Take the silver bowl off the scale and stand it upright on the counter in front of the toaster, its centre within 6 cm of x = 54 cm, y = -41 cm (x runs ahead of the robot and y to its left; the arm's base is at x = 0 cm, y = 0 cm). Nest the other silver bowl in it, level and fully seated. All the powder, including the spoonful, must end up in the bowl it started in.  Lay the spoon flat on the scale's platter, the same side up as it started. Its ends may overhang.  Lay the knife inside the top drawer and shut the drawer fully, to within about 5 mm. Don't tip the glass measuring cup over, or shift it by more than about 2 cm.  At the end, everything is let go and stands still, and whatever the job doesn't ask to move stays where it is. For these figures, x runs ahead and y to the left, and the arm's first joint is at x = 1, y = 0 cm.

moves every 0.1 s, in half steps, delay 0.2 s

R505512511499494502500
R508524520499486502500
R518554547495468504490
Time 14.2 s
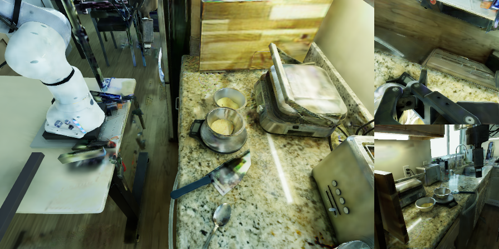C551 R470587399489598487470509595088e362502386

R527582571492452504490
R532606589490440507485
R534620596487434511493
R537624596487430511487
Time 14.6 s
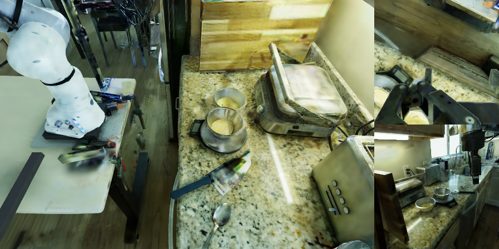C551 R473595408490598483453511588076e370498386

R541626594486430509493
R541630591485430507486
R542632589484432506492
R540638585483434500485
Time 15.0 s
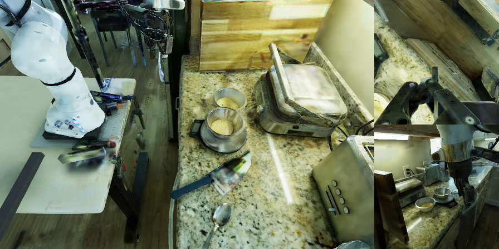C551 R478613421495596473426515566060e388493390

R536646583482438494492
R529656573481444486486
R524664566481448482492
R517670554483456476486
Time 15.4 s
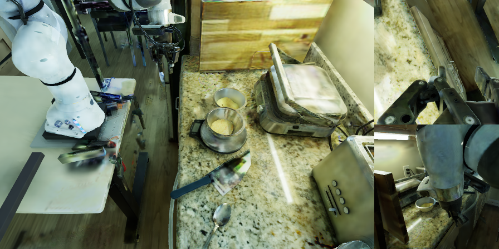C551 R483633431510592462409525535043e412492399

R513672547485460472492
R506656539488470472490
R505638531490476473500
R509600521491484479500
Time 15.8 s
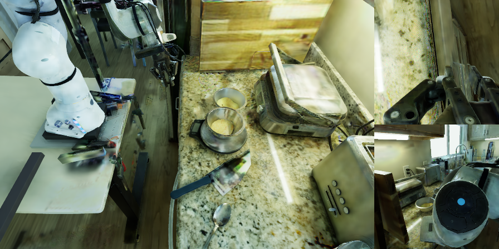C551 R484657436533585458409540509027e436500408

R516570516493488483500
R518536513497494488500
R519514508500496490500
R516500504500498493500
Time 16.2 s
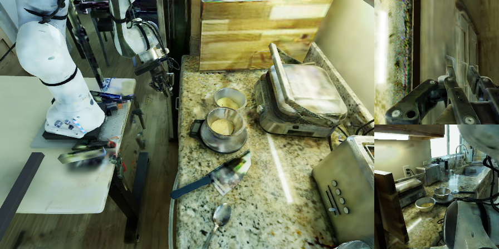C551 R483670438542580457412547501024e449510417

R516494502500498493500
R512494501499500494500
R510494500499500494500
R507494500
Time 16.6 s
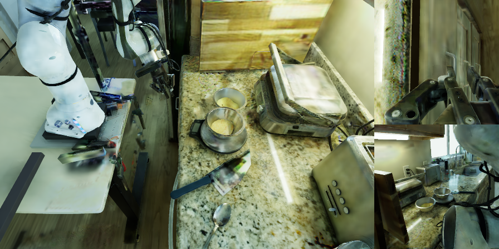C551 R484671439543580458412548500024e450512418

R504496501
R503496500
hold
hold
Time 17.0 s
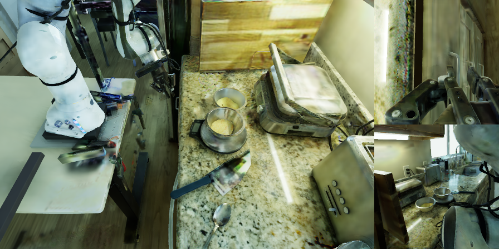C551 R485671439545579457413549500024e450512419

hold
R506510499
R513524499
R520544500
R522564501
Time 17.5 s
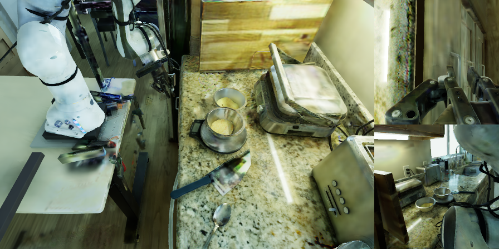C551 R486671439546578458414550500024e451513419

R516572502
R509574504
R502570504
R501564506
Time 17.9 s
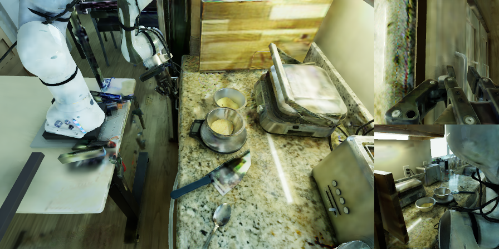C551 R489677438546578458414551500024e455517421

R499554504
R499548504
R499534504
R499524504
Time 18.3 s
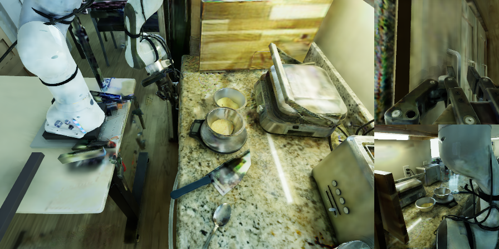C551 R489684439545578458413550500024e459523423

R478518504
R454514502
R423512501
R394510500
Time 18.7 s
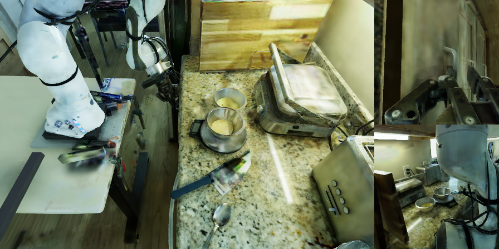C551 R489686439546578458414550500024e459525425

R385512499
R388512498
R412510498501500508500
R435510498501502508500
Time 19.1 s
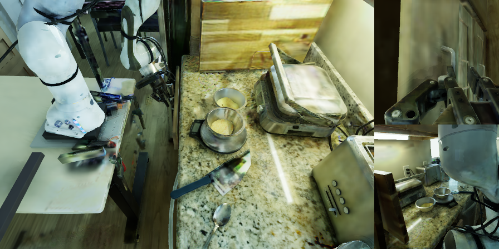C551 R480686439549576457415553499025e458525428

R454494499501504508500
R466476500501504508500
R469450502501504508500
R473426503502504511500
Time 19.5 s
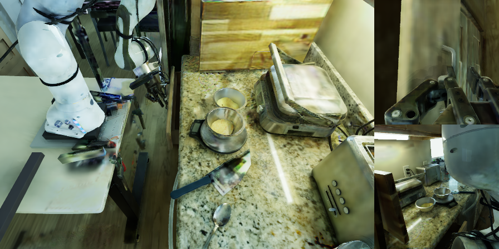C551 R476686439549576458415553498024e455523429

R476404512500502520500
R480388520501502530500
R491390530501500536500
R501398536502498538500
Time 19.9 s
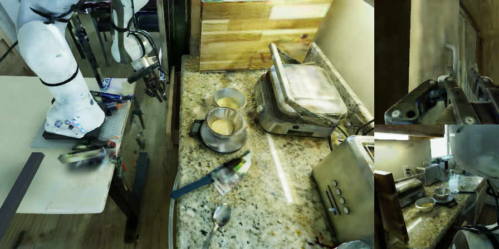C551 R474677443544579457412548500024e451516425

R505424528502498531500
R502450521501498526500
R495476511502498518500
R487492508502500514500
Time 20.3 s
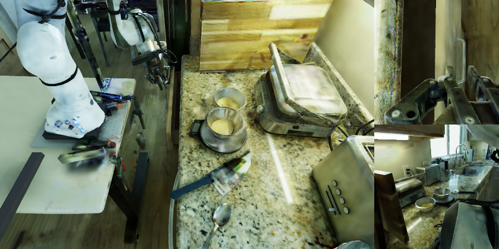C551 R477663448533584457407537500024e444507417

R485500507503500512500
R485500507503500512500
R486500505503500510500
R486500505503500510500
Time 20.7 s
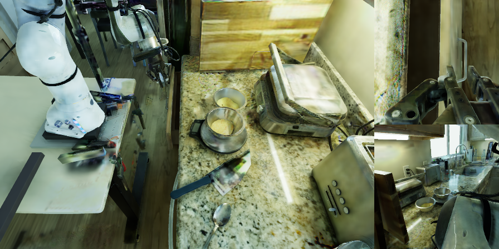C551 R477662448531584457406535499024e443506416

R490500503503500507500
R493500503
R496498499
hold
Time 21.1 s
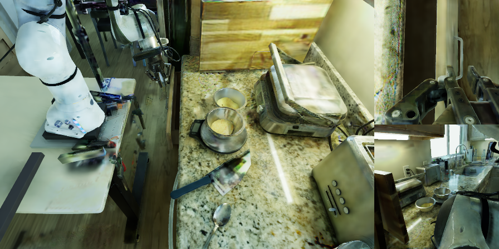C551 R476663449528586458405531500024e444506415

hold
hold
hold
hold
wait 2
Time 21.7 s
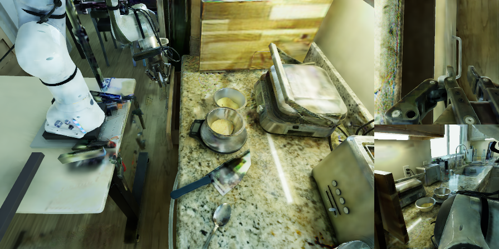C551 R475662449528586458405531500024e444506415

hold
hold
hold
R515504506500500500507
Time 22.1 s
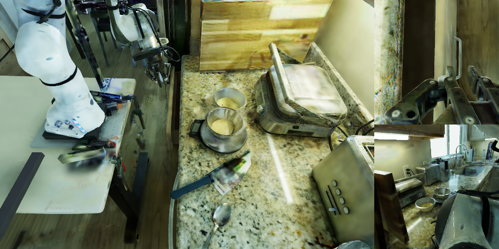C551 R475662448528586458405531500024e443505415

R532506511499500502507
R552514517499500504516
R568522522500500507512
R554546517498502513508
R533568512499502519500
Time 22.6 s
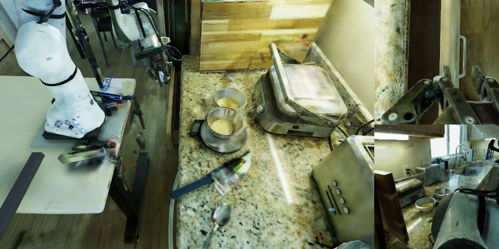C551 R480661450528587459405531499043e445506415

R507576507498502523500
R490576507498502526500
R463558508499502529500
R440540508499502532500
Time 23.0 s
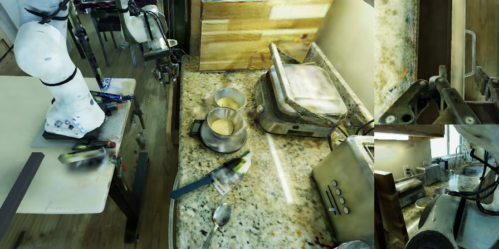C551 R482667451521588458403522500043e450510415

R420526509498500533500
R394524507499500536500
R378524506499500539500
R369524504501500540500
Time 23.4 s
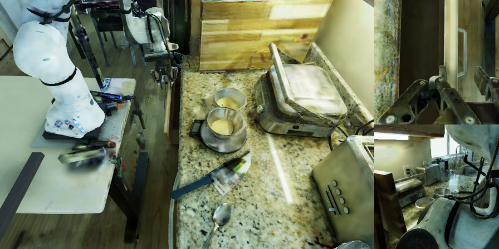C551 R476669451509590458400510500043e453512414

R370522502501500540495
R376522502499500539495
R398520501499500532500
R418520500498500526500
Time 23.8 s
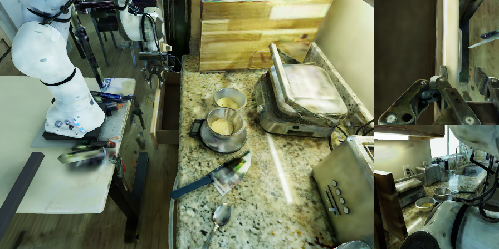C551 R461669452494591458400494500038e453512414

R446518500499500519500
R466516500499500514500
R486514499500502510500
R496512499499502509500
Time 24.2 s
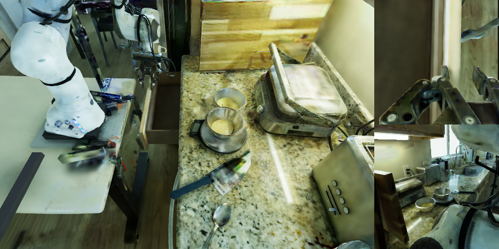C551 R453670452488590458401486499038e454512413

R500512500500502507500
R506510502498500506500
R505510504
R503510507
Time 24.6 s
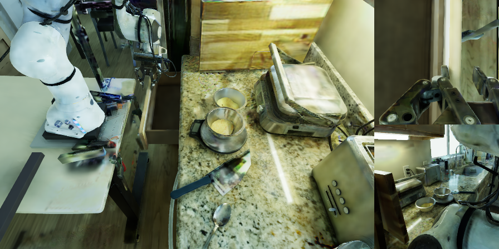C551 R453670451486590458401484500038e454512413

R503510507
R503510507
R501510506
R501510506
R499510504
R500508503
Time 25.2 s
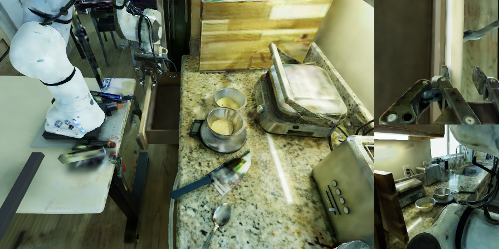C551 R454670451485590458401484500038e455513412

R500504503
hold
hold
hold
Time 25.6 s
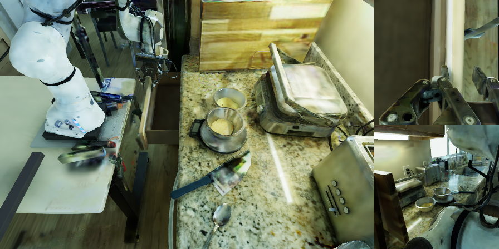C551 R454672452484589458402482500038e456514413

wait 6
R502480497500500497500
R504462498501500496500
R509434491500500493500
R514412483501500488500
R533384447501502486500
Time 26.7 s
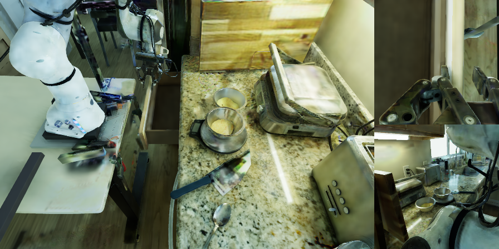C551 R454669453484589458402482501038e454512411

R549366415500504483500
R568380371498514482506
R579400340498524479506
R579432322500532480505
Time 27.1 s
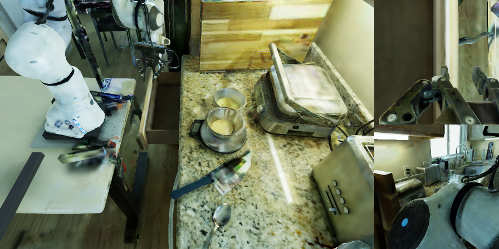C551 R460653447485590459401485504040e440501406

R577456321503536482500
R577474328504540484500
R575482335508542486500
R575486342508542489504
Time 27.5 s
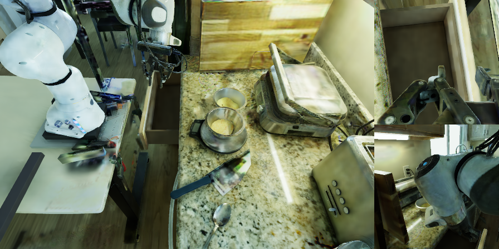C551 R472644420484590460403493523046e422493400

R574488346508542489500
R575488347507542487507
R580488348507542487500
R587488346504542488500
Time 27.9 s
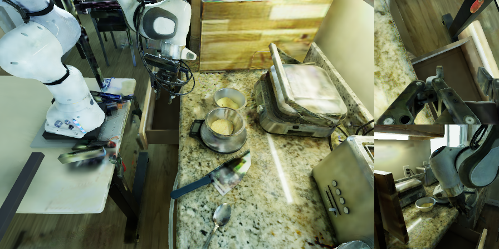C551 R482641395479592468411495545050e420492395

R589488345504542488500
R592494345504540491500
R591500343506540492500
R592504342505540494506
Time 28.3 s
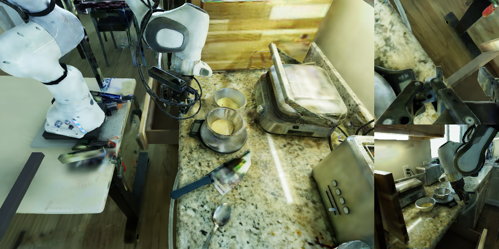C551 R494637371478594475424499565053e423493389

R590504338504542495506
R589506339504542498506
R588506344504542498500
R579510362506536499500
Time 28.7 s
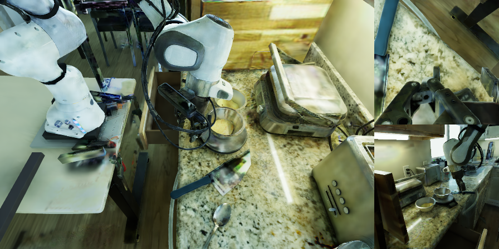C551 R505634347478596482440501580059e430495380

R571512381506532499500
R555516414504524501500
R542518442504516501500
R526518467503510502500
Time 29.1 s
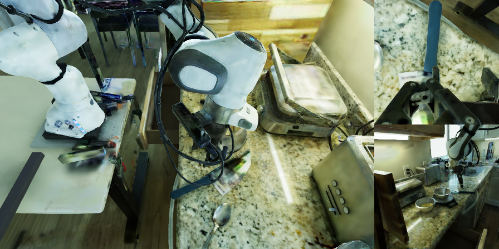C551 R515632328477597487454501589061e438500372

R514518483502506501500
R507516490
R503514492
R503514492
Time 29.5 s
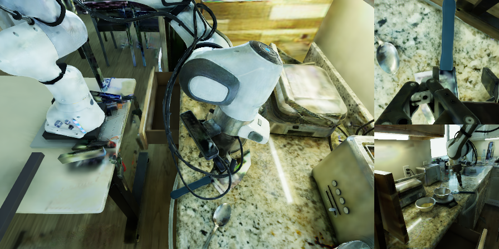C551 R518633324477597488457501590061e441502369

R503514492
R503514492
R502512494
R502506497
hold
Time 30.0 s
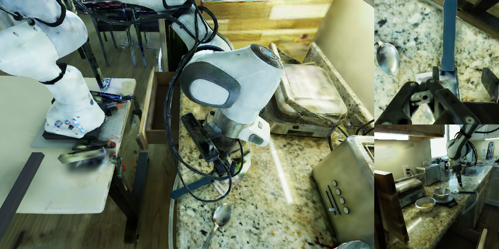C551 R518635323477597489458500591061e442503368

hold
R500496503
R498498503
R496498502
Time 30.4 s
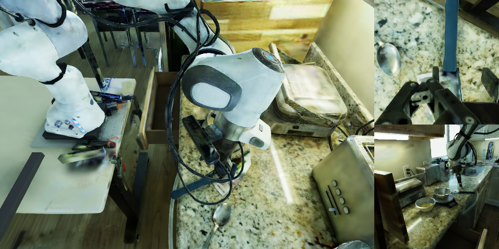C551 R519635323477597489458500591061e443503367

R497498500
R497498500
R497498500
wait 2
R495512496
R495528494
R492554487
R490578483
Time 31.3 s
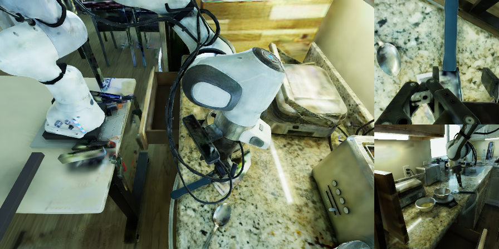C551 R518635323476597489458500591061e443504367

R491592481
R490594483
R493578485
R495558489
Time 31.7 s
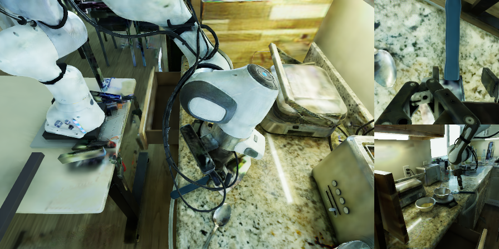C551 R516645321475596491460498591061e446507364

R501536491497496498500
R503518492497496498500
R505510494495496496500
R506508492495496496500
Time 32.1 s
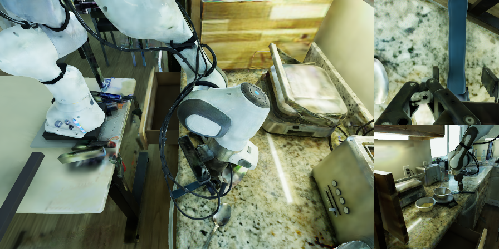C551 R515652321475596492460498592061e449509362

R506508492495496496500
R505508494495496496500
R504508495
R501508498
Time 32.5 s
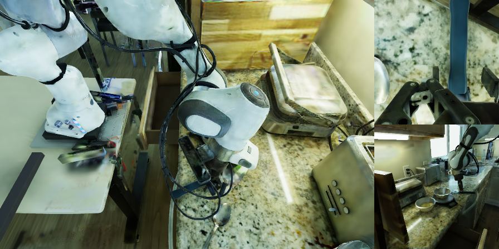C551 R515652320476596490459499591061e449510362

R498506499
R497502500
hold
hold
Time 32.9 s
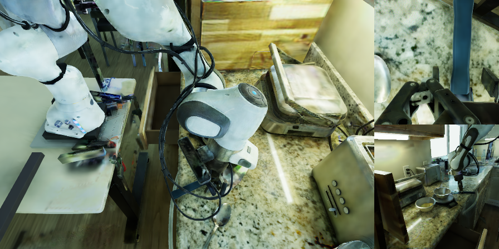C551 R515653320476597489458500591061e450510362

hold
hold
R500498500500500500460
R500498500500500500460
R500498500500500500460
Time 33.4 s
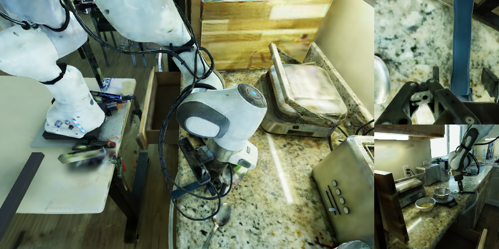C551 R515653320476597489458500591057e450510362

R500498500500500500460
R500498500502500501463
R498500499502500501473
R499476502502500501474
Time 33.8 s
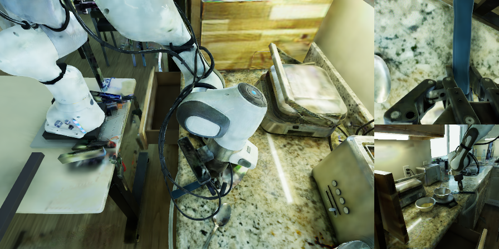C551 R515653320477597489458500591026e449510362

R499458502502500501474
R499410502502500501474
R498364503
R493350520502496501490
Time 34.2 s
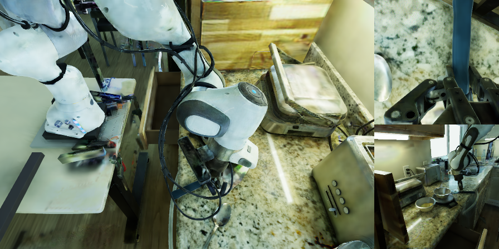C551 R516650319477597488458501591026e447508363

R488352538504490501490
R472382581504480501490
R455412618507470500490
R437442649506462502490
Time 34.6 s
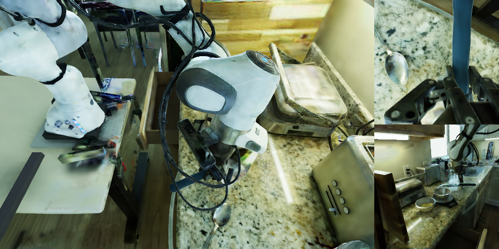C551 R516631321477596485456503590026e439501370

R426454668506458502490
R420466672504456501490
R422472670504454498490
R422478666504454495490
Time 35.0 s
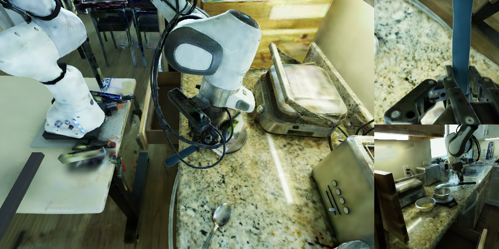C551 R509625343479596482439501580026e427495381

R424480664504454495490
R426482661504454495490
R430482659502454497490
R431482657501454496490
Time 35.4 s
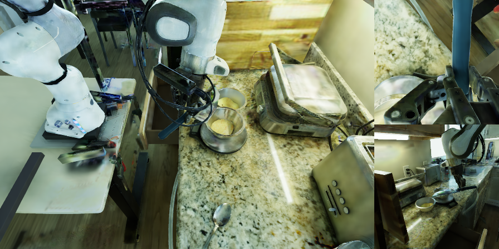C551 R498625369483596479423501564026e413491391

R434482657502454494490
R437486656502454494490
R438490655504454495490
R442514648502452497490
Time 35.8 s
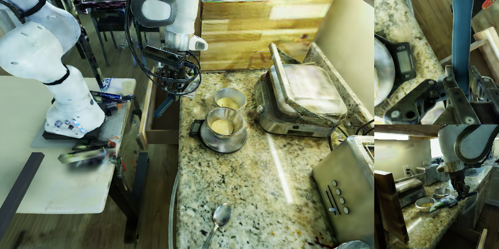C551 R488624393489596475411501545026e401491397

R446534643502450497490
R453568627504452498490
R459592616503456500490
R468600593503464502490
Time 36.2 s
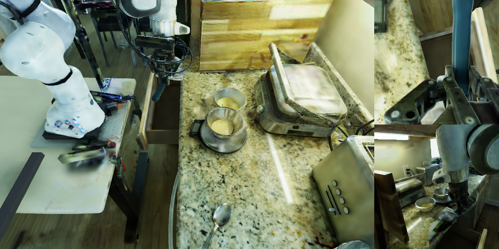C551 R480629414498596473402504521026e396491399

R477600580503470502490
R488578561504478505490
R496558546504486505490
R505532534505494504490
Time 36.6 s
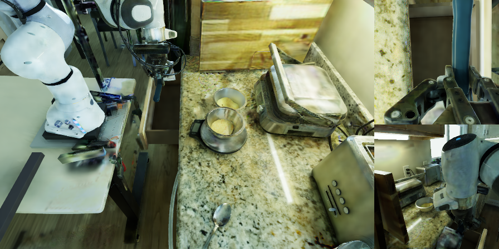C551 R474643425504596472400505503026e405491401

R513512529
R518500526
R519494521
R518492520
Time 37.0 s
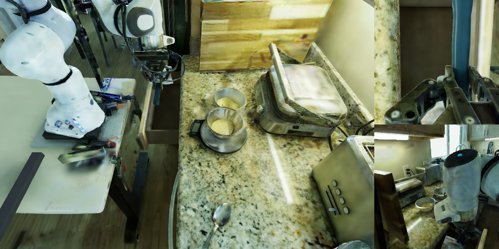C551 R472647427503596473400503501026e413492401

R517494517
R514494515
R509498509
hold
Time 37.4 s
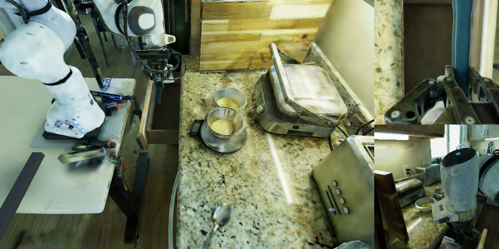C551 R474647429504597474400504500026e414492401

hold
R498500496
R498500496
R498498496
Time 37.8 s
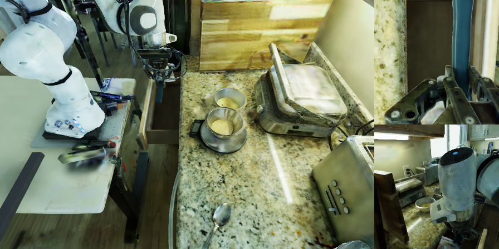C551 R475647430504597475400504501026e415492401

hold
hold
hold
hold
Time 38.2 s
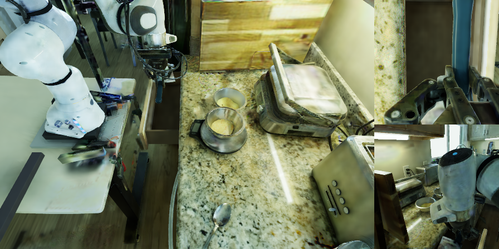C551 R474647429503597474400503501026e415492401

R500516500
R500534500500498497490
R502572501500500493490
R500604507505502494490
R502622514509502491490e693566471
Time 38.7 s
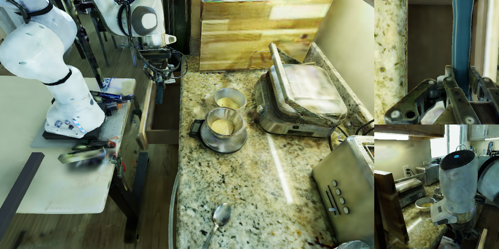C551 R475649427508595470400508498026e421494400

R504634518512504494490e696582481
R508634520511506495490
R508630523510506497490
R508620520506504499490
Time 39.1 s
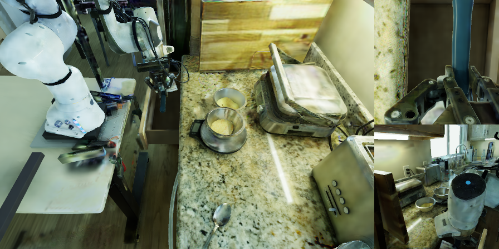C551 R478663427517594472401517498026e441500398

R507612515
R509602509
R511594505
R515584503502502501490
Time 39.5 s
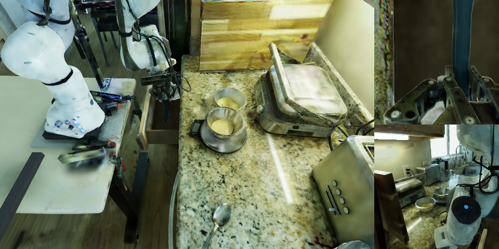C551 R481678429518595474402519500026e458512398

R516578502
R513566499
R500500500
R500500500500500500490
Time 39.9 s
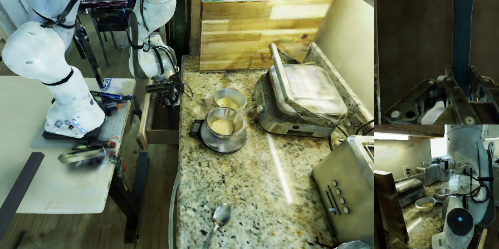C551 R483686429518595474402519500026e466520399

R494484498
R495482496
R495482496e486484499
R495484496
R494484495
R495484494
R495484494
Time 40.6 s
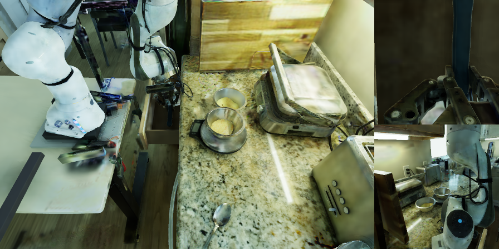C551 R483686430519595474402519500026e466520399

R495486494
R493488493
R493492493
R494496495
R492502497
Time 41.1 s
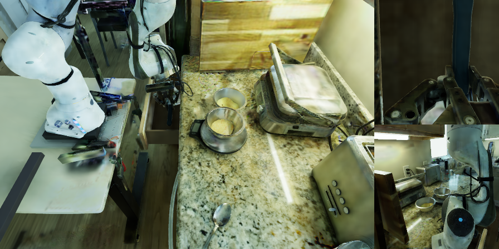C551 R484684430519595474402520501026e465519399

R493504500
R493506500
R492506501
R493506503
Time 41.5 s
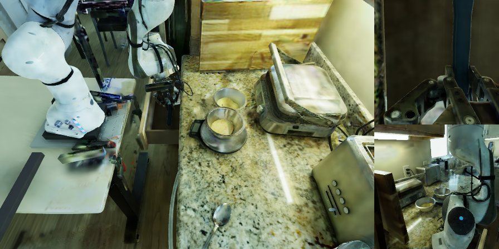C551 R483684429519594474402520501026e464518399

R495506504
R498506503
R498506503
R498506503
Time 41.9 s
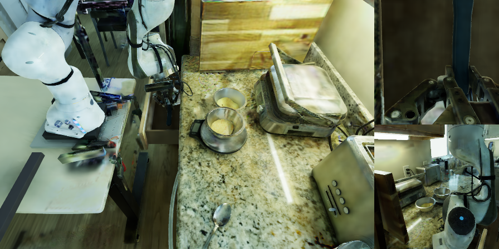C551 R483684429519595474402519500026e464518399

R499506502
R499506502
R500504500
R502504501
R503502502
R504502501
R504502501
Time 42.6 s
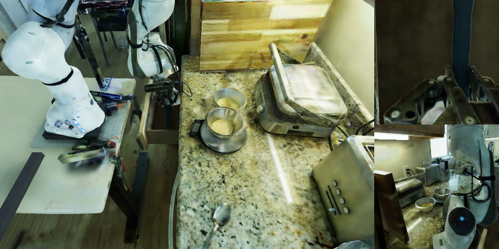C551 R482684429518595474402519500026e465519399

R504514501
R503526500
R503536500
R506542499
R507540500
R512538501
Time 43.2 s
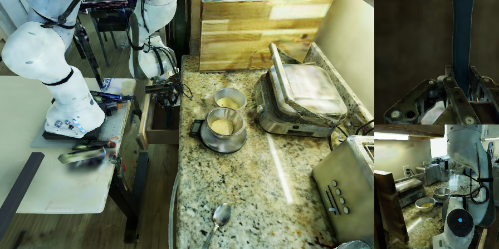C551 R482688429517595474402518500026e467521399

R510526503
R509516501
R507508500499498494490
R507502500497498493490
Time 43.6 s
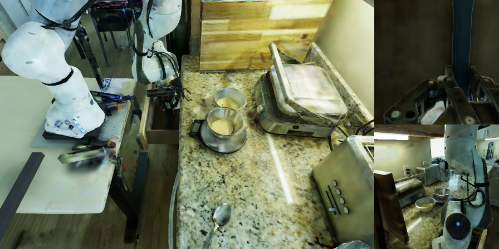C551 R482692429515595475401516501026e470525399

R508500499497500493490
R507500497497500493490
R507500497497500493490
hold
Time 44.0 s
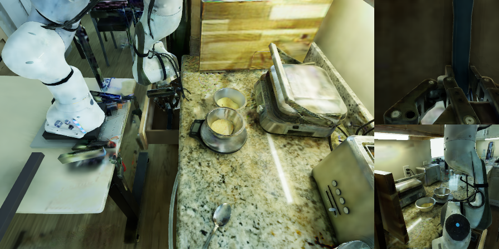C551 R483692429516595475401517501026e470526399

hold
hold
hold
hold
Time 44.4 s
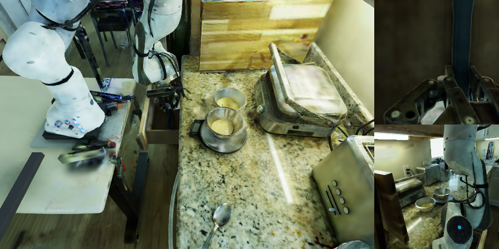C551 R483692429519595474402519500026e470526400

hold
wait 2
R500498500500500500514
R498498499500500500511
R500498500500500500511
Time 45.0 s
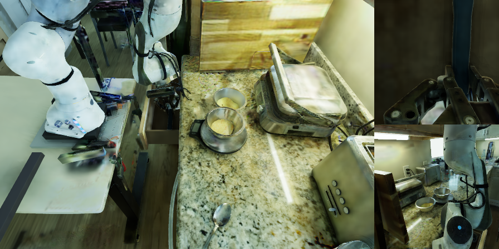C551 R484692429519595474402519501026e470526400

R499498502
R494486501
R492474501
R487454501500498503500
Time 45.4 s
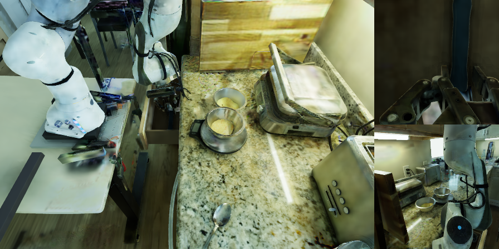C551 R484692429519595474402519501038e470525400

R480438500
R471418499
R465402497500500507500
R465390497500500510500
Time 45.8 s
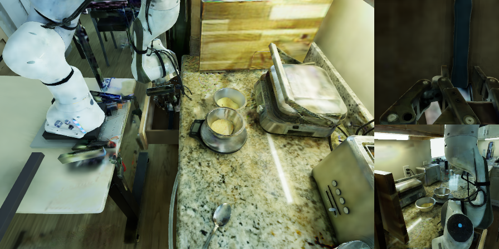C551 R483688430519595474402520500038e466521400

R464382499502498511500
R460376508500498517488
R454376516501496523488
R435390532498496526483
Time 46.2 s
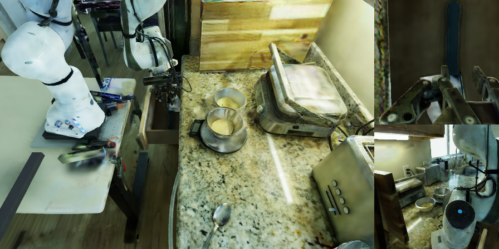C551 R479674432514595474401515502034e455510399

R416408541498496526492
R395442543496494522486
R383470546495494521493
R380492547496496519488
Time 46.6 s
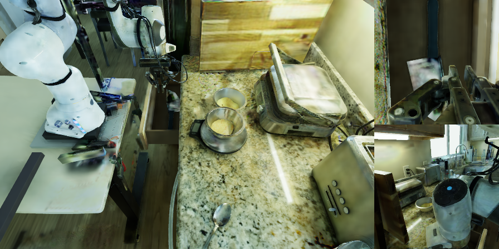C551 R469660441501596474400501502014e442500400

R379504551495498521493
R405528543497498518494
R426550538498500516500
R459570527500502510500
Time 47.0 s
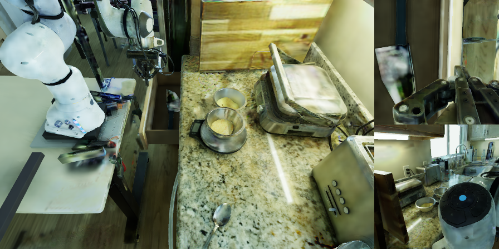C551 R452659447495596471400495499002e439500404

R486582519500504507500e596568537
R520572517500504490500
R544554517500504476500
R563536518500504458500
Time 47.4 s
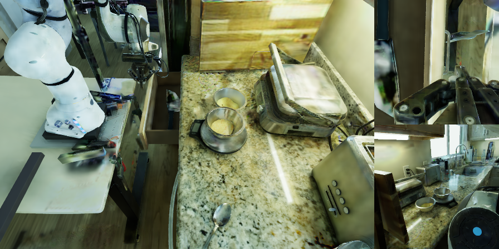C551 R449668448496595469400495499001e445504408

R500500500500500500500
R500500500500500500500
R494498501
R496498499
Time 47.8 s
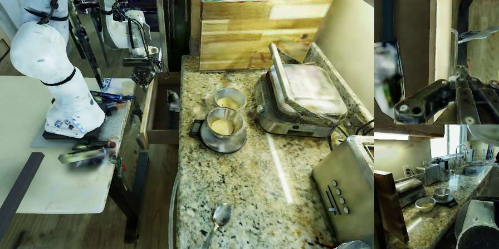C551 R451671448502595468400502500001e448507411

R496498499
R503500502500500500500
R512502504501500496500
R523506506501500491500
R532508511501500488500
R541510512500500483500
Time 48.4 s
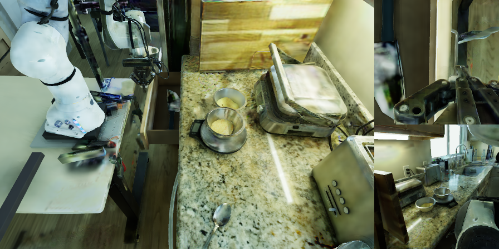C551 R451671448503595468400503500001e448507412

R549510513500502480500
R563510516501502471500
R570510516499502464500
R577512516498502459500
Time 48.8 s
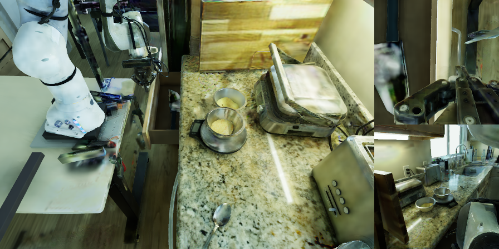C551 R455672448512594468401513500001e447508414

R578512515497502456500
R580514516497502456500
R580514516496502455500
R585518515496504455500
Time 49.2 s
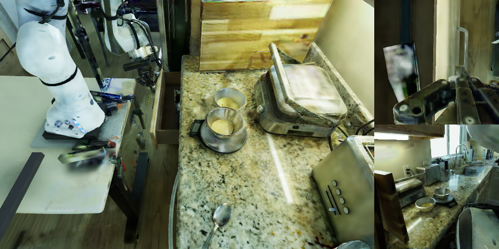C551 R464672448532589467406534500001e447510419

R590522515495504452500
R594526513495504452500
R595530512493506451500
R593532511492506453500
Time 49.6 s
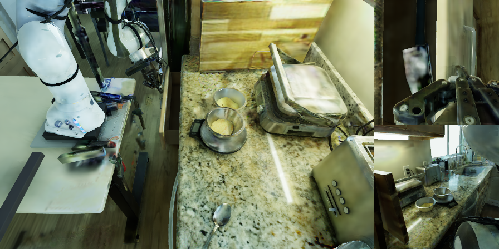C551 R475673449552577464417556501001e447514426

R590536508492506453500
R584536506492506457500
R581538504492506460500
R570534501494504471500
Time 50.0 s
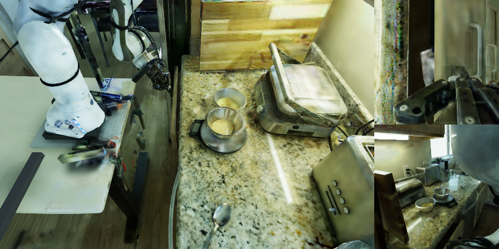C551 R488675450569561461434575501001e450522434

R563530501494502481500
R554524497495502489500
R548518495496502495500
R534514495
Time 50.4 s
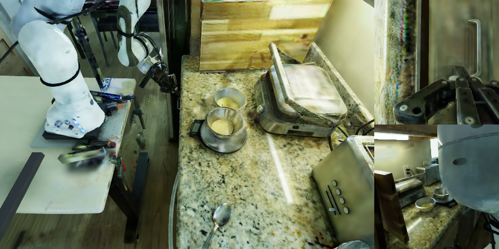C551 R496677451575551459444583501001e451529440

R522514494
R512514494
R512514494
R499512492
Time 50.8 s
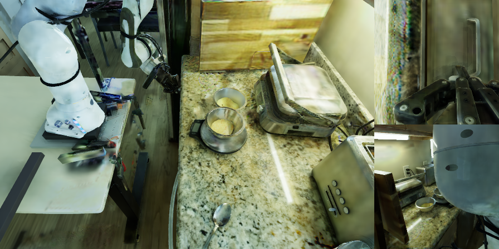C551 R499678451576550459445584501001e452531440

R487510491
R478508489496500502500
R469506488496500505500
R469506488
R471506486
R472504487
R475504487
R478502489
R487500491
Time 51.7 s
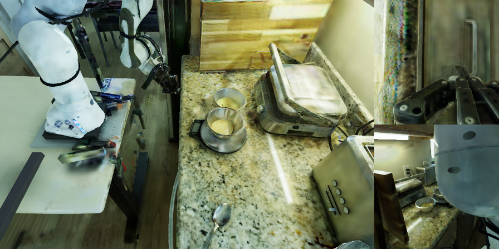C551 R497678451576550459445583500001e452531440

R493498493
R498498496
hold
hold
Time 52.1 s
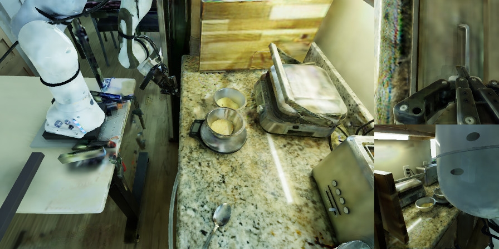C551 R495679449575551458444583500001e452531440

R503496500
R503496500
R502498501
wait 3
R486494495501498506500
R468488489502496511500
R443472476505494521500
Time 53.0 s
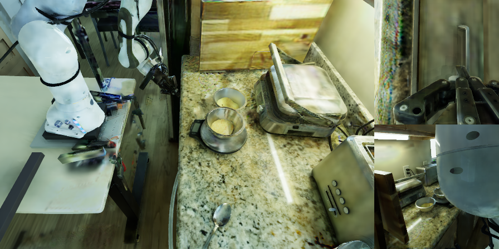C551 R495678449575551458444583500001e452530439

R426458466507492532500
R436422449510490544500
R454390434511488553500
R480360419515488558500
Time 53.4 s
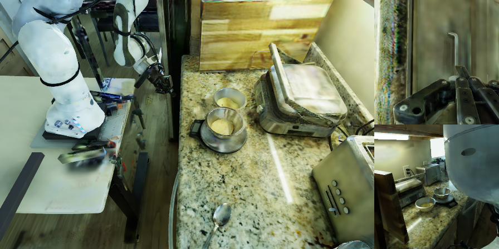C551 R486676446569561461434575501001e449521432

R495338410518488557500
R521336399522500545514
R540342393523512534505
R563368392524528515509
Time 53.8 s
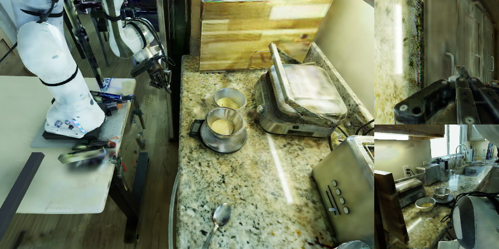C551 R485658434547582467414551505004e436502411

R576394397523540502500
R585418403521550495513
R589434407521554495508
R597440410522558494513
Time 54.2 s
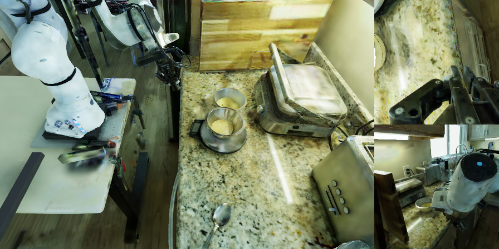C551 R496640416535587466415545528016e418492396

R607440410520558492508
R613440409519558491512
R613440404516558492507
R602448416512550494509
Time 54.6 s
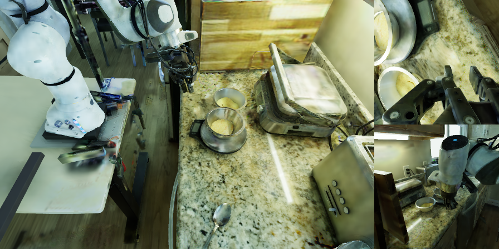C551 R509631401527590465431544558032e415491392

R593458426511544495505
R572476448507530497505
R556488464504520501500
R540500479502510501500
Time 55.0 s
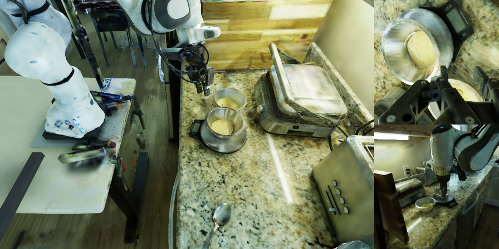C551 R521622389522591465451542577042e416491390

R527506490
R522508494
R518506496
R519506494
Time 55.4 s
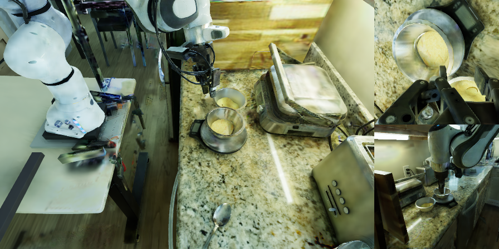C551 R524621387521591465454541579043e418492390

R519504494
R518506496
R511504498
R506504502
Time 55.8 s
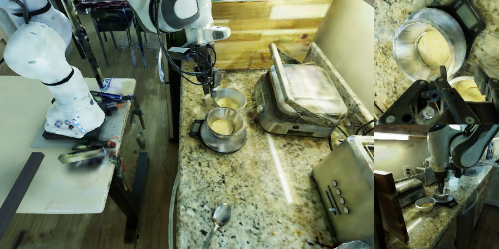C551 R525621386521591465455541579043e420492390

hold
hold
R497496500
R497496500
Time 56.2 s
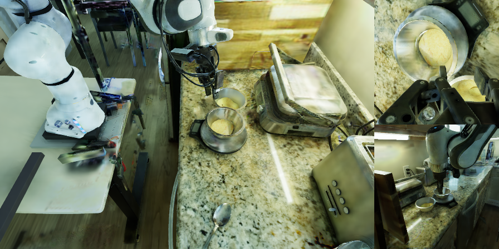C551 R526622387520591465454541579043e421492390

R498496499
R498496499
R498496499
R497496500
R497496500
R497496500
R501516491
R504538484
R510564475
R517586470
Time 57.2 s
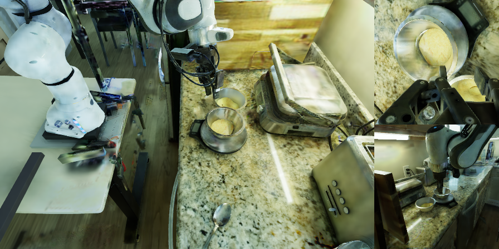C551 R526622386520591464454541579043e423493390

R520588472
R522580479
R523554489
R522534496
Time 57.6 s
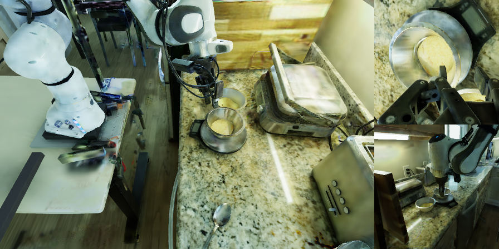C551 R526632381519591464453541578043e428494390

R519520501
R516514502
R513512502
R512514501
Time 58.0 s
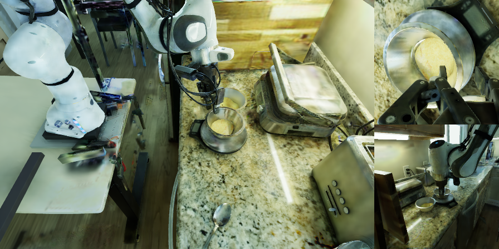C551 R528635381518591464453541578043e433496390

R509514501
R506510499
R504506501
hold
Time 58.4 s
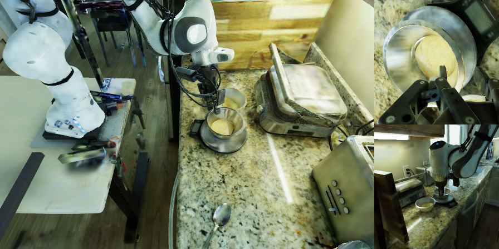C551 R529636381520591464454541579043e434496389

hold
R499498504
hold
hold
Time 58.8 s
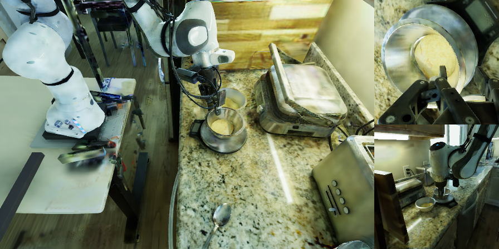C551 R529636381520591465454541579043e435496389

hold
R497498498
R497498498
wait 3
R498498499500500500460
R497498498500500500460
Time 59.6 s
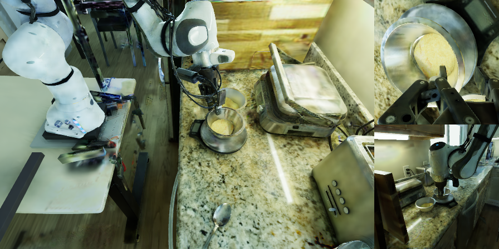C551 R529636381520591465454541579043e435496389

R497498498500500500462
R497498500500500500471
R497498500500500500481
R497498500500500500491
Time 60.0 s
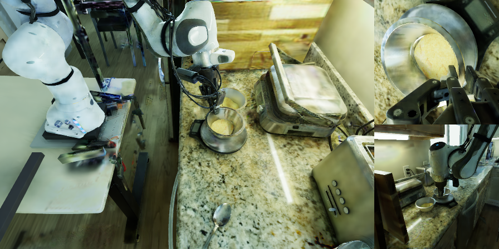C551 R529636381520591465454541579010e435496389

R497478500500500500491
R497460500500500500491
R497414500
R496376499
R495368489500502503491
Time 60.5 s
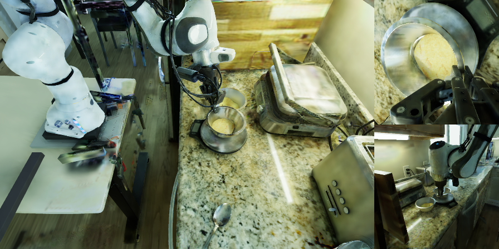C551 R530633381521591464455541579010e431495389

R495376479
R502416442500506503491
R511454409502510504491
R524482367502516504491
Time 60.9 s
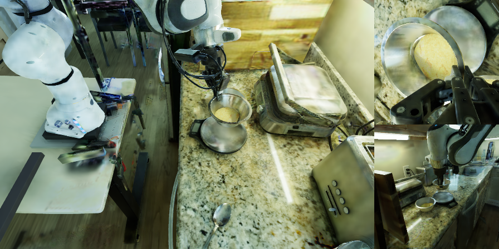C551 R530615378521591463457542580010e421492389

R537496339505520504491
R546502326505522504491
R556508323505522504491
R563512326504522501491
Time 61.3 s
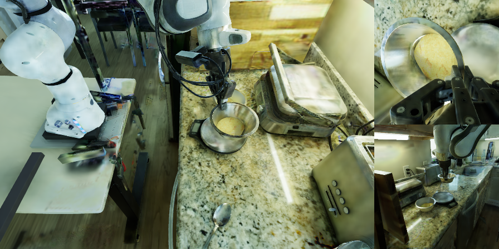C551 R532611355516591461465542583010e421492386

R568516327504522501491
R570534328503522500491
R572550328503522500491
R569582340503522500491
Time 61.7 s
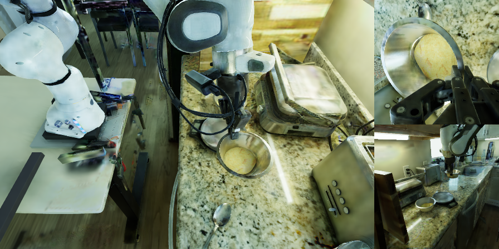C551 R536611328510591460477542588010e430496381

R567610349503522500491
R562626380503518500491
R557630403502514501491
R548620436500510500491
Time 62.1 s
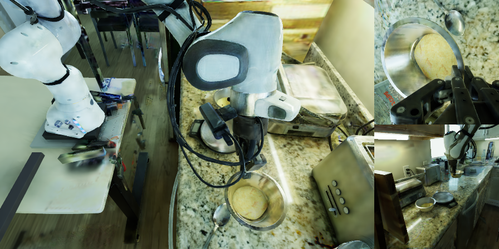C551 R541622305505591459488541590010e445503374

R542606459500506497491
R536582477
R528562485
R524540488
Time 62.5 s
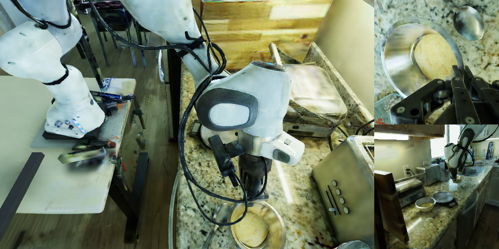C551 R544639298502591460491540591010e456512369

R520526490
R518516488
R515510489
R515508489
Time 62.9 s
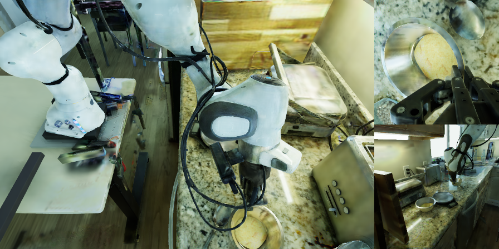C551 R545643298503592460491540591010e459516368

R514510491
R514510491
R512510494
R510508497
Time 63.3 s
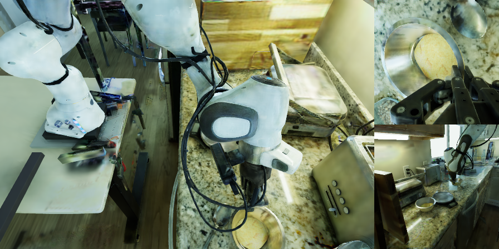C551 R546643297503591459492541591010e460516368

R507504500
R503500502
hold
hold
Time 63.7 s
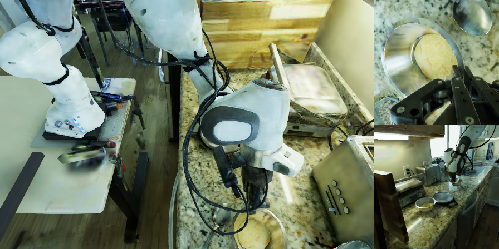C551 R548644297504591459492541591010e461518368

hold
R496500499
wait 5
R496500502502500501519
R496500502502500501519
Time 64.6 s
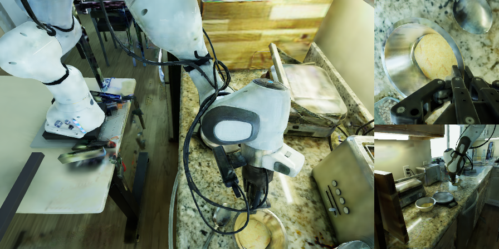C551 R548644297504591459493541591010e461518368

R496500502502500501518
R498500503502500501508
R496480509
R496460516
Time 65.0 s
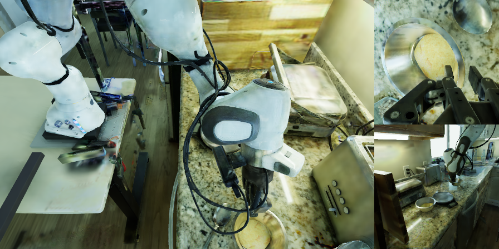C551 R548644297504591459493541591029e461517368

R485432521502492501500
R473410527502484504500
R442426512508462506506
R415450495511444508506
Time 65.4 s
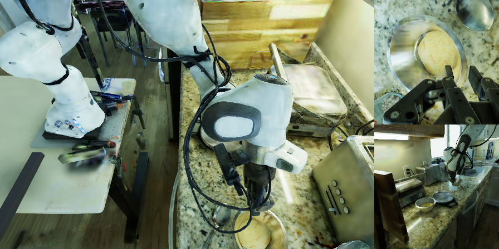C551 R548638297505591459490541590029e457514368

R392478476514430508506
R385494464515424506500
R415498478510442503500
R426496483509442501500
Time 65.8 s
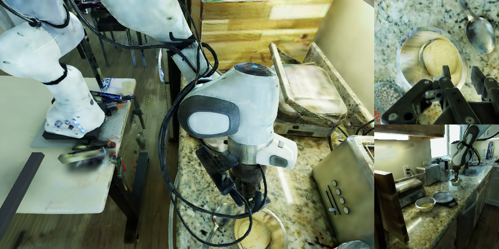C551 R536633293512594468460534585036e448508365

R456492503506456502500
R450492498509450501500
R462490498506460499500
R454490489506458499500
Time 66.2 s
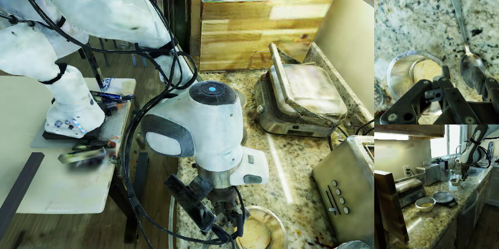C551 R525634289517596476438529573036e440505359

R448492483504456501500
R455492487504462501505
R464492491504470501505
R480492503502482501500
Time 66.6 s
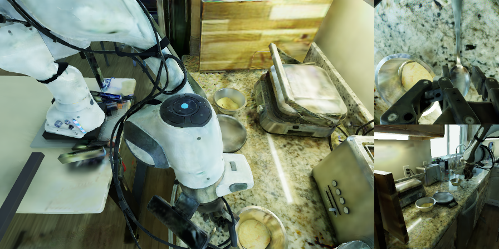C551 R518634285520596483424526559038e435504356

R493490510502490501500
R499490514
R499490514
R497490510
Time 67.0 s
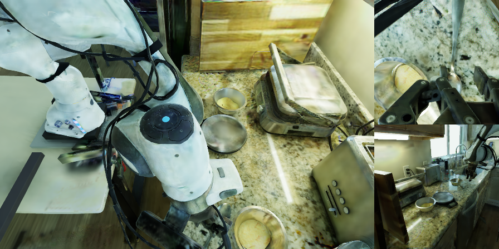C551 R516635284521597485419526553041e432504355

R496490509
R495490506
R496492505
R498494503
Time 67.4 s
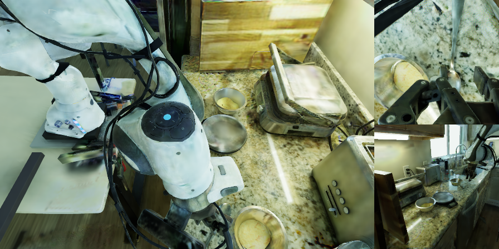C551 R516634285521597486419525553041e432503355

hold
hold
hold
hold
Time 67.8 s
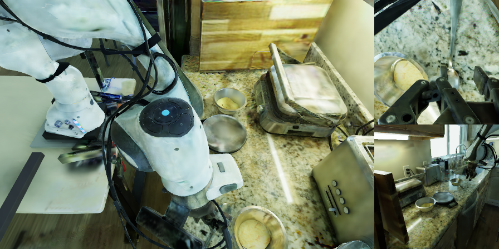C551 R516633286521597486419525553041e432503356

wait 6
R506516495
R509532491
R515558486
R522582476
R528590471
R532594466
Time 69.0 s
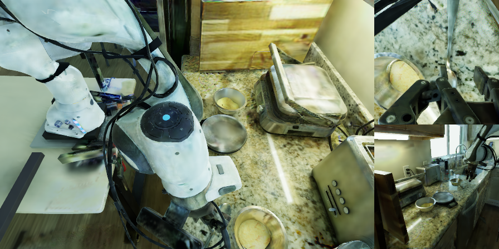C551 R515638286521597487419524554041e433505353

R531578471
R530562472
R525538476494502498500
R521520478494502498500
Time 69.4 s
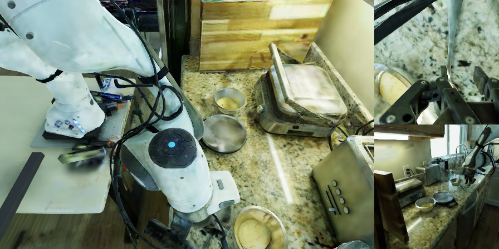C551 R517649285521597488419524553041e437510347

R516510482494502498500
R514506483494502498500
R513508485
R512508487
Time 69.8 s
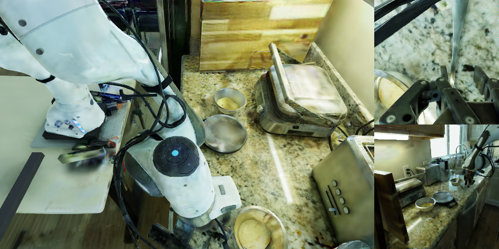C551 R518651284521597488419524553041e439512345

R510510490
R507508493
R504506495
R501502496
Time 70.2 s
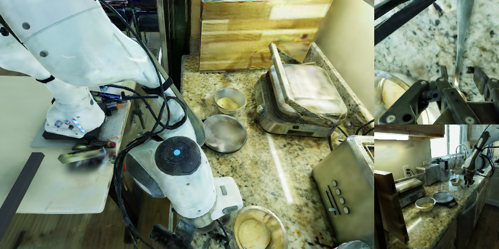C551 R520651282522597486419526553041e440513345

hold
hold
hold
hold
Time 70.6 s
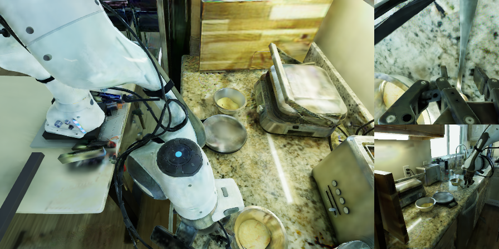C551 R520652282522596486420526553041e440514344

hold
R499500502502500501460
R499500502502500501460
R499500502502500501463
R499500502502500501473
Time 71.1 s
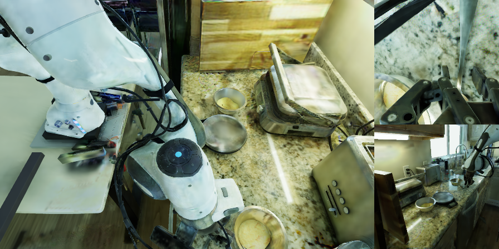C551 R520652282522596486420526553028e440514344

R499500502502500501483
R499500502502500501493
R499500502502500501494
R499500502500500500494
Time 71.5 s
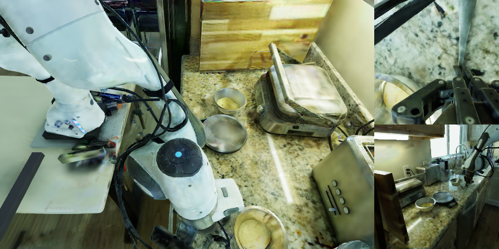C551 R520652282522597486420526553007e440514345

R499500502500500500494
hold
R499478502
R499458502
R499408502
R498360503
R500348524
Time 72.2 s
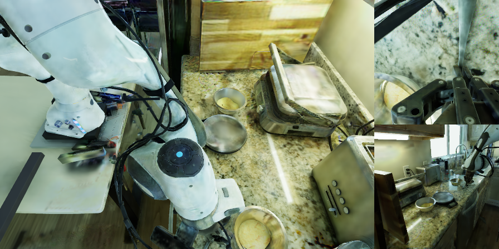C551 R520649281521597486419526553007e439512346

R499356546500504500494
R506388601500508500494
R511420646501512498494
R517448685501514498494
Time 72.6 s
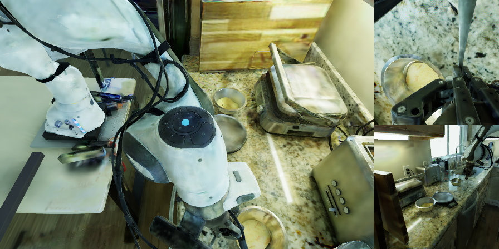C551 R523629284521597485420526554007e433504355

R519464703500516500494
R515474705500516500494
R511482700497518500494
R511488693497518500494
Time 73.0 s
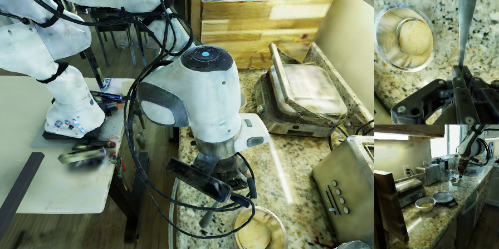C551 R530624312520597485424525560007e431498367

R512494689496518499494
R514510683496518499494
R517526678497518498494
R514546651498518499494
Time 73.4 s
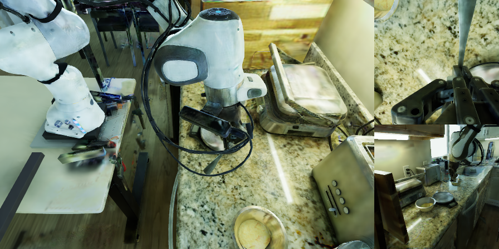C551 R535624342518597483429525566007e431496376

R514562628498516499494
R510576581501512498494
R509584549501508498494
R512574518
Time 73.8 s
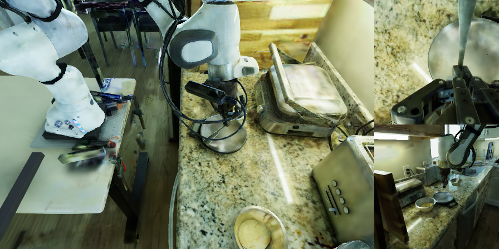C551 R537632364517597480434526571007e435497379

R516560504
R517542500
R518526503
R515510506
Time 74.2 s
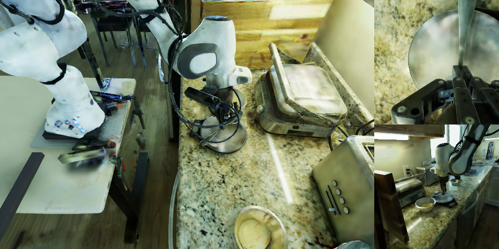C551 R536642366515597480436525572007e441500376

R514502508
R514498508
R513498507
R511498505
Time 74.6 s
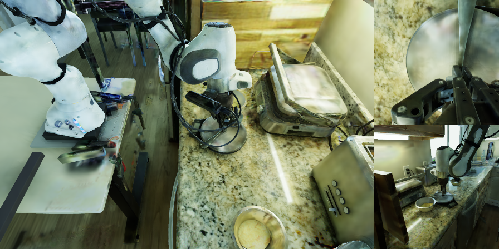C551 R537644366515597480436525573007e443502375

R510498507
R506500505
R505500504
hold
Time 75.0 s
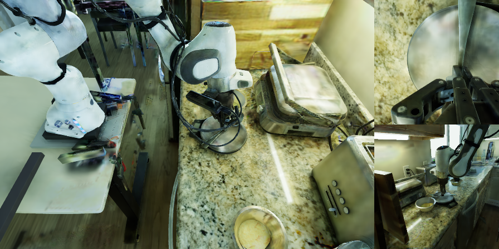C551 R538643366517597480436526572007e443502375

hold
hold
hold
R498500499500500500520
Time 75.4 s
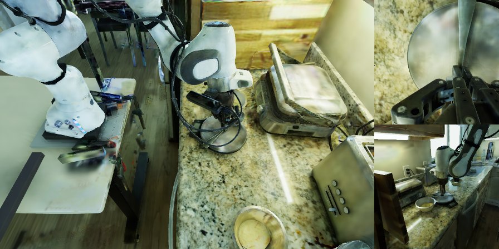C551 R538643367517597480436526572007e444502375

R498500499500500500520
R498500499500500500518
R499500502500500500509
R495484504
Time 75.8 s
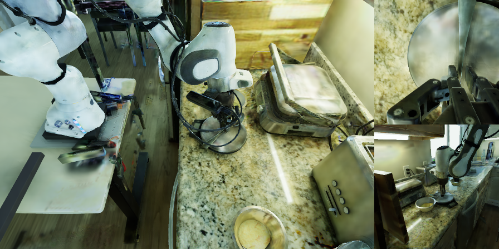C551 R538643367518596480436526572027e444502375

R494468505
R486436522500498500500
R479408539498494499500
R466414574494486498507
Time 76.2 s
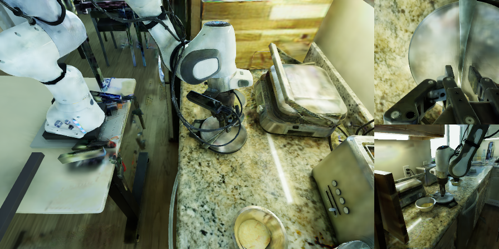C551 R539641367519596481437527573027e442501376

R449430601491480499507
R438458628488474496507
R435478645488472496500
R439488646487472493505
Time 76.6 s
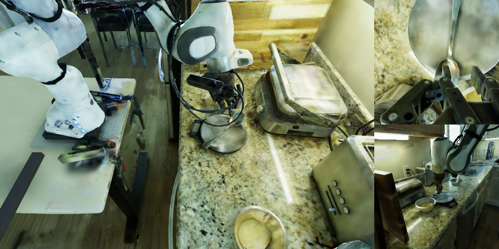C551 R538631381524595481431530566035e435497383

R447490642487472491500
R457490617490476490500
R465490596491480491500
R473490562493486493500
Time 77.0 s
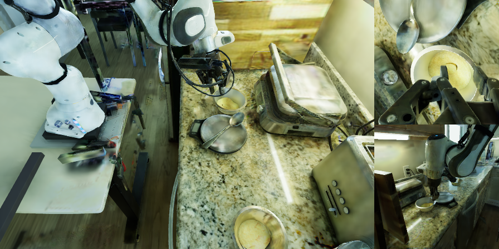C551 R532631406531593481423536553040e431495389

R479490539494490495500
R484490516495494496500
R487490501
R489490495
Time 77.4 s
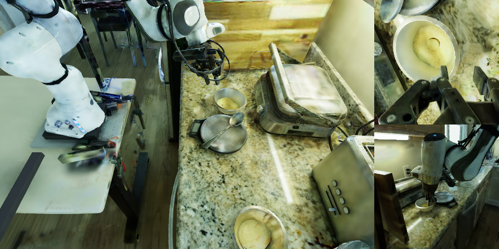C551 R530631415535592481421539547040e430495391

R487492493
R487492493
R487492493
R489492495
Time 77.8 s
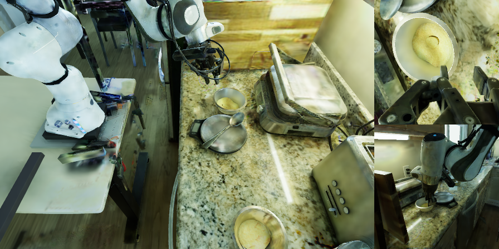C551 R530630415535592481421540546040e430495392

R494492495
R496494495
R498498496
hold
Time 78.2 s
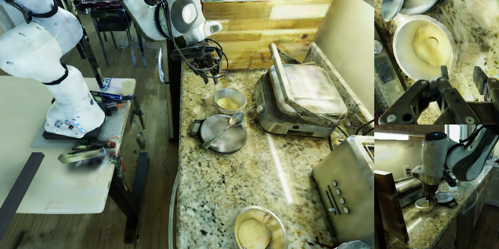C551 R529629415536591480421541545040e428494392

hold
hold
hold
hold
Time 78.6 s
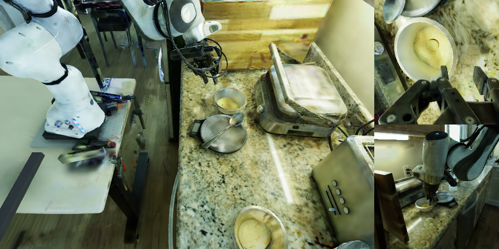C551 R528629414536591480421541545040e428494392

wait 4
R510522500
R517544497500502503500
R529568491
R538584485
R542582483
R541574485
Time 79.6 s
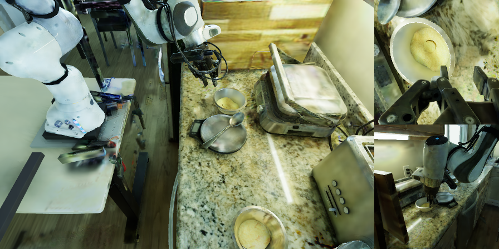C551 R529635414536591480421541546040e433496390

R533550492
R525530496
R520514500
R516504499
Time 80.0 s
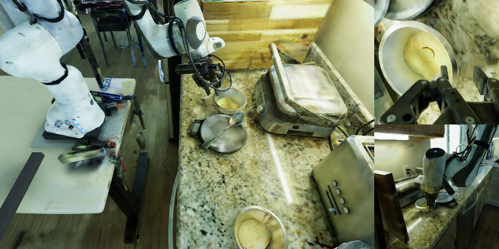C551 R532644412533592481421538547040e443500386

R512502497494498498500
R511502495494498498500
R509504494
R505504496
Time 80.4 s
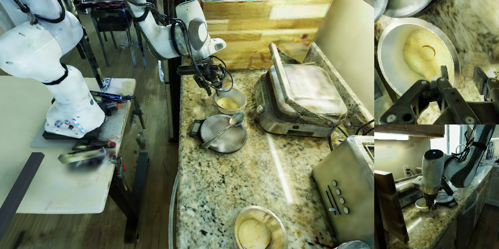C551 R533644412534592480421539546040e444501386

R504504498
hold
hold
hold
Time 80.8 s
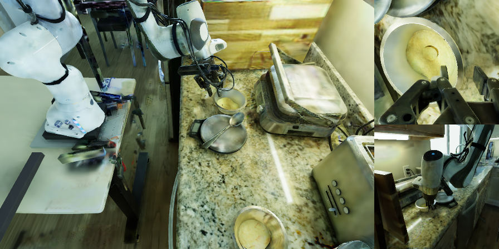C551 R534644412534592479421540546040e445501386

hold
hold
R498498499500500500460
R498498499500500500460
R498498499500500500465
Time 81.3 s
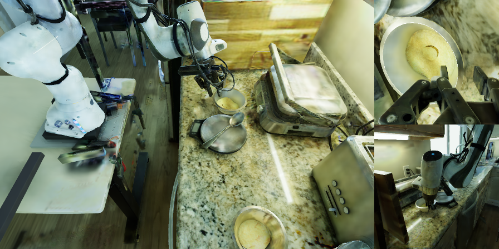C551 R534644412534592479421540546036e445502386

R498498499500500500474
R498498499500500500484
R498500499500500500491
R498480499500500500491
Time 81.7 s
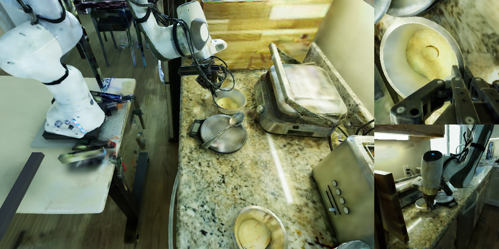C551 R534644412534592479421540546010e445501386

R498462499500500500491
R501416486500506500491
R501370471500510500491
R498336444497516498491
R492318423495520496491
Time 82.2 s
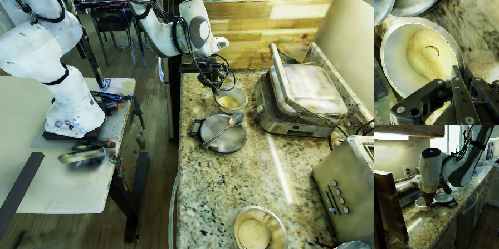C551 R536638412532593480422538550009e439499388

R486328393492524497491
R481346376494526498491
R485386353496526499491
R490420335497526500491
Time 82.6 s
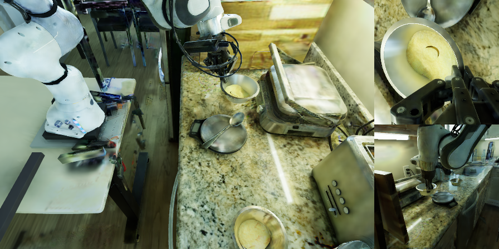C551 R539613399531592475430540559009e424493392

R496460324499526502491
R501484321500526503491
R509496324503524502491
R517498325503524502491
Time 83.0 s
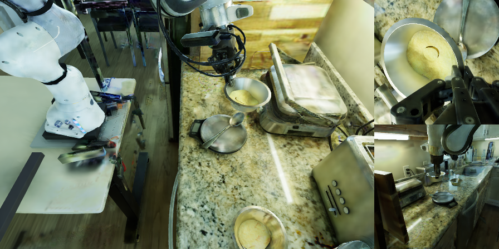C551 R538603373527591468440541568009e416491392

R526500327503524502491
R531502327502522501491
R533506324500522503491
R534508323500522503491
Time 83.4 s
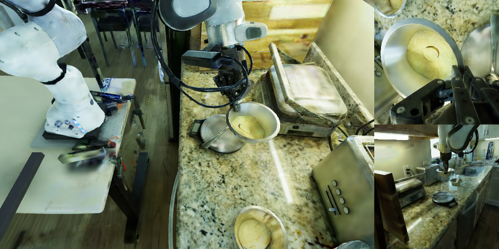C551 R538603346522591466451541577009e420492387

R533528324500524503491
R535544325500524503491
R532576343500524503491
R533600359500526503491
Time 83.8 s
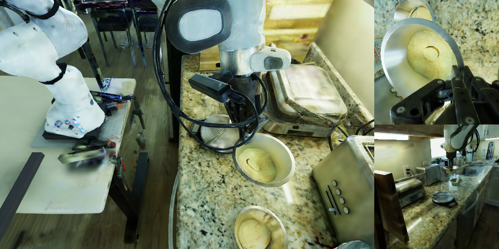C551 R540605320516591463462540583009e429496377

R532606390500524500491
R533604413501520498491
R532578439500514497491
R527552455501508496491
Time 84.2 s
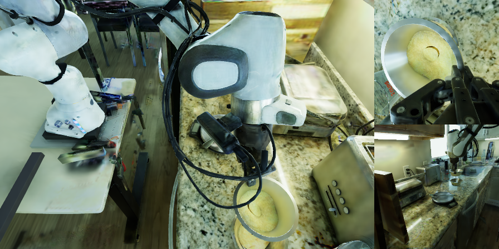C551 R541619302509592461472540588009e440502367

R524524473499504494491
R520508482
R515498489
R511498491
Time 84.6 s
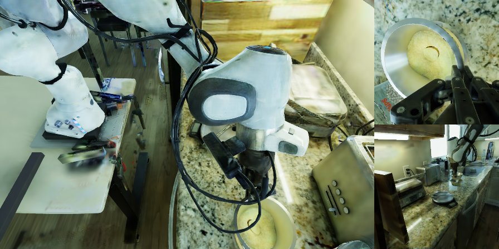C551 R543626297508592461476539589009e445507362

R510500493
R509500494
R506502495
R504502495
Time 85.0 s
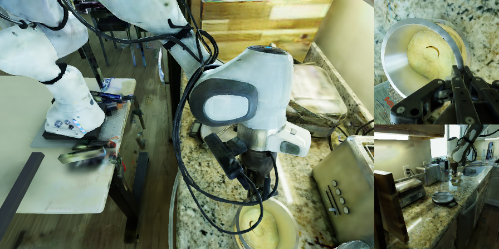C551 R544626297509592461476540589009e446507362

R502502497
hold
hold
hold
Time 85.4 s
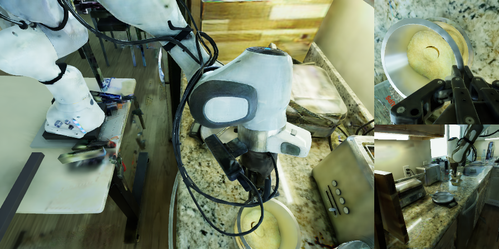C551 R545626296509592461476540588009e446507362

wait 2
R500516500
R500532500
R500554500
R500570500
R500566500
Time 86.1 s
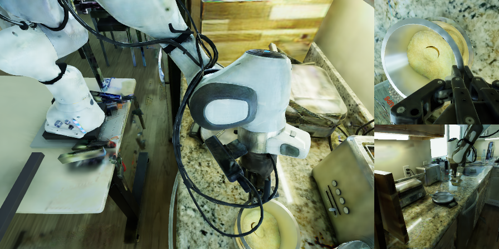C551 R545629296510591461476540588009e447509360

R502556501
R504536501
R507520500
R507506500
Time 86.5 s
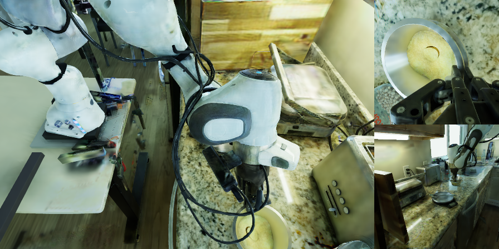C551 R544639296510592462476540589009e450512358

R504500501
hold
hold
hold
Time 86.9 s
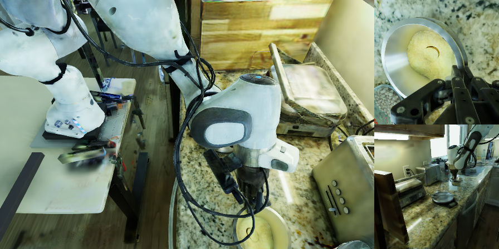C551 R545640296510592461476540589009e451513358

R500498503499500502514
R500498503499500502511
R502496501499500502510
R496500502
R491480509502500501504
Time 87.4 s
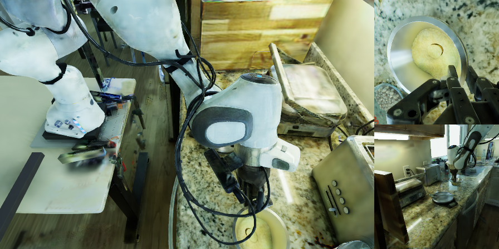C551 R546639296510591461476541588021e452513358

R489460515502500501506
R472408525502500501519
R453362538502502504515
R428348539504500505521
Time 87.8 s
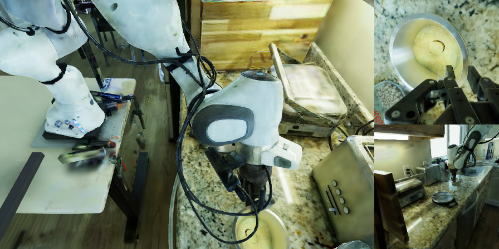C551 R547635296511591460477542588029e449511360

R409352538505500506512
R409392531505498506513
R417432526505498506505
R437472526507498507500
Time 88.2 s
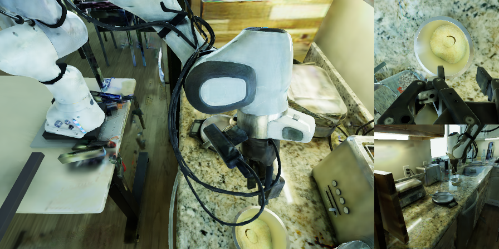C551 R542613297512590458478543588050e440503366

R454498526507498507500
R467508525508496506500
R474510523508496506500
R476506520506498505500
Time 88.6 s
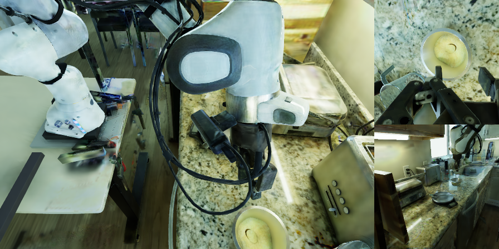C551 R537608298511590458478543587054e434499370

R477504518506498505500
R479500515505498504500
R485498511
R491496506
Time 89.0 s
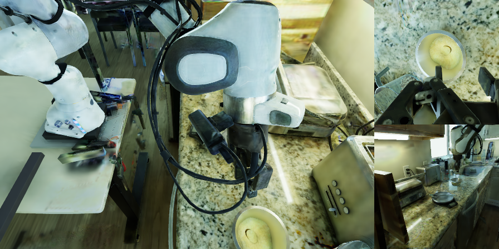C551 R535610300510591461477541588054e433498370

R495498504
hold
hold
R504502498
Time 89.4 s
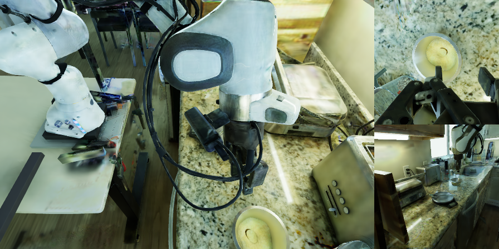C551 R534609301510592461476540588054e432497371

R504502498
R504502498
R504502498
R504502498
R504502498
R504502498
R504502498
R504502498
R504502498
R504502498
R504502498
R504500498
R504500498
R504500498
R504500498
hold
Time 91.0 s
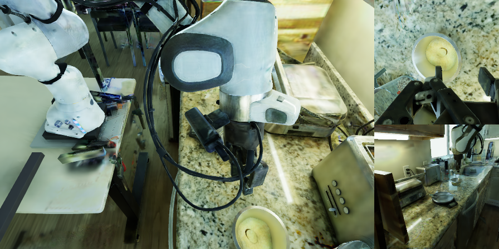C551 R534609301509592461476540588054e432498371

done
